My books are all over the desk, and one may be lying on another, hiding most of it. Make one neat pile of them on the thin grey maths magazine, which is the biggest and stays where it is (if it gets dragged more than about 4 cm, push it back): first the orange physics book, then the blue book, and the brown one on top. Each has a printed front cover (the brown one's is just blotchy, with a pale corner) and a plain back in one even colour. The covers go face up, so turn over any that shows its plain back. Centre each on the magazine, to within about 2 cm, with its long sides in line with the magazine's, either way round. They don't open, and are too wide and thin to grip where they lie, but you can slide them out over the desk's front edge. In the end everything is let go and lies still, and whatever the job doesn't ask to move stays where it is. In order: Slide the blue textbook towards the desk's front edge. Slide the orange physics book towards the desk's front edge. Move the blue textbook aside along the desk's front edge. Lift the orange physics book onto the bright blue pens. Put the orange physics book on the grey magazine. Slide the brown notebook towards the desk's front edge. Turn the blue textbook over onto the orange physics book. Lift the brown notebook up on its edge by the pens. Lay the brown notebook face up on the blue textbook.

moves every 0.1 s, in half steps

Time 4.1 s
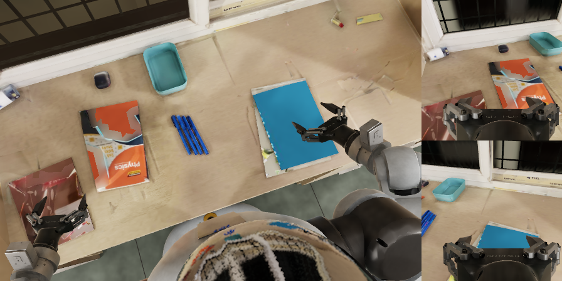C574 R566711333455558568584502554102e608670194 L402714274496561579600499506102e450661136

R495514521483514508460 L507514529503486482460
R491528543465530516460 L514528557505472464460
R483526558464534520460e698394638 L518532573507470458460e474566545
R489558543448536516460e697378673 L516534572505470458460e430528530
R489570543442542516460e638430684 L516540572498470458460
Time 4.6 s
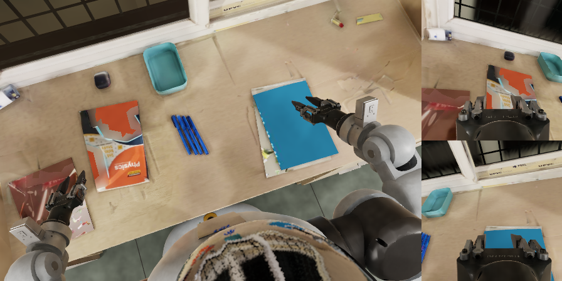C574 R563714343460565564592525532040e628663212 L405720289495559581589466530041e443674146

R492572547440548516460e585480683 L516540574496470458460
R490568553441550514468e549510680 L513536584496470460468e442560574
R489558557445550513483e529514675 L509538587493470461482
R490548562454550511500e515506667 L509536593489470462500
R494540563461548508500e498508644 L508534597487468462500e483580632
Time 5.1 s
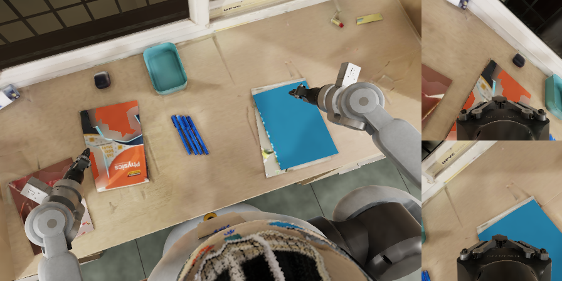C574 R560728355473585545589540477000e637664249 L408729311495566575558441556000e434691170

R493534558467544506500 L504530604485466463500e474566642
R491530560472544505500 L503534602482466464500
R485530558473546508500 L502532606479466468500
R483530558473548508500 L501536608477466467500e475520663
R483532558472548505500e437534591 L502532612477464469500e469500661
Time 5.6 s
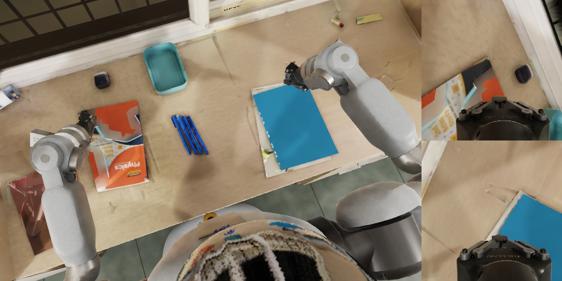C574 R558737367485595529567531432000e624676273 L408736339495580560516441579000e430703209

R481530557474548504500e441516594 L494540604472462474500
R494538548480540499500 L505544584479472478500
R489548534484530500500 L502554558483480485500e482478578
R494550517489516501500e486494531 L498558522489490493500e469482525
R497544505e511480515 L497548505
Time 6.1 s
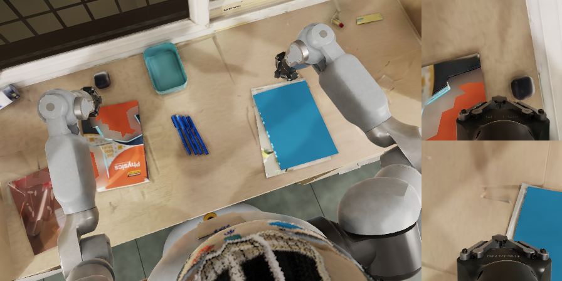C574 R555747376490598518546521414000e614679287 L408746355496587548493452587000e426699233

R512526501 L500532494
R504510499 L501512496
hold
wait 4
R500504502
R498510501
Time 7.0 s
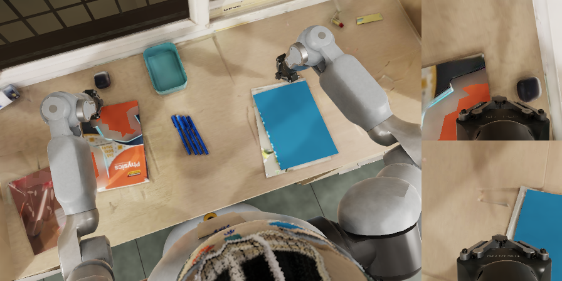C574 R556750376491598518545520413000e616677288 L408749355496588548493452588000e426700232

R496512501
R496512501e514478512
R498512500e517472515
R508508502
R500510498
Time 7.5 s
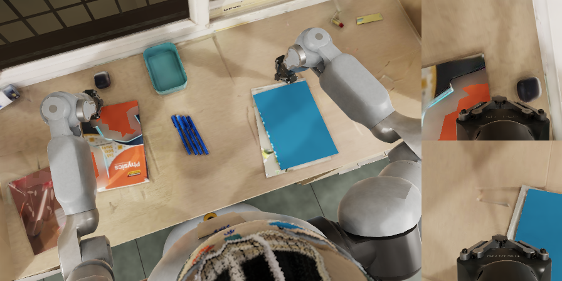C574 R556752376491598518546520413000e617674290 L408749355496588548493452588000e426700232

R498512500
R499510498e508484508
R499512496e510482509
R500500500500500500500
R500500500
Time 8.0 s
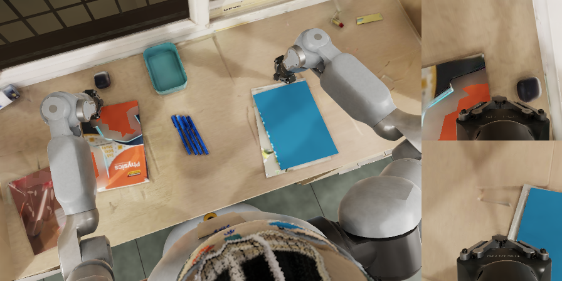C574 R555753377490598519545521413000e618672291 L408749355496588548493452588000e426700232

hold
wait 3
R500498498 L498508501
R501496496 L495514503
R501492496 L496516501
R499490496 L498514500e475492494
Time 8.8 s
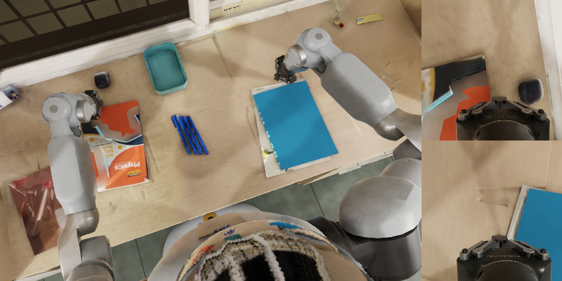C574 R556752377490598518545521413000e619671290 L407752355496588548493452588000e426699232

R502494486e517484496 L500512500e471490493
R506498477e523482489 L499514498
R509500473 L502508499
R506500470 L500504498
R506498470
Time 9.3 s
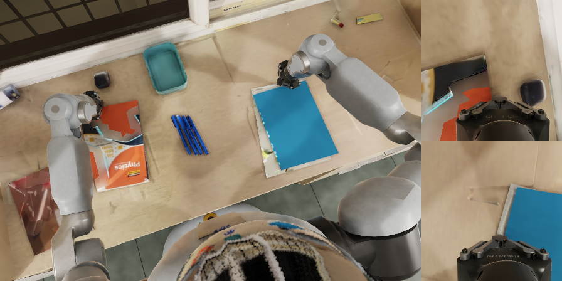C574 R558752371490598518545521413000e624668288 L407753355496588548493452588000e422698231

R506498469 Le484492498
R507500465 Le480492497
R510500461
R511502455 L502504499
R512502454 L502502499
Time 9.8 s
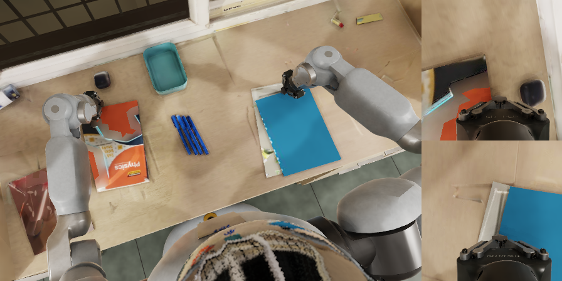C574 R561752363490598519545521413000e629664282 L407753355496588548493452587000e420697231

R511500451 L502502499
R512500452e522492464 L502502499
R512502452e518494461 L502504499e486494498
R511502451 L502504499e484492498
R510502453 L499502498
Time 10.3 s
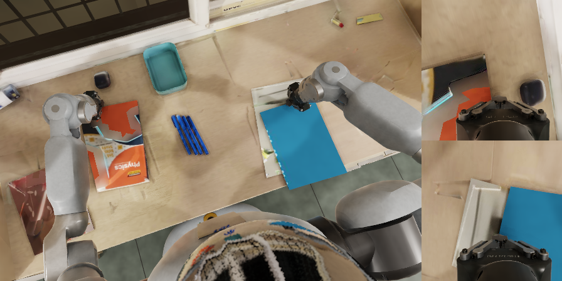C574 R565752352490598519545521413000e635661274 L407753355496588548493452587000e418696230

R511500455 L501502496
R508502463e512496470 L501502496
R506502470e506508470 L500502498
R495490486
R492476500
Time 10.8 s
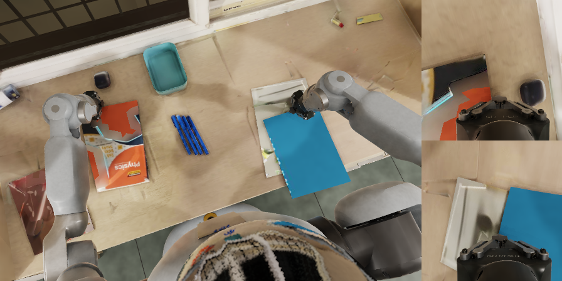C574 R567751346491598518545520413000e637658270 L407753355496588548493452587000e418696230

R492468506 L500504498e486492498
R495468505e500506494 L500504498e484492498
R498476501e498508491 L500502498
R492482498 L501502496
R495486497 L501502496
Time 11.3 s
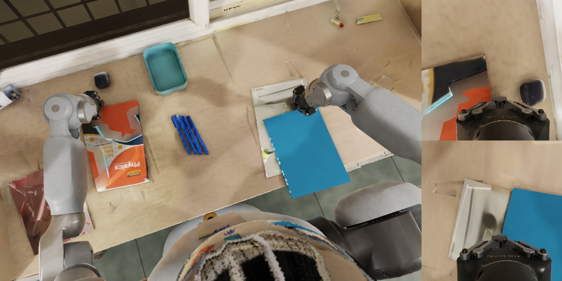C574 R566745347490598518545521413000e638659269 L407753355496588548493452587000e416695230

R497486497 L500502498
R497486497
R496486499
R498486500e499506496 L500502498e486492498
R498490501e497506495 L500502498e486492498
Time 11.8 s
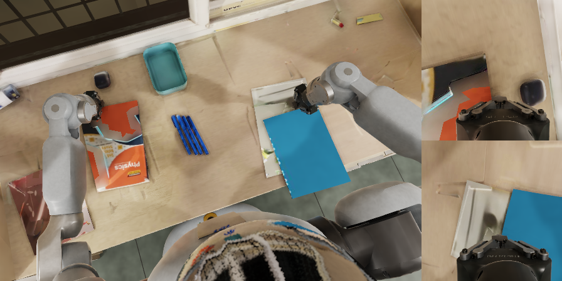C574 R567742347491598518545521413000e638658269 L407753355496588548493452588000e415695230

R494496499 L500502498
R495500497
R495500497
R495500497
R495500497
R495500497
hold
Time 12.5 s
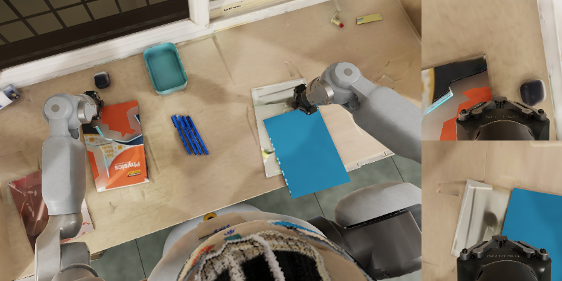C574 R566742347490598518545521413000e638658268 L407753355496588548493452588000e414694230

hold
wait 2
R492494473509510506536 L503502486
R487488445517520515536 L509502473
R492492444510510509528 L505502479
R494492443508510508509e502518405 L508502469
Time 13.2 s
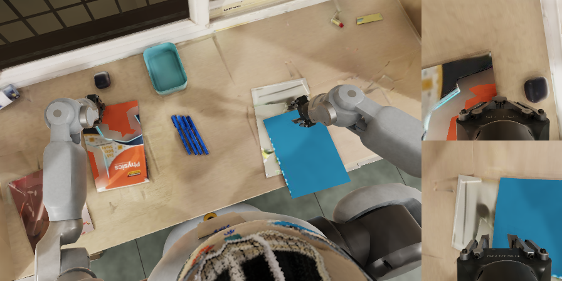C574 R564740339486595529534532412035e642653257 L409753352496587548493452587000e414695226

R492486442516518517500e489538359 L511502455
R490494444509516515500 L509504463
R494494445509514513500 L512504462
R492486444518518517500 L514504452e488496458
R493496440509514513500e472498383 L510504461e486494467
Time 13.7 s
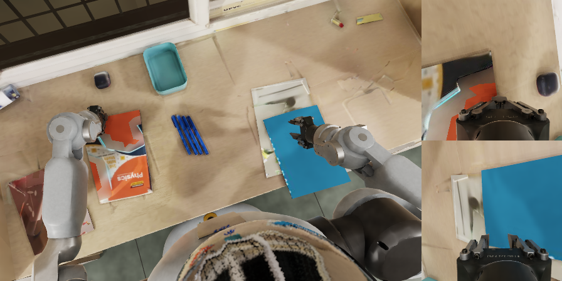C574 R562738326479587544516547413035e638656226 L411753343496587548493451587000e413695216

R498494442512510511500e465480379 L512504462
R501488440521512516500 L518504453
R504500437511512513500 L514504460
R510502438512510511500 L512504460
R512496437521508514500 L512504454
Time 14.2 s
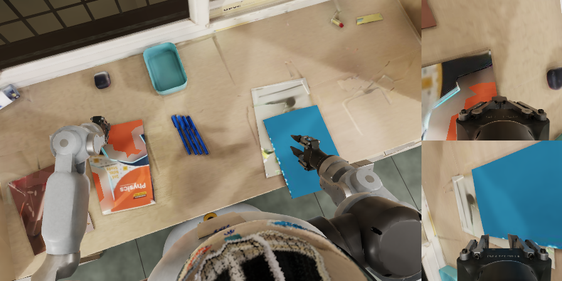C574 R561735314473575560503563423035e627646198 L415753334496587549493451587000e412695208

R515506436514508510500 L510504459
R525512434514506508500 L512504460
R528504433523504508500 L514504454e490488460
R532518434513504505500 L512504460e488488466
R532518438515502504500 L514504460
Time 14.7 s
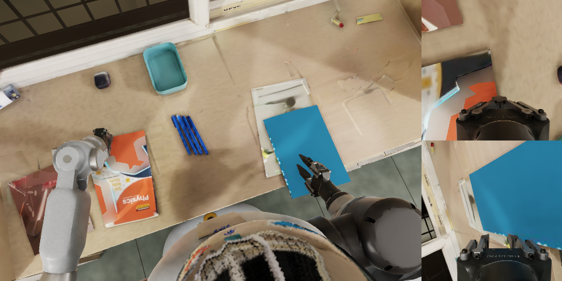C574 R566734301469559575495577437035e617630182 L417753324496587548493451587000e411693198

R540510440525500500500e463474468 L518504455
R538522440516502500500e471484476 L512504460
R543522445517500498500 L512504460
R547516446524498494500 L514504452
R544522451516500494500 L512504460
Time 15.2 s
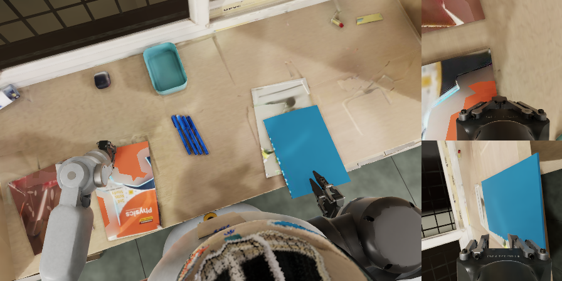C574 R576735288469542585497589455035e611627177 L421753315496587549493451587000e411690189

R543524455518500494500 L513504458
R549518455529498493500e504536507 L513504450
R542526459516500494500e512528511 L510504461
R539532462517500492500 L512504460
R543526461529498491500 L515504450
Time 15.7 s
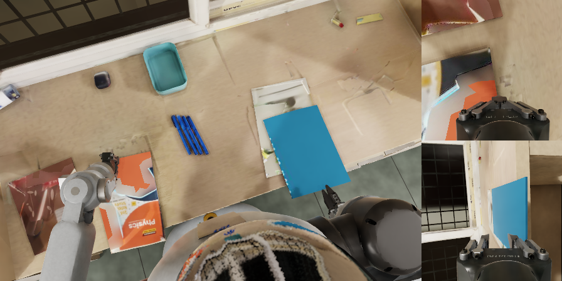C574 R585736279470522593502597477035e610636178 L424753305496587549493451587000e412687180

R537560470526500496500 L514504454
R520576487518502501500 L508504467
R506556500512502503500e499576529 L505504481
R505544497e504550526 L500492494
R500540498502498500500 L495482503
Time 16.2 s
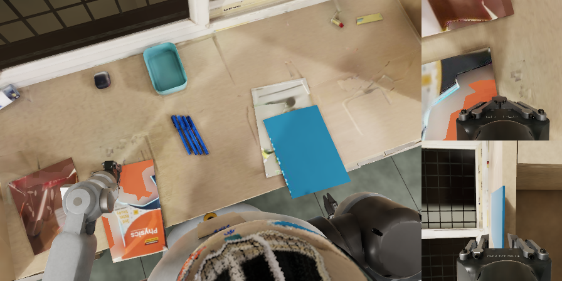C574 R589748277470510595502600490035e608654183 L426753300497588547493453588000e412685175

R500528500 L494482507
R502514500 L493476511
R502504499 L494472507
L494468509
L494474507
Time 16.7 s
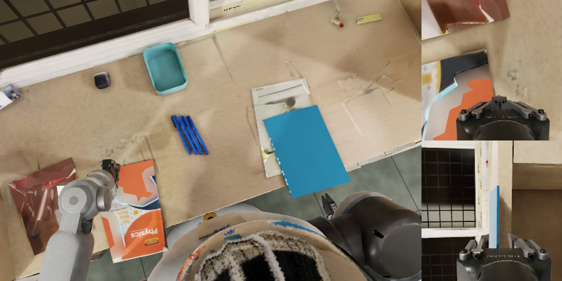C574 R589751277470509595502600491035e608657184 L426748300497588547493453588000e411684176

L496478507
L494480507
Re510500509 L494480507
Re512500509 L494480507
L496480507
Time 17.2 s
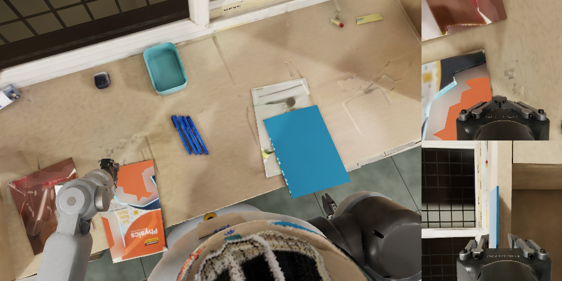C574 R589751277470509595502600491035e609657185 L426745300497588547493453588000e410684176

L494484509
L494488509e488494505
L494492507e488494505
L497492505
L499494506
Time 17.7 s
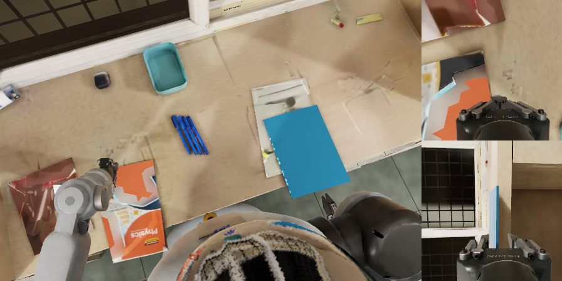C574 R589751277470509595502600491035e609657185 L426744300496588547493453588000e409681174

L497494505
L497494505
L497494505
L496494507
L496494507
L497494505
L497496503
L497496505
L497496505
L497496503
L497496503
L497496503
L497496503
L497496503
L497496503
L497496503
L497496503
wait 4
R494500517504500501491 L505482456515506500537
R489500534510500502491 L510464412529512501537
R483498551511500505493 L518464383529514501530
R482500555509500504500 L517460387531512500511
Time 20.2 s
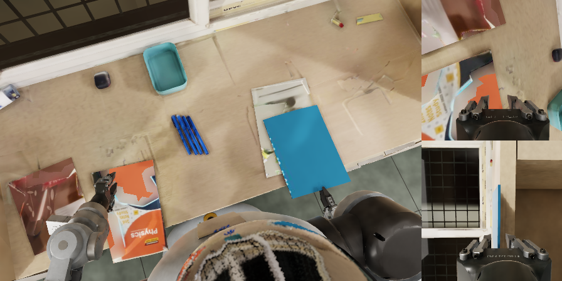C574 R587751284470503595500600496027e608662187 L428736285501576565500435576036e417661149

R484500545508500502500 L512470381532512498500
R489500536 L511480377532512498500
R494502517502500500474 L506496373530512497500e599376437
R496498507501500502474 L506506371528512497500
R497500503500500500485 L502518370528510495500
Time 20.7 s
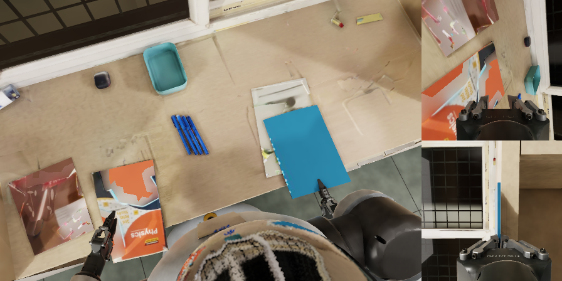C574 R585751290470500595499600499005e608666190 L432729257513550586507413549037e438630129

L505528369529510493500
L505542369527510492500
L507546370527510492500
R497488503 L505552384527510490500
R499478504 L503562393525510490500
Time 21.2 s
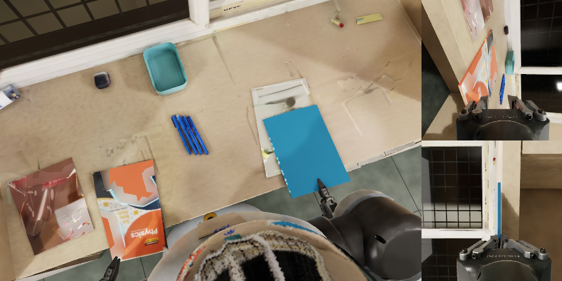C574 R584750290470501595500600498005e608664189 L435735229526519595504402519037e438637130

R498446510 L498578435522504493500
R495418519 L495592470518500494500
R494438515 L499574489512500495500
R496472507 L498560491
R499492504 L502532490
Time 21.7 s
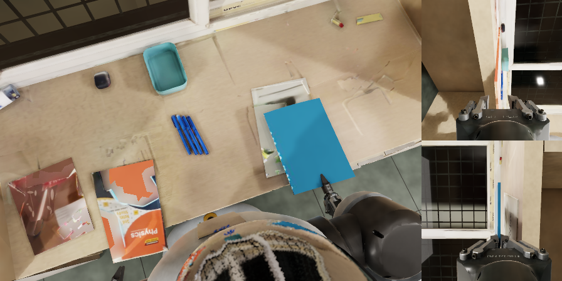C574 R584740292470501595500600498005e610657186 L434751223528507596501400507037e435659138

R500494502 L503512495
R501494502 L503502495
R501494502 L505502497
R501494502 L505502497
R501494502 L505502497
R501494502 L505502497
R500496502 L505502497
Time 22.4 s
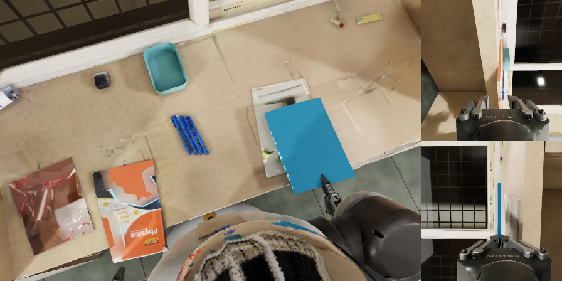C574 R584740292470501595500600499005e611656186 L434752223528507596501400507037e435659138

hold
hold
hold
hold
R548496514500504502496 L498500516504504499490
R596494527500506502496 L495498534509508496490
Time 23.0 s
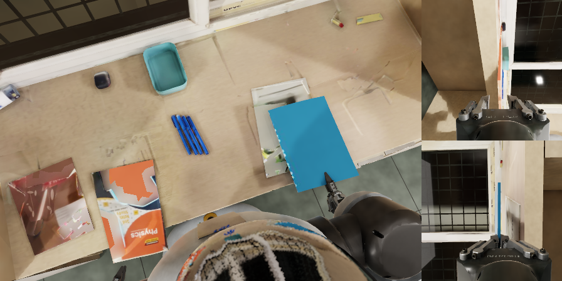C574 R590739294472500596497600499005e612657187 L434752225529504595500400505032e434661140

R622500533501506496496 L490498547511514497493
R620504531499506496496e517512521 L489500549509516496500
R620508531499506498496e511520521 L488502540507512498500
R624512530499508498496 L493502529502506499500
R624516532500508498496 L497502512500502500473
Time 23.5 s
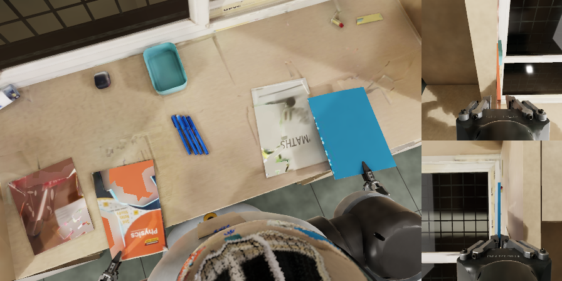C574 R620740302477500597498600499005e617660194 L432751235538498592498400498023e428668146

R622518531500506498496 L499500504500502500473e480494505
R607528525499506498496 L498500501500502500483e478494505
R592536521499506496496e506544549 L498500500500500500495
R551544509e494546540 L500500500500500500495
R524546502 L500500500500500500495
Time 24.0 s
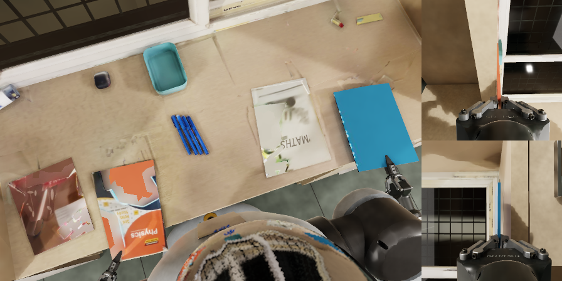C574 R639747308480499598499600501005e620669206 L432752235539498592498400498006e425667147

R507540498 L497488503
R505530497 L497478505
R505516497 L493446513e479450478
R503508497 L491420520e474430471
R503504497 L498440516
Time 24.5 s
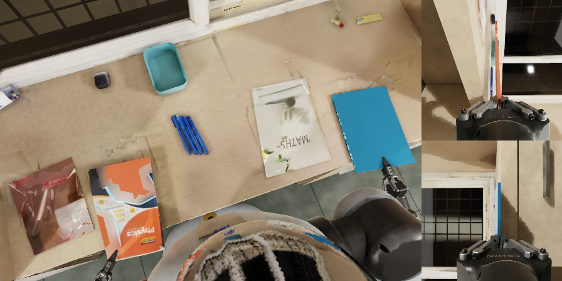C574 R640751308480500598499600500005e619674209 L431743236539499592498400500006e422659143

R503504497 L503472511
R503504497 L499492506
R500504498 L497494503
R500502498 L497494503
R502502499 L495494503
R502502499 L495494503
R503504497 L495494503
R503504497 L495494503
R503502497 L495494503
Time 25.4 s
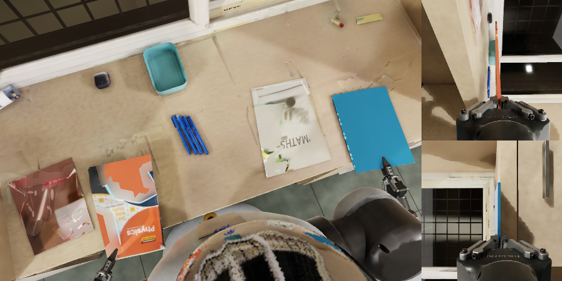C574 R640751308480500598499600500005e619674209 L432741237539498592498400499006e422657142

R500502498 L497496503
L500496502
hold
R503502497
R503502497
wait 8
R500500500498500500526
R500500500498500500526
R498500501500500500520
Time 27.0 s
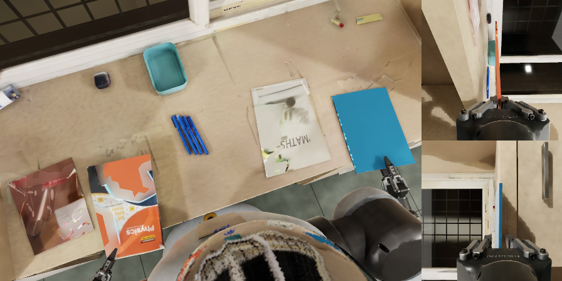C574 R640751308481501598499600499027e619673209 L432740237539498592498400498006e422657142

R496502501500500500505
R496502501
R496502501
R498502501
R498504501
hold
R504502470
R512502439
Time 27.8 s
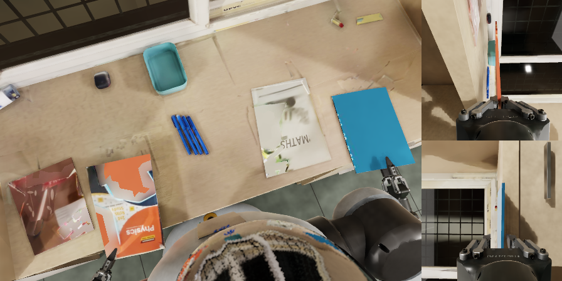C574 R641750305481499598499600501029e619671207 L432740237539498592498400498006e422657142

R515496427492500500500
R512482437488500499500
R505436464482498497500
R498406483474498495500
R491426496486496497500
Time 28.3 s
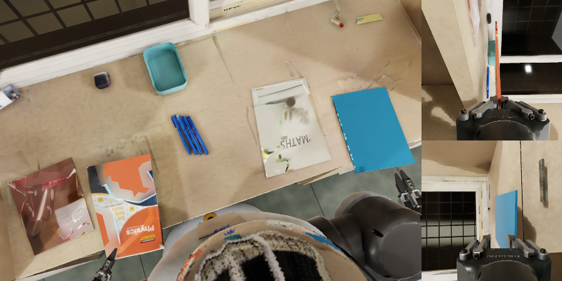C574 R644739293482514597502599486029e623652195 L432740237539498592498400498006e422657142

R485468502
R491498504
R496502501
R496502501
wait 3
R447500497500492500511 L526478534500498500495
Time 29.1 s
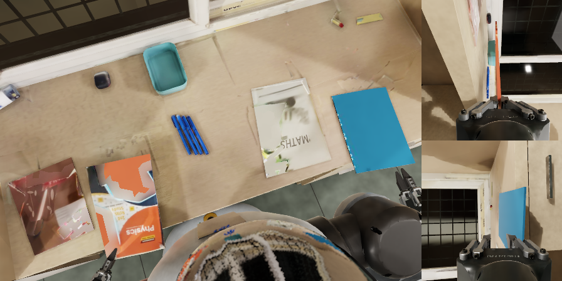C574 R641737294480514597502599486031e623648193 L432740238538498592498400499006e423657142

R398498496502484500511 L553454565500496500495
R373496496503480503507 L573438585502494499495
R372494498505480503500 L575440587502494499495
R374494499505480503500 L576450590504496499495
R375494497503480503500 L576458592504496499495
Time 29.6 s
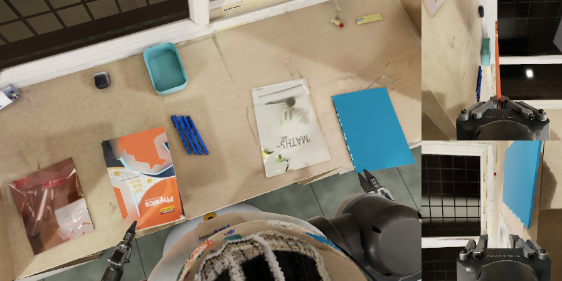C574 R610736293463511592504599490040e621647190 L449729259534499594498400500006e431655138

R374494499503480503500e480508482 L579474593502494499495e558540500
R375492497503480505500e476514481 L579486593502494499495e564552508
R376490501505482505500 L577500592502494499495
R376490501505480503500 L577512592502494500495
R374492501505480503500 L575520585
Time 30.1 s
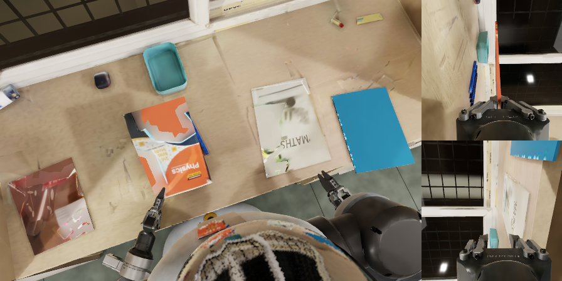C574 R578735292446508584504600493040e617650188 L468730282529498596499400499006e445668142

R374492501503480505500 L570524582500496498495
R372490500503482505500 L550518562
R374490501505482505500e476532496 L540508545
R374490501505480505500e476538498 L519504523
R377490504505480505500 L510500509e482506508
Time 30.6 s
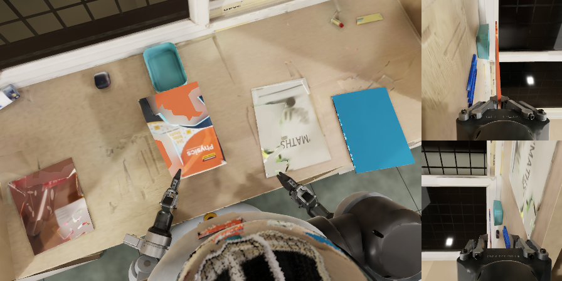C574 R546734291432505573503600496040e613657188 L477732294527498596498400498006e451678148

R376488501503480505500 L504502501e474500504
R374490499503480505500 L506502500
R372488498505480505500 L506502501
R374490501503480505500 L504502501
R425490503501490504500 L504502501
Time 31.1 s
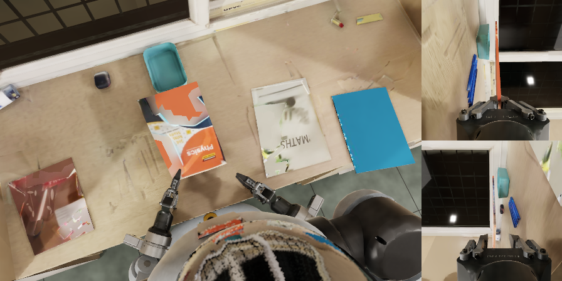C574 R516733290420502560501600498040e610666192 L477732294527498596498400498006e448678148

R476492504 L504502501e489502503
L504502501e489502503
L504502501
L504502501
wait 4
R481500510
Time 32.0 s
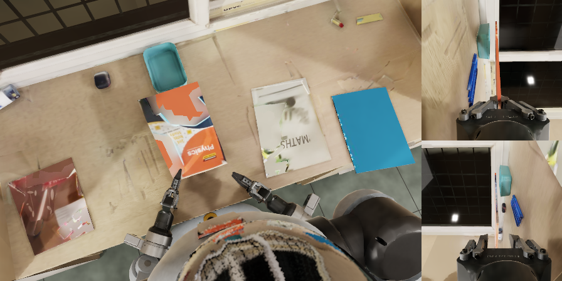C574 R514733290420501560500600498040e608668192 L477733294527498596498400499006e447678149

R462500521
R453496531502500500490
R452492533502500500490
R452492535501500502493
R452492535e493532529
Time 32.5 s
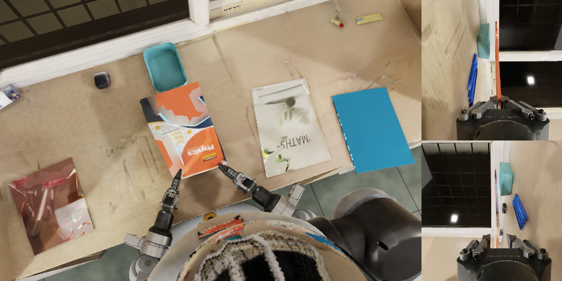C574 R503733298420501561500600499030e603675195 L477733294527498596498400499006e447678149

R462496527e503526530
R471500515
R486502507500500498470
R497500503500500500470
R500500500500500500482e519498515
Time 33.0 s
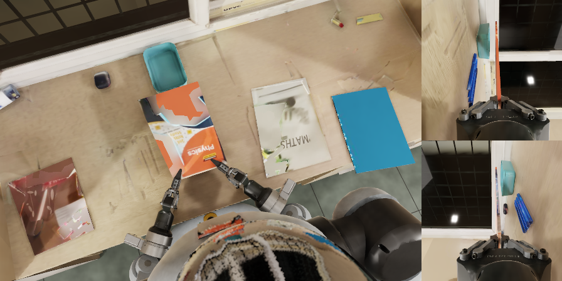C574 R498733301421500561500600499006e603679199 L478732294527498596498400499006e447678149

R500498500500500500495e523498516
R498498500500498500495
R500498500500498500495
hold
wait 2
L500500498500500500535
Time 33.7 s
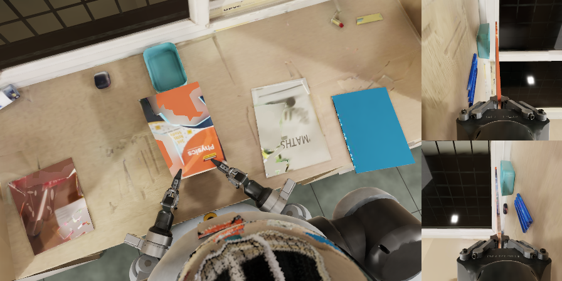C574 R498733301420501560500600498006e605679201 L478732294527498596498400498008e447678149

L500500500500500500535
R500496500 L500500500500500500529
R500496502 L500502500500500500510
R500496502 L484502442
R500496502 L467502386e470428449
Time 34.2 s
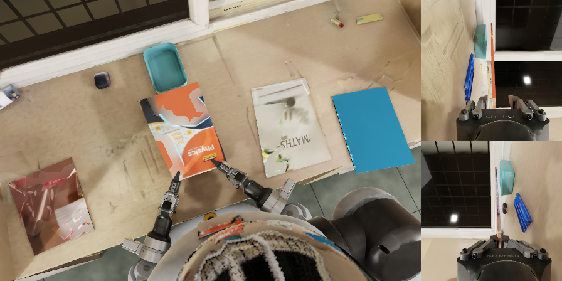C574 R498733301420501560500600498006e607678201 L476731287527496596497400496040e445675146

R550490507498502500495e534474503 L424520425480492505460
R602484512496504499495e558450500 L389522498465484509460
R627486514497506497495 L377500530465482509472
R623488511495506497495 L381498527465482509492
R623490511495504497495 L381500527465484508500e496484493
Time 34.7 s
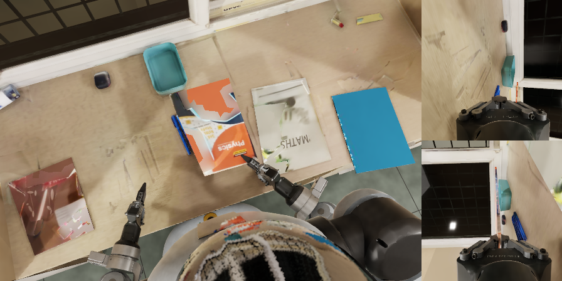C574 R524730304423504563500600494006e618667201 L447737285512528595501404529000e439662139

R625492512495504497495 L381498529466484506500e493500502
R627500514495506497495 L377500528464482505500
R627508512495506497495e530456504 L381500529464482505500
R627510512495504497495e529460509 L379498531464482503500
R631512513493506494495 L379500531465482501500
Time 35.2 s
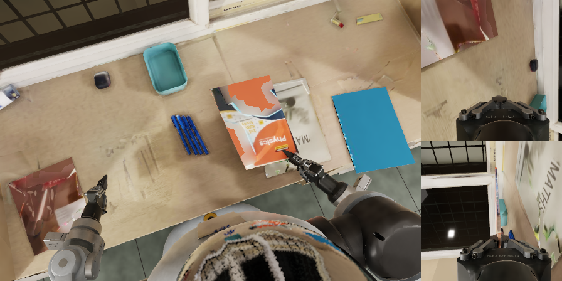C574 R555729308425507566501599490006e628655203 L416739291497560580494420560000e431667145

R631516513493506494495 L374500532465482501500
R631518513495506497495 L373504529463482499500
R609530511495506497495e536480546 L369506526463482499500
R588540510495504497495e532490552 L369508526462480496500e408530609
R544548499 L370512524462480494500e409520619
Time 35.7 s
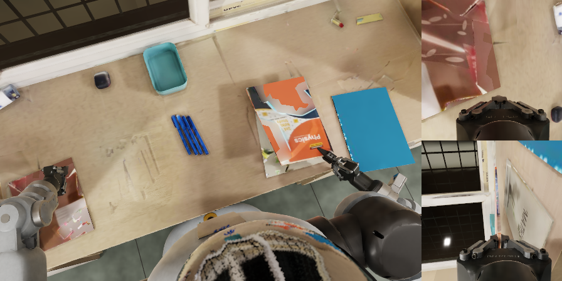C574 R581735310428511568502599486006e635650212 L385741298488584553480446582000e408676168

R518552501 L372512525463480492500
R502540500 L391526515469482492500
R503528503e506514526 L412536512475486494500
R503514503e514498526 L457552497485492496500e470488544
R502506499 L481546495e487490509
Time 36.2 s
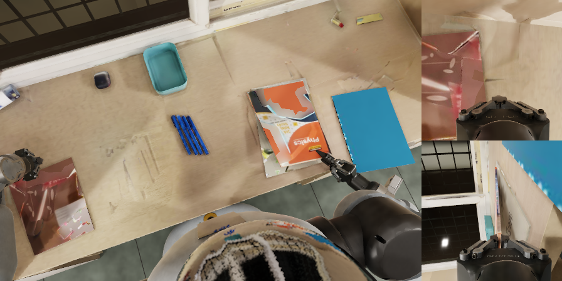C574 R582742311428512568502599485006e635654216 L365747303488593535469463588000e394675189

R504502501 L499534489
R504500501 L498514493
R504500501 L497502497
L497502497
L497502497
L497502497
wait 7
R500500500500500500518 L498506500
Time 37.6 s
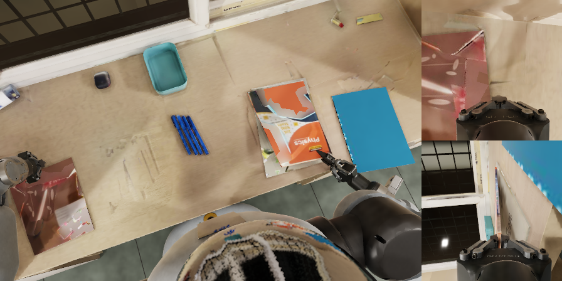C574 R582742311428512569502599485007e636654217 L365750302488594533469465588000e394675189

R500500500500500500518 L498514500
R500502500500500500515 L500516500
L502514500
R500510498492512490500e509468490 L502512500e494492500
R501516496482524481500e507446467 L502512500e494492500
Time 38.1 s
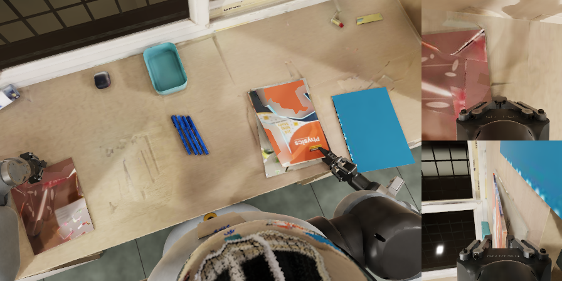C574 R584744312434518573507598481023e636651215 L365753302488593534469464588000e394675189

R491512485478524480500 L499508498
R492506490480526480500 L501508496
R494506490482526481500 L503508497
R494504490484524483500 L503508497
R499502481486518488500 L503508495
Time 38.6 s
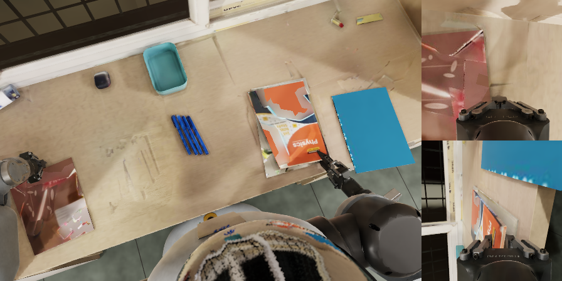C574 R585747309458542580518591462024e634640204 L364753303488593534469464588000e393675189

R503498474490512491500 L503508495
R512502462495506497500 L503508495
R515498456e485482471 L503508495e492490498
R521488452e485466471 L503508495e492490498
R525470453 L503508495
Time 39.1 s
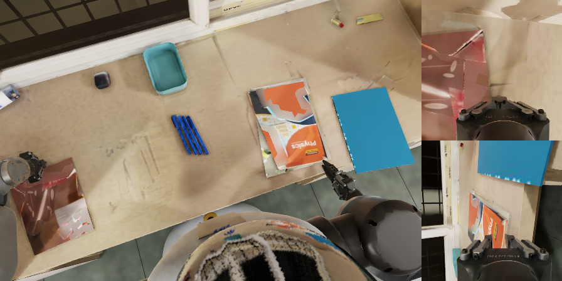C574 R589745300462545581518589459024e631633197 L364753303488593534469464588000e392674189

R512440468511502505500 L503508495
R504420483522502510500 L503508495
R501454490513500507500 L503508495
R500492494 L503508495
Re494504492 L503508495
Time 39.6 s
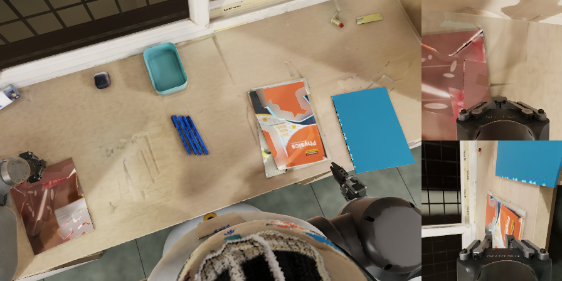C574 R590733297460534585514594468024e629627193 L364753303488593534469464588000e392674189

R499502498e494504492 L503508495
L503508495
L504508493
R499504498 L503508495
R499504498 L503508495
L503508495
L504508493
L504508493
R530502495502504500513 L506506485
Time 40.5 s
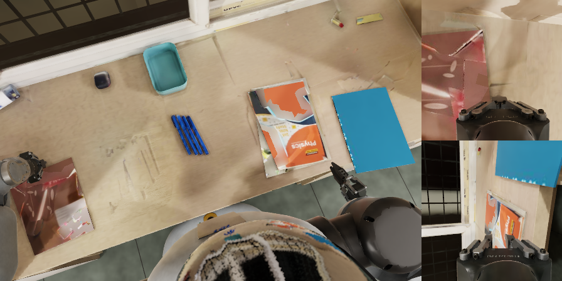C574 R591733297460534585513594469025e628627193 L364753302488593534469464588000e393673188

R559502495504508501513 L510506476
R576506493504510501509 L512504470
R576506495504510501500 L515504467
R578508493504510499500e486518488 L516504461
R576506493504510499500e486520488 L516504461
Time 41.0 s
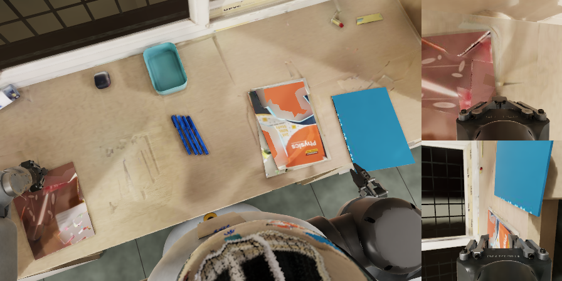C574 R608733296467530589509595472036e627630191 L367753295488593534469464588000e394671182

R578508493504510501500 L517504459
R578510495506510501500 L517504457
R576512495504510499500 L517504457
R574514494504510499500 L517504457
R576514495504510499500 L519504457e524500465
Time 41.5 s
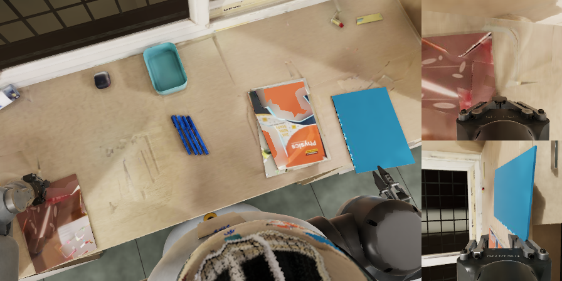C574 R626735295475525593505597476036e626636192 L370753285487593534469464588000e396668172

R573516496504508501500 L519504459e525502465
R571522496508508502500 L520504456
R571530496510508501500e494562517 L519506451
R553530495506508500500 L516506461
R532546498510506501500 L514504469
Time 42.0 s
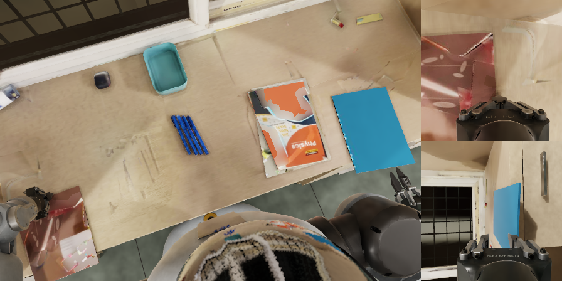C574 R641741294480517597503599483036e625648196 L373753276487593534469464588000e402666164

R513558499515502504500 L513506472
R508548502510502502500 L511506480
R509540498504502499500 L506494493
R505536497 L501482502
R502528499502502500500 L499484506
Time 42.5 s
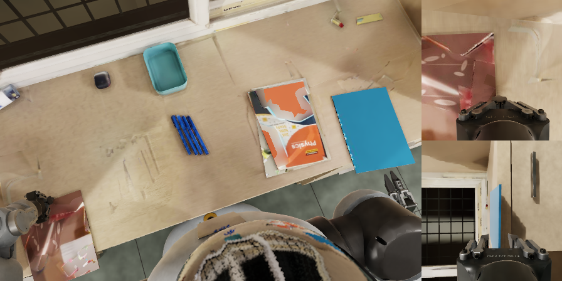C574 R642751295480509598501600491036e622663202 L374752274488594533469465588000e403665162

R502510499 L497478505
R503504497 L500476500
L500476502
L502482500
L502484500
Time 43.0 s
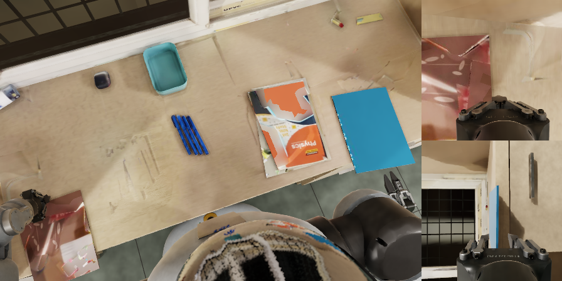C574 R642752294481509598501600491036e622665203 L374747274488594533469465588000e402664162

L500486500
L500486500e504506501
L500488500e504506501
L501486502
L500490502
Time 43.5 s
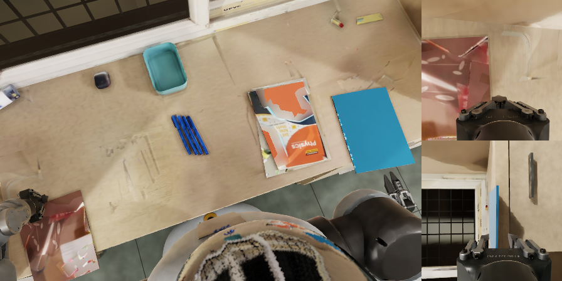C574 R642752294481509598501600491036e621665203 L374744274488594533469465588000e403665161

L502496500
L502500500
hold
hold
R496500517504500501490 L515482458517500506535
R491500535508500502490 L530464415536498511535
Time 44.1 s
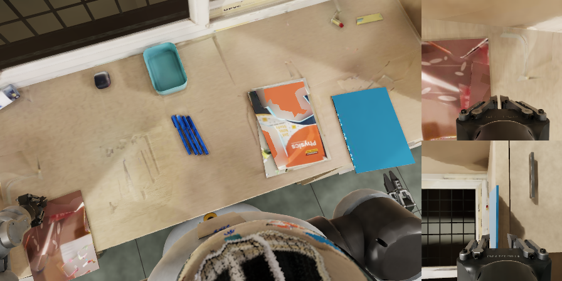C574 R642752296481507598500600493031e621666204 L376742269485590542470455584016e413663154

R489498551512500503493 L543464387542498513529
R490498555512500503500 L536456394544498515510
R492500547508500502500 L537468390542496515500
R492500537 L535478387542496515500
R497500518500500500473 L537496381542494513500e634420479
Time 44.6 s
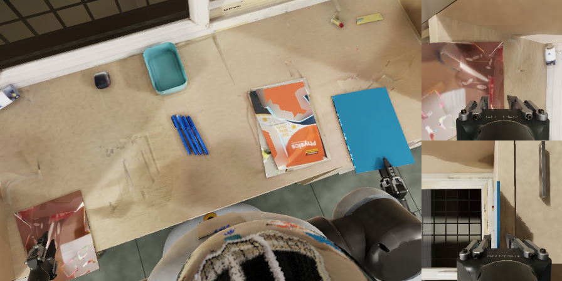C574 R640752307481501598499600499021e620672209 L385733243473562574479421558035e464650131

R498496508502500500473 L532508376542494515500e587436491
R501498502500500498484 L539524372542496515500
R501498502 L540532368544494513500
L537546373543494511500e488526505
L532554382543494511500e448542503
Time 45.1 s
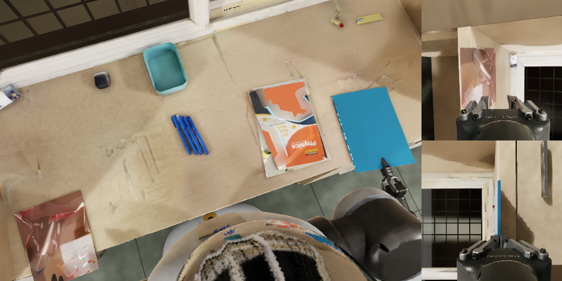C574 R639752307481501598499600499005e620671209 L394735217465522591491402520035e474648132

R500488502 L520578423530496510500
R499478506 L508598463521496507500
R497448512 L498574491513498505500e437574529
R495418519 L498558491e442538516
R494438515e504464470 L502530490
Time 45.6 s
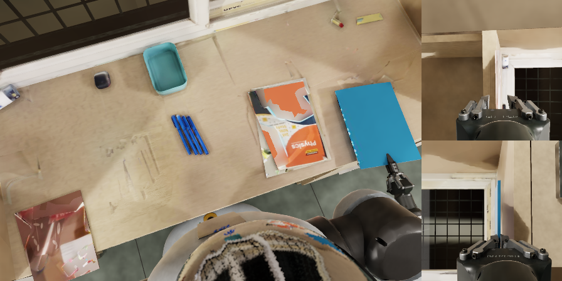C574 R639743309481502598500600498005e623664204 L396751211463507593496400506035e461663137

R492472506e495494488 L503510497
R498492501
R500494502
R501494502
R501494502
R501494502
R501494502
R501494502
R500494502
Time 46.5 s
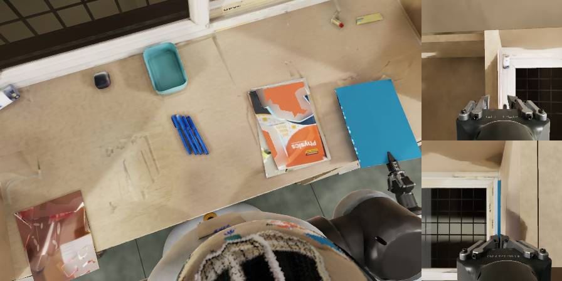C574 R639741310481501598500600498005e622663202 L396752210463507593496400506035e460664137

R500496500
hold
hold
hold
hold
R482472499500498475496 L494500517506500501490
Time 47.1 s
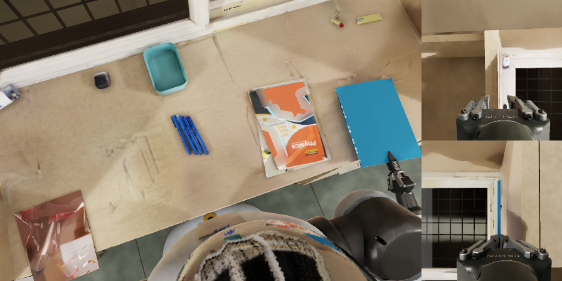C574 R638740310481502598503600499005e622661201 L396752211463506593497400506034e460664138

R463442501500498451496 L488500532510500502490
R450422502502496445496 L484500547512500503493
R445420504504494445496 L481500549509500504500e469526517
R445424504504494445496e482428448 L483500541507500504500e468516510
R448428503504494445496e478430451 L492502533
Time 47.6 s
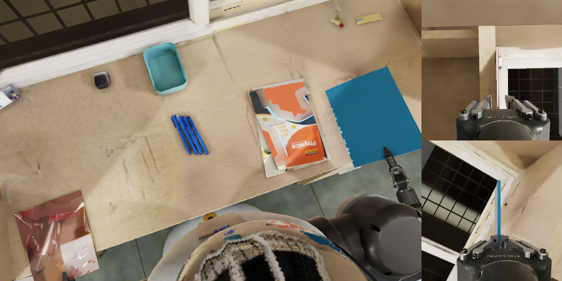C574 R628724310481512597553585500005e621643188 L391752221463498593500400498026e455670141

R450430504504492445496 L498502516502500500475
R450434504504492445496 L498500508500500500475
R448440503506490446496 L500500502500500500484
R448446503506490446496 Le486494497
R450454504506490446496e467464469 Le485494496
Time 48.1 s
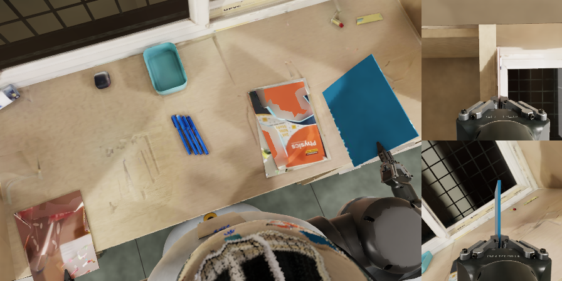C574 R615711310480519596588546509005e617628181 L391752222463498593500400497004e454670141

R450458504508488446496e452482461
R455462507510490445496 L501490504
R455468507510490445496 L500478506
R451476504512488447496e452508469 L495446513
R453482505513488448496e446520470 L491420518
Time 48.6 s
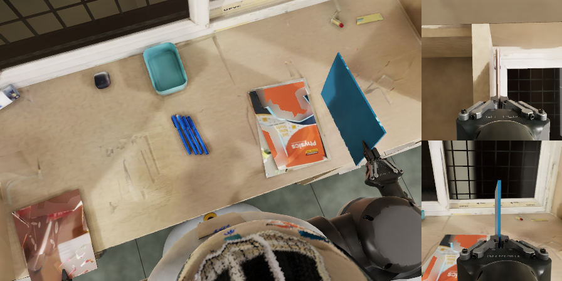C574 R603706310479524595597495522005e606626174 L391746223463499593499400499004e454665138

R456490509515490448496 L496440515
R452494508515488450496 L499474512
R452502508517490451496e468528488 L499496506e488496499
R452508508517490449496e473530493 L498498501e486496498
R447518505517488451496
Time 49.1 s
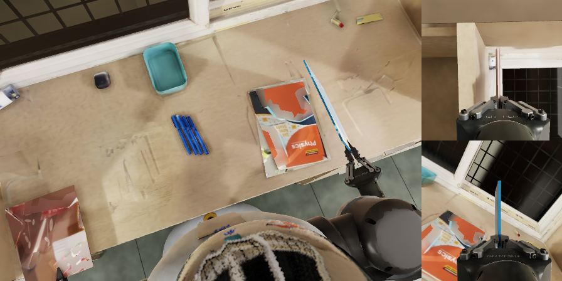C574 R591709310479523595578445530005e595634169 L390741224463498593500400498004e453660136

R453522506519490451496
R457530507519492451496e465550499 L500496502
R457536507519492451496e486542507 L500496502
R451544504519488451496
R453546505521490452496
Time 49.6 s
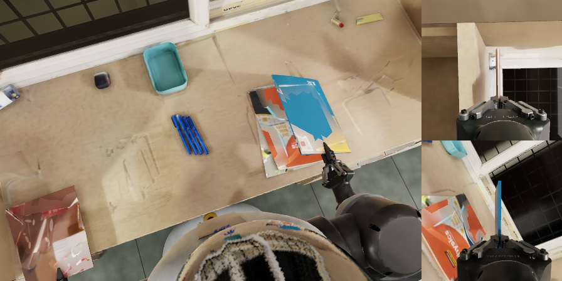C574 R579719311478518596538411525005e586648169 L390741224463498593500400498004e453660136

R456552503521494452496e504546517
R452554502521494450496e521542524
R452558500517492459496
R462558503512492468496 Le490496499
R481554503506496483496e539538533 Le488496499
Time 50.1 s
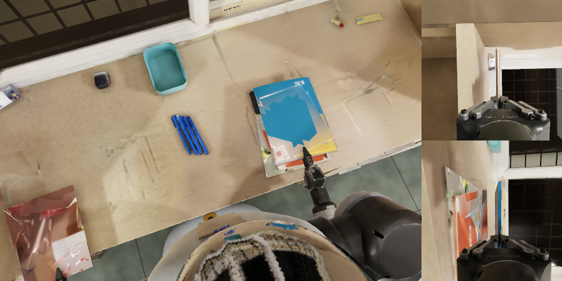C574 R570734312479512597499401513005e586659174 L390740224463498593500400497004e452660136

R493550502e556528537
R490538499
R492524498
R496506501e530506518
Re531500514
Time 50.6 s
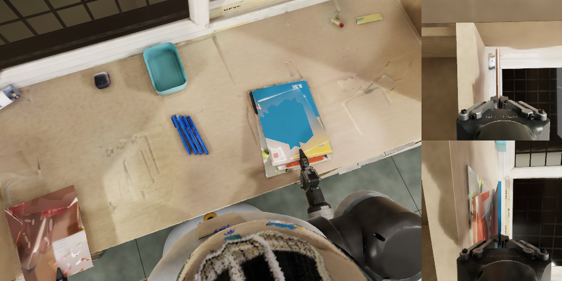C574 R569741312479512597499401512005e594663180 L390741225463498593500400497004e452660135

R494500499
R495500497
R497500497
hold
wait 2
R498500500502500500517
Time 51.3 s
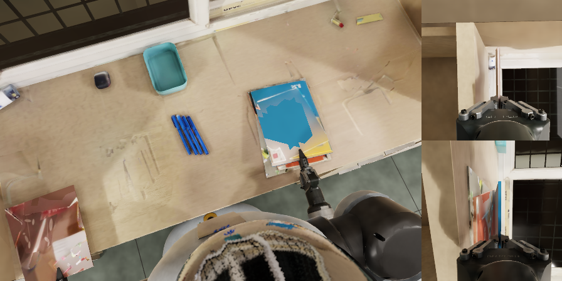C574 R569741312479511597499401512006e597663181 L390741225463498593500400497004e452660135

R498500500502500500517
R500500502500500500514e541494519
R501496502e552492524
R496502499485498496500
R497508497469500494500
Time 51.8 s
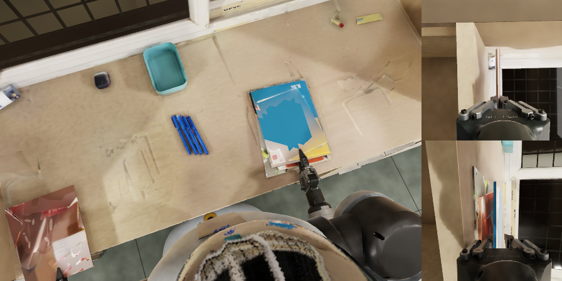C574 R569744311479521595497402521021e604659183 L390741225463498593500400497004e452660135

R497500495465500493500e554442506
R501496496467500493500e558446515
R495494488476498496500
R499492481484500498500
R507496467490500499500
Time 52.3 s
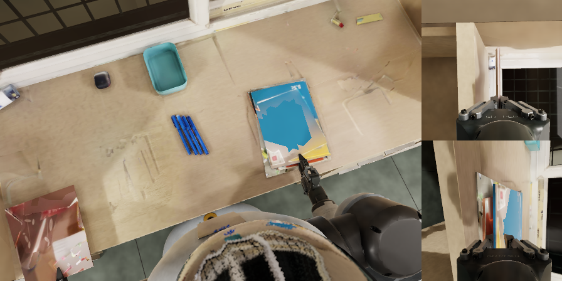C574 R570746306480544588492410544021e613647183 L390741225463498593500400497004e452660135

R510494461
R511480455
R512464454
R507434473514502502500e507442489
R502414490528502505500e504456493
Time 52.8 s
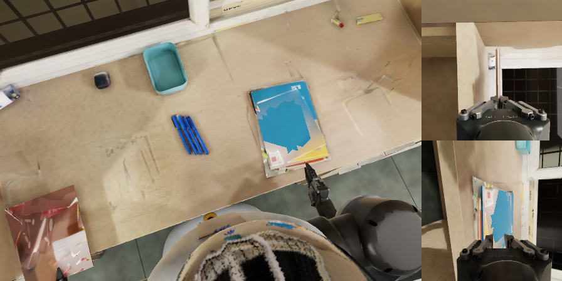C574 R572735298480538591493407537021e613636180 L390741225463498593500400497004e452660135

R500452494515500504500
R501490496
hold
hold
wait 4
R486490521492486516524 L530474528502516517497
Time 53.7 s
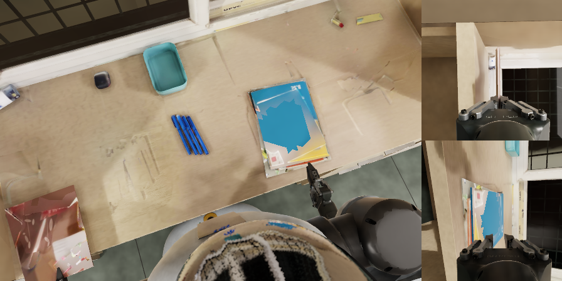C574 R571731298477535591497406535025e616633182 L392740225465497594502400498004e451659135

R470480544485472533524 L560446555503534536497
R462466558485464535516 L569434567506540541497
R461470554481466534500 L569436567506538541497
R460470550479466534500 L571438568510538542497
R459470545477464531500 L569436569512538542497e474502506
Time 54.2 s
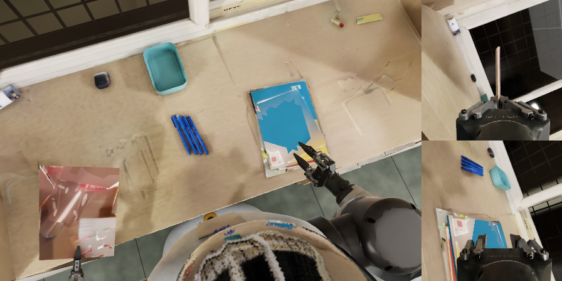C574 R561724310441537572515418554044e634629202 L411725242504486599536408485004e442657136

R461474540476464529500 L568440571514538541497e471508509
R460476535474464528500 L570442574516536541497
R460478529472466528500 L572448574518538542497
R458480526473466526500 L574452573519538540497
R458482518471464524500 L574460575521538538497
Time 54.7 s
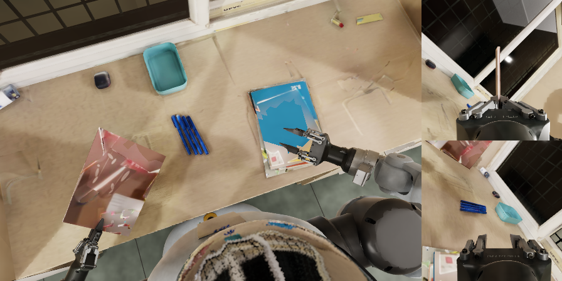C574 R548717316413530540516441579044e647628233 L430713260544481588557431456004e430660141

R457482514469464523500 L576466573521538538497
R457484507467464523500 L574472575521536538497e425522549
R456488501468464521500 L574476573524536537497e419522560
R447472507464466526500e479624519 L575484569524538535497
R438464509464462528500e474598576 L573488568524538535497
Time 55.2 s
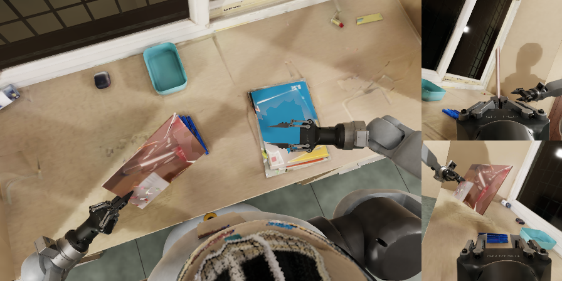C574 R536712315402518503498471596044e646642251 L450708277577488563555463425004e413668156

R445472506463462522500e467594580 L571492570528538534497
R455484505465464516500 L569494569531538531497
R454480503465466516500 L567498567530538528497e445540618
R452480502464466511500 L565500568530538528497e449534627
R471488509482482508500 L535502542518522517497
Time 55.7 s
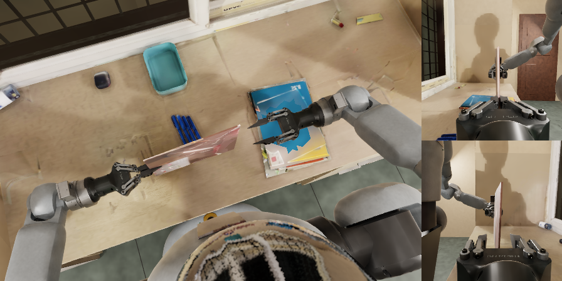C574 R524707312405499469469501595044e635665266 L467708293595499531531498405004e400678181

R491498512 L508498517505504503497
R503506505 L500504500
hold
L499500506
L497500505
L497500505
L499500506
L499500506
L499500506
L499500506
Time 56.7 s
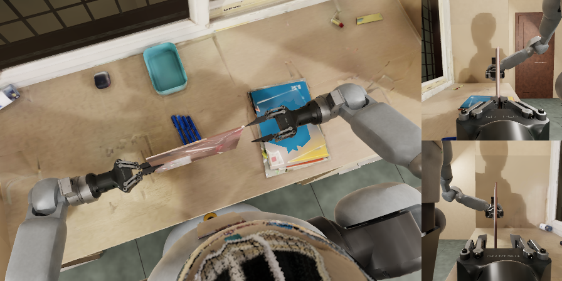C574 R524707313405498468468501595044e633667267 L468708294596500530530499405004e400679184

L499500506
L499500504
hold
hold
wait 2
R475500492500500500485
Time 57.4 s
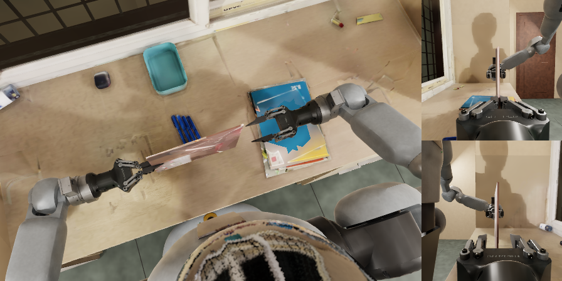C574 R523707313405499469469501595042e633667267 L468708294595500530530499405004e400679184

R449500483500500500485
R438494476500498500489
R442492477
R451492481
R459494481e496502509
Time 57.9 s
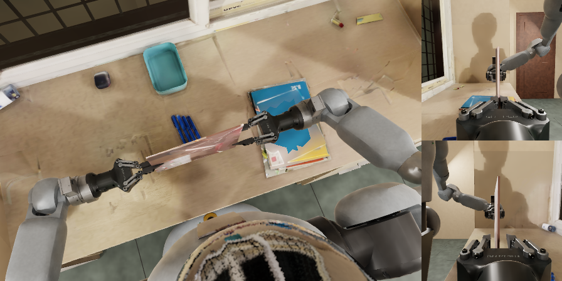C574 R510707309405499468468501595029e631671267 L468708294595500530530499405004e400679184

R478496490500500502471e501496511
R495498495500498500471
R502498500500500500482
hold
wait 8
L498500500500500500537
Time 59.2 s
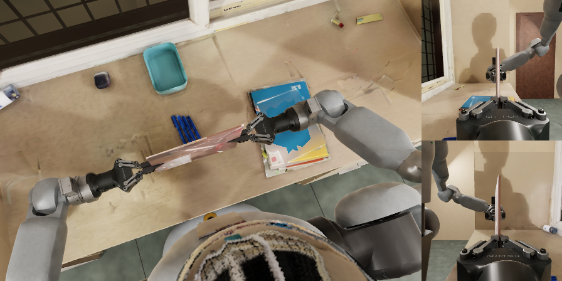C574 R509707308405499468468501595004e631670268 L468708294595499530530499405007e400679184

L498500500500500500537
L498500500500500500530
L498500500500500500511
hold
hold
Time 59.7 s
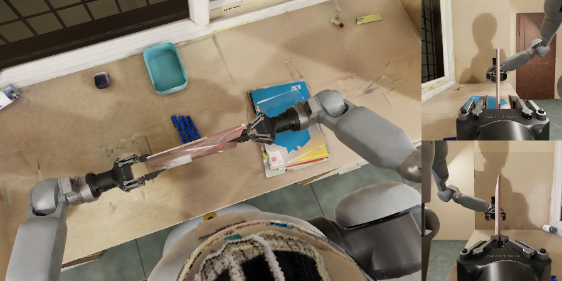C574 R509707308405499468468501595004e631670268 L468708294595499530530499405040e399678184

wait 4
L451500481
L400500464
R518492503482516506497 L419508479500498502540e457450497
R538484506464532511497 L467508493498498501540e461458507
R552496497458534512497 L489506493498502501540
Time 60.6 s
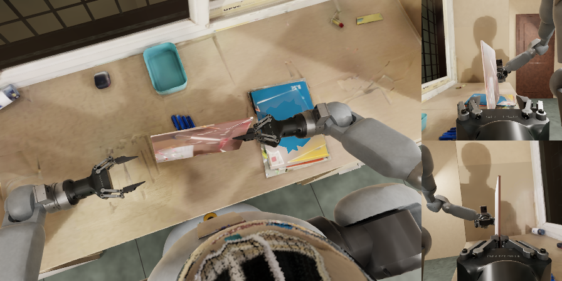C574 R513704310402488485483515597004e635666262 L453707290595499530530499405076e392670183

R553494495459534514497 L489504495500500500532
R553496495461534515497 L495502497500500500520
R553498495461534517497 L499502498498500500510e475470508
R555502496460534519497e506490419 Le470466511
R557506496460534519497e497500406 L503504497
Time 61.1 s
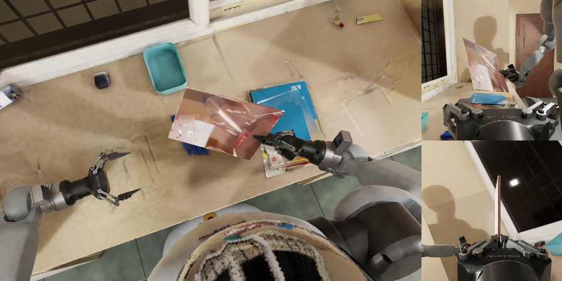C574 R528702312407474524508549587004e640658246 L452707289595500530530499405101e388666184

R558510498460536521497 L505504497
R558514498462534521497
R557524496460534519497 Le488484507
R556530498460536519497e479496406 Le485482509
R554536497460536519497e472500402
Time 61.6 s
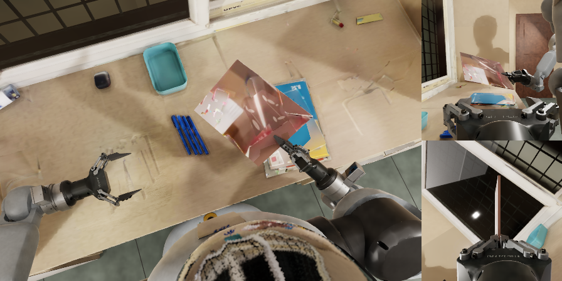C574 R544708314427475563521579557004e638657226 L452708289595500530530498405101e387663185

R555538502460536519497
R551542501460534519497
R548544498460534519497
R544546497462534519497e470492432 Le490488506
R542546496462534521497e465496435 Le490488508
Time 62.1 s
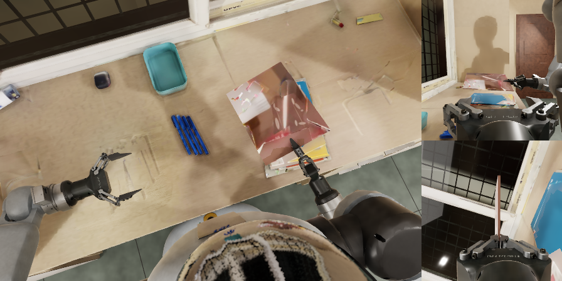C574 R558721315456494589519597516004e631655209 L452708289595499530530498405101e386662186

R545546501463538524497
R541544500467536525497
R529546499474530520497
R521550499480522515497
R508548502489512510497
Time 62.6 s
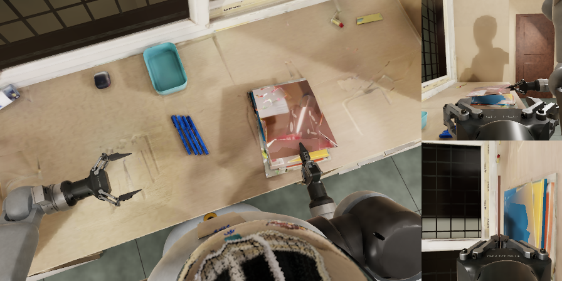C574 R568735315481513597502599487004e623657199 L452708289595499530530498405101e385662186

R500546502
R498538500
R498528500e481522495 Le493492504
R496512499e485512494 Le493492504
R500504500
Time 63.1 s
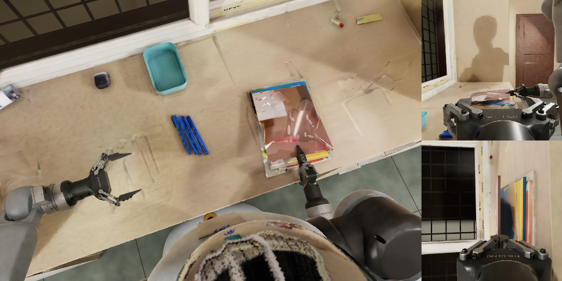C574 R568742315482513597501599487004e620662198 L452708289595499530530498405101e385661187

hold
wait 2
R500502500502498500516
R500502500500498500516
R500500500500500498513
hold
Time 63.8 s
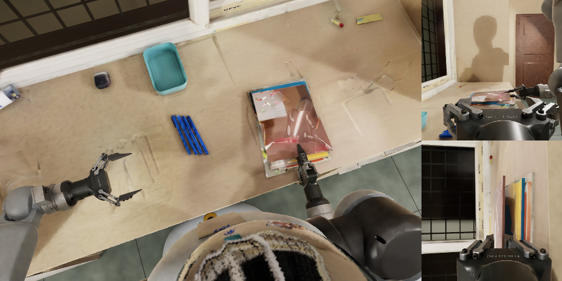C574 R568742315482513597502599487019e620661199 L452708289595499530530498405101e385661187

R498502500484500498500
R499508496469500494500
R495498495467498493500
R493498494466500495500
R495494486476500498500
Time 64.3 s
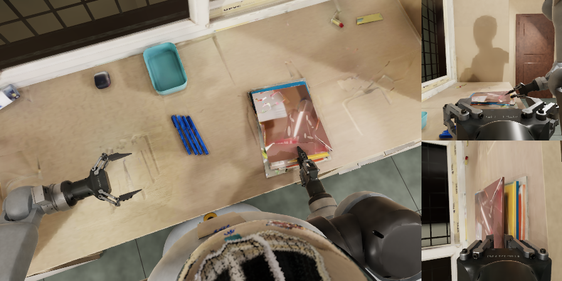C574 R569746313484540590506592460019e627652200 L452708289595499530530498405101e385661187

R495490478484498498500
R503498464490498498500
R505496458e492470473
R506482454e490458466
R510464453
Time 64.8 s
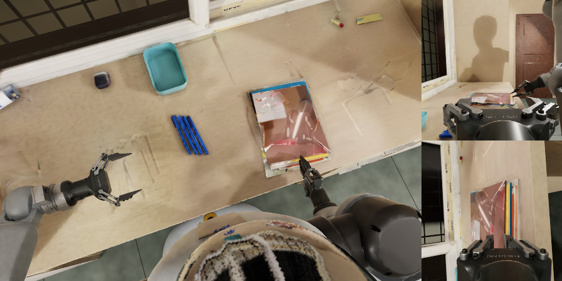C574 R570743304484545588508589456019e628643196 L452708289595499530530498405101e385661187

R503432472514500503540
R499416487525500506540
R500452494515500504540
R499490496502500500540
R498498500500500500540
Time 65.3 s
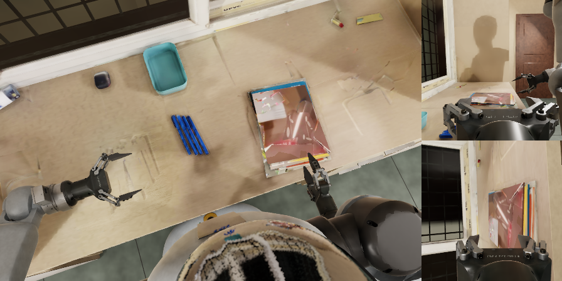C574 R571731301483535592506594466082e627636193 L452708289595499530530498405101e385661187

R498498500500500500527e494498492
R499498498500500500512
hold
hold
hold
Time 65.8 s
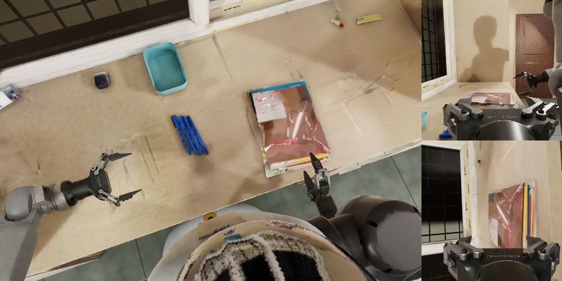C574 R571731301484535592506594466101e626636192 L452708289595499530530498405101e385661187

hold
hold
hold
hold
hold
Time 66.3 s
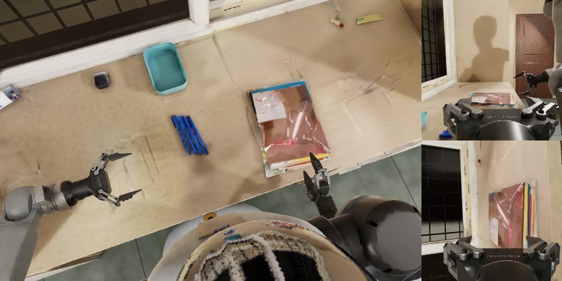C574 R571731301483535592506594466101e626636192 L452708289595499530530498405101e385661187

hold
hold
hold
hold
hold
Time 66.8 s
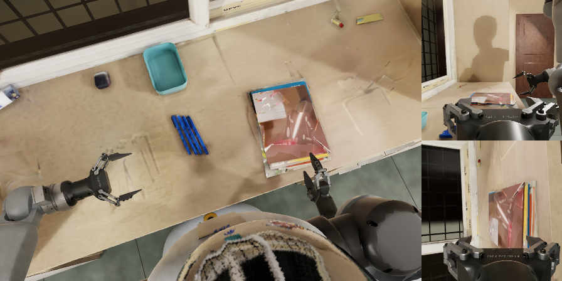C574 R571731301483535592506594466101e626636192 L452708289595499530530498405101e385661187

done
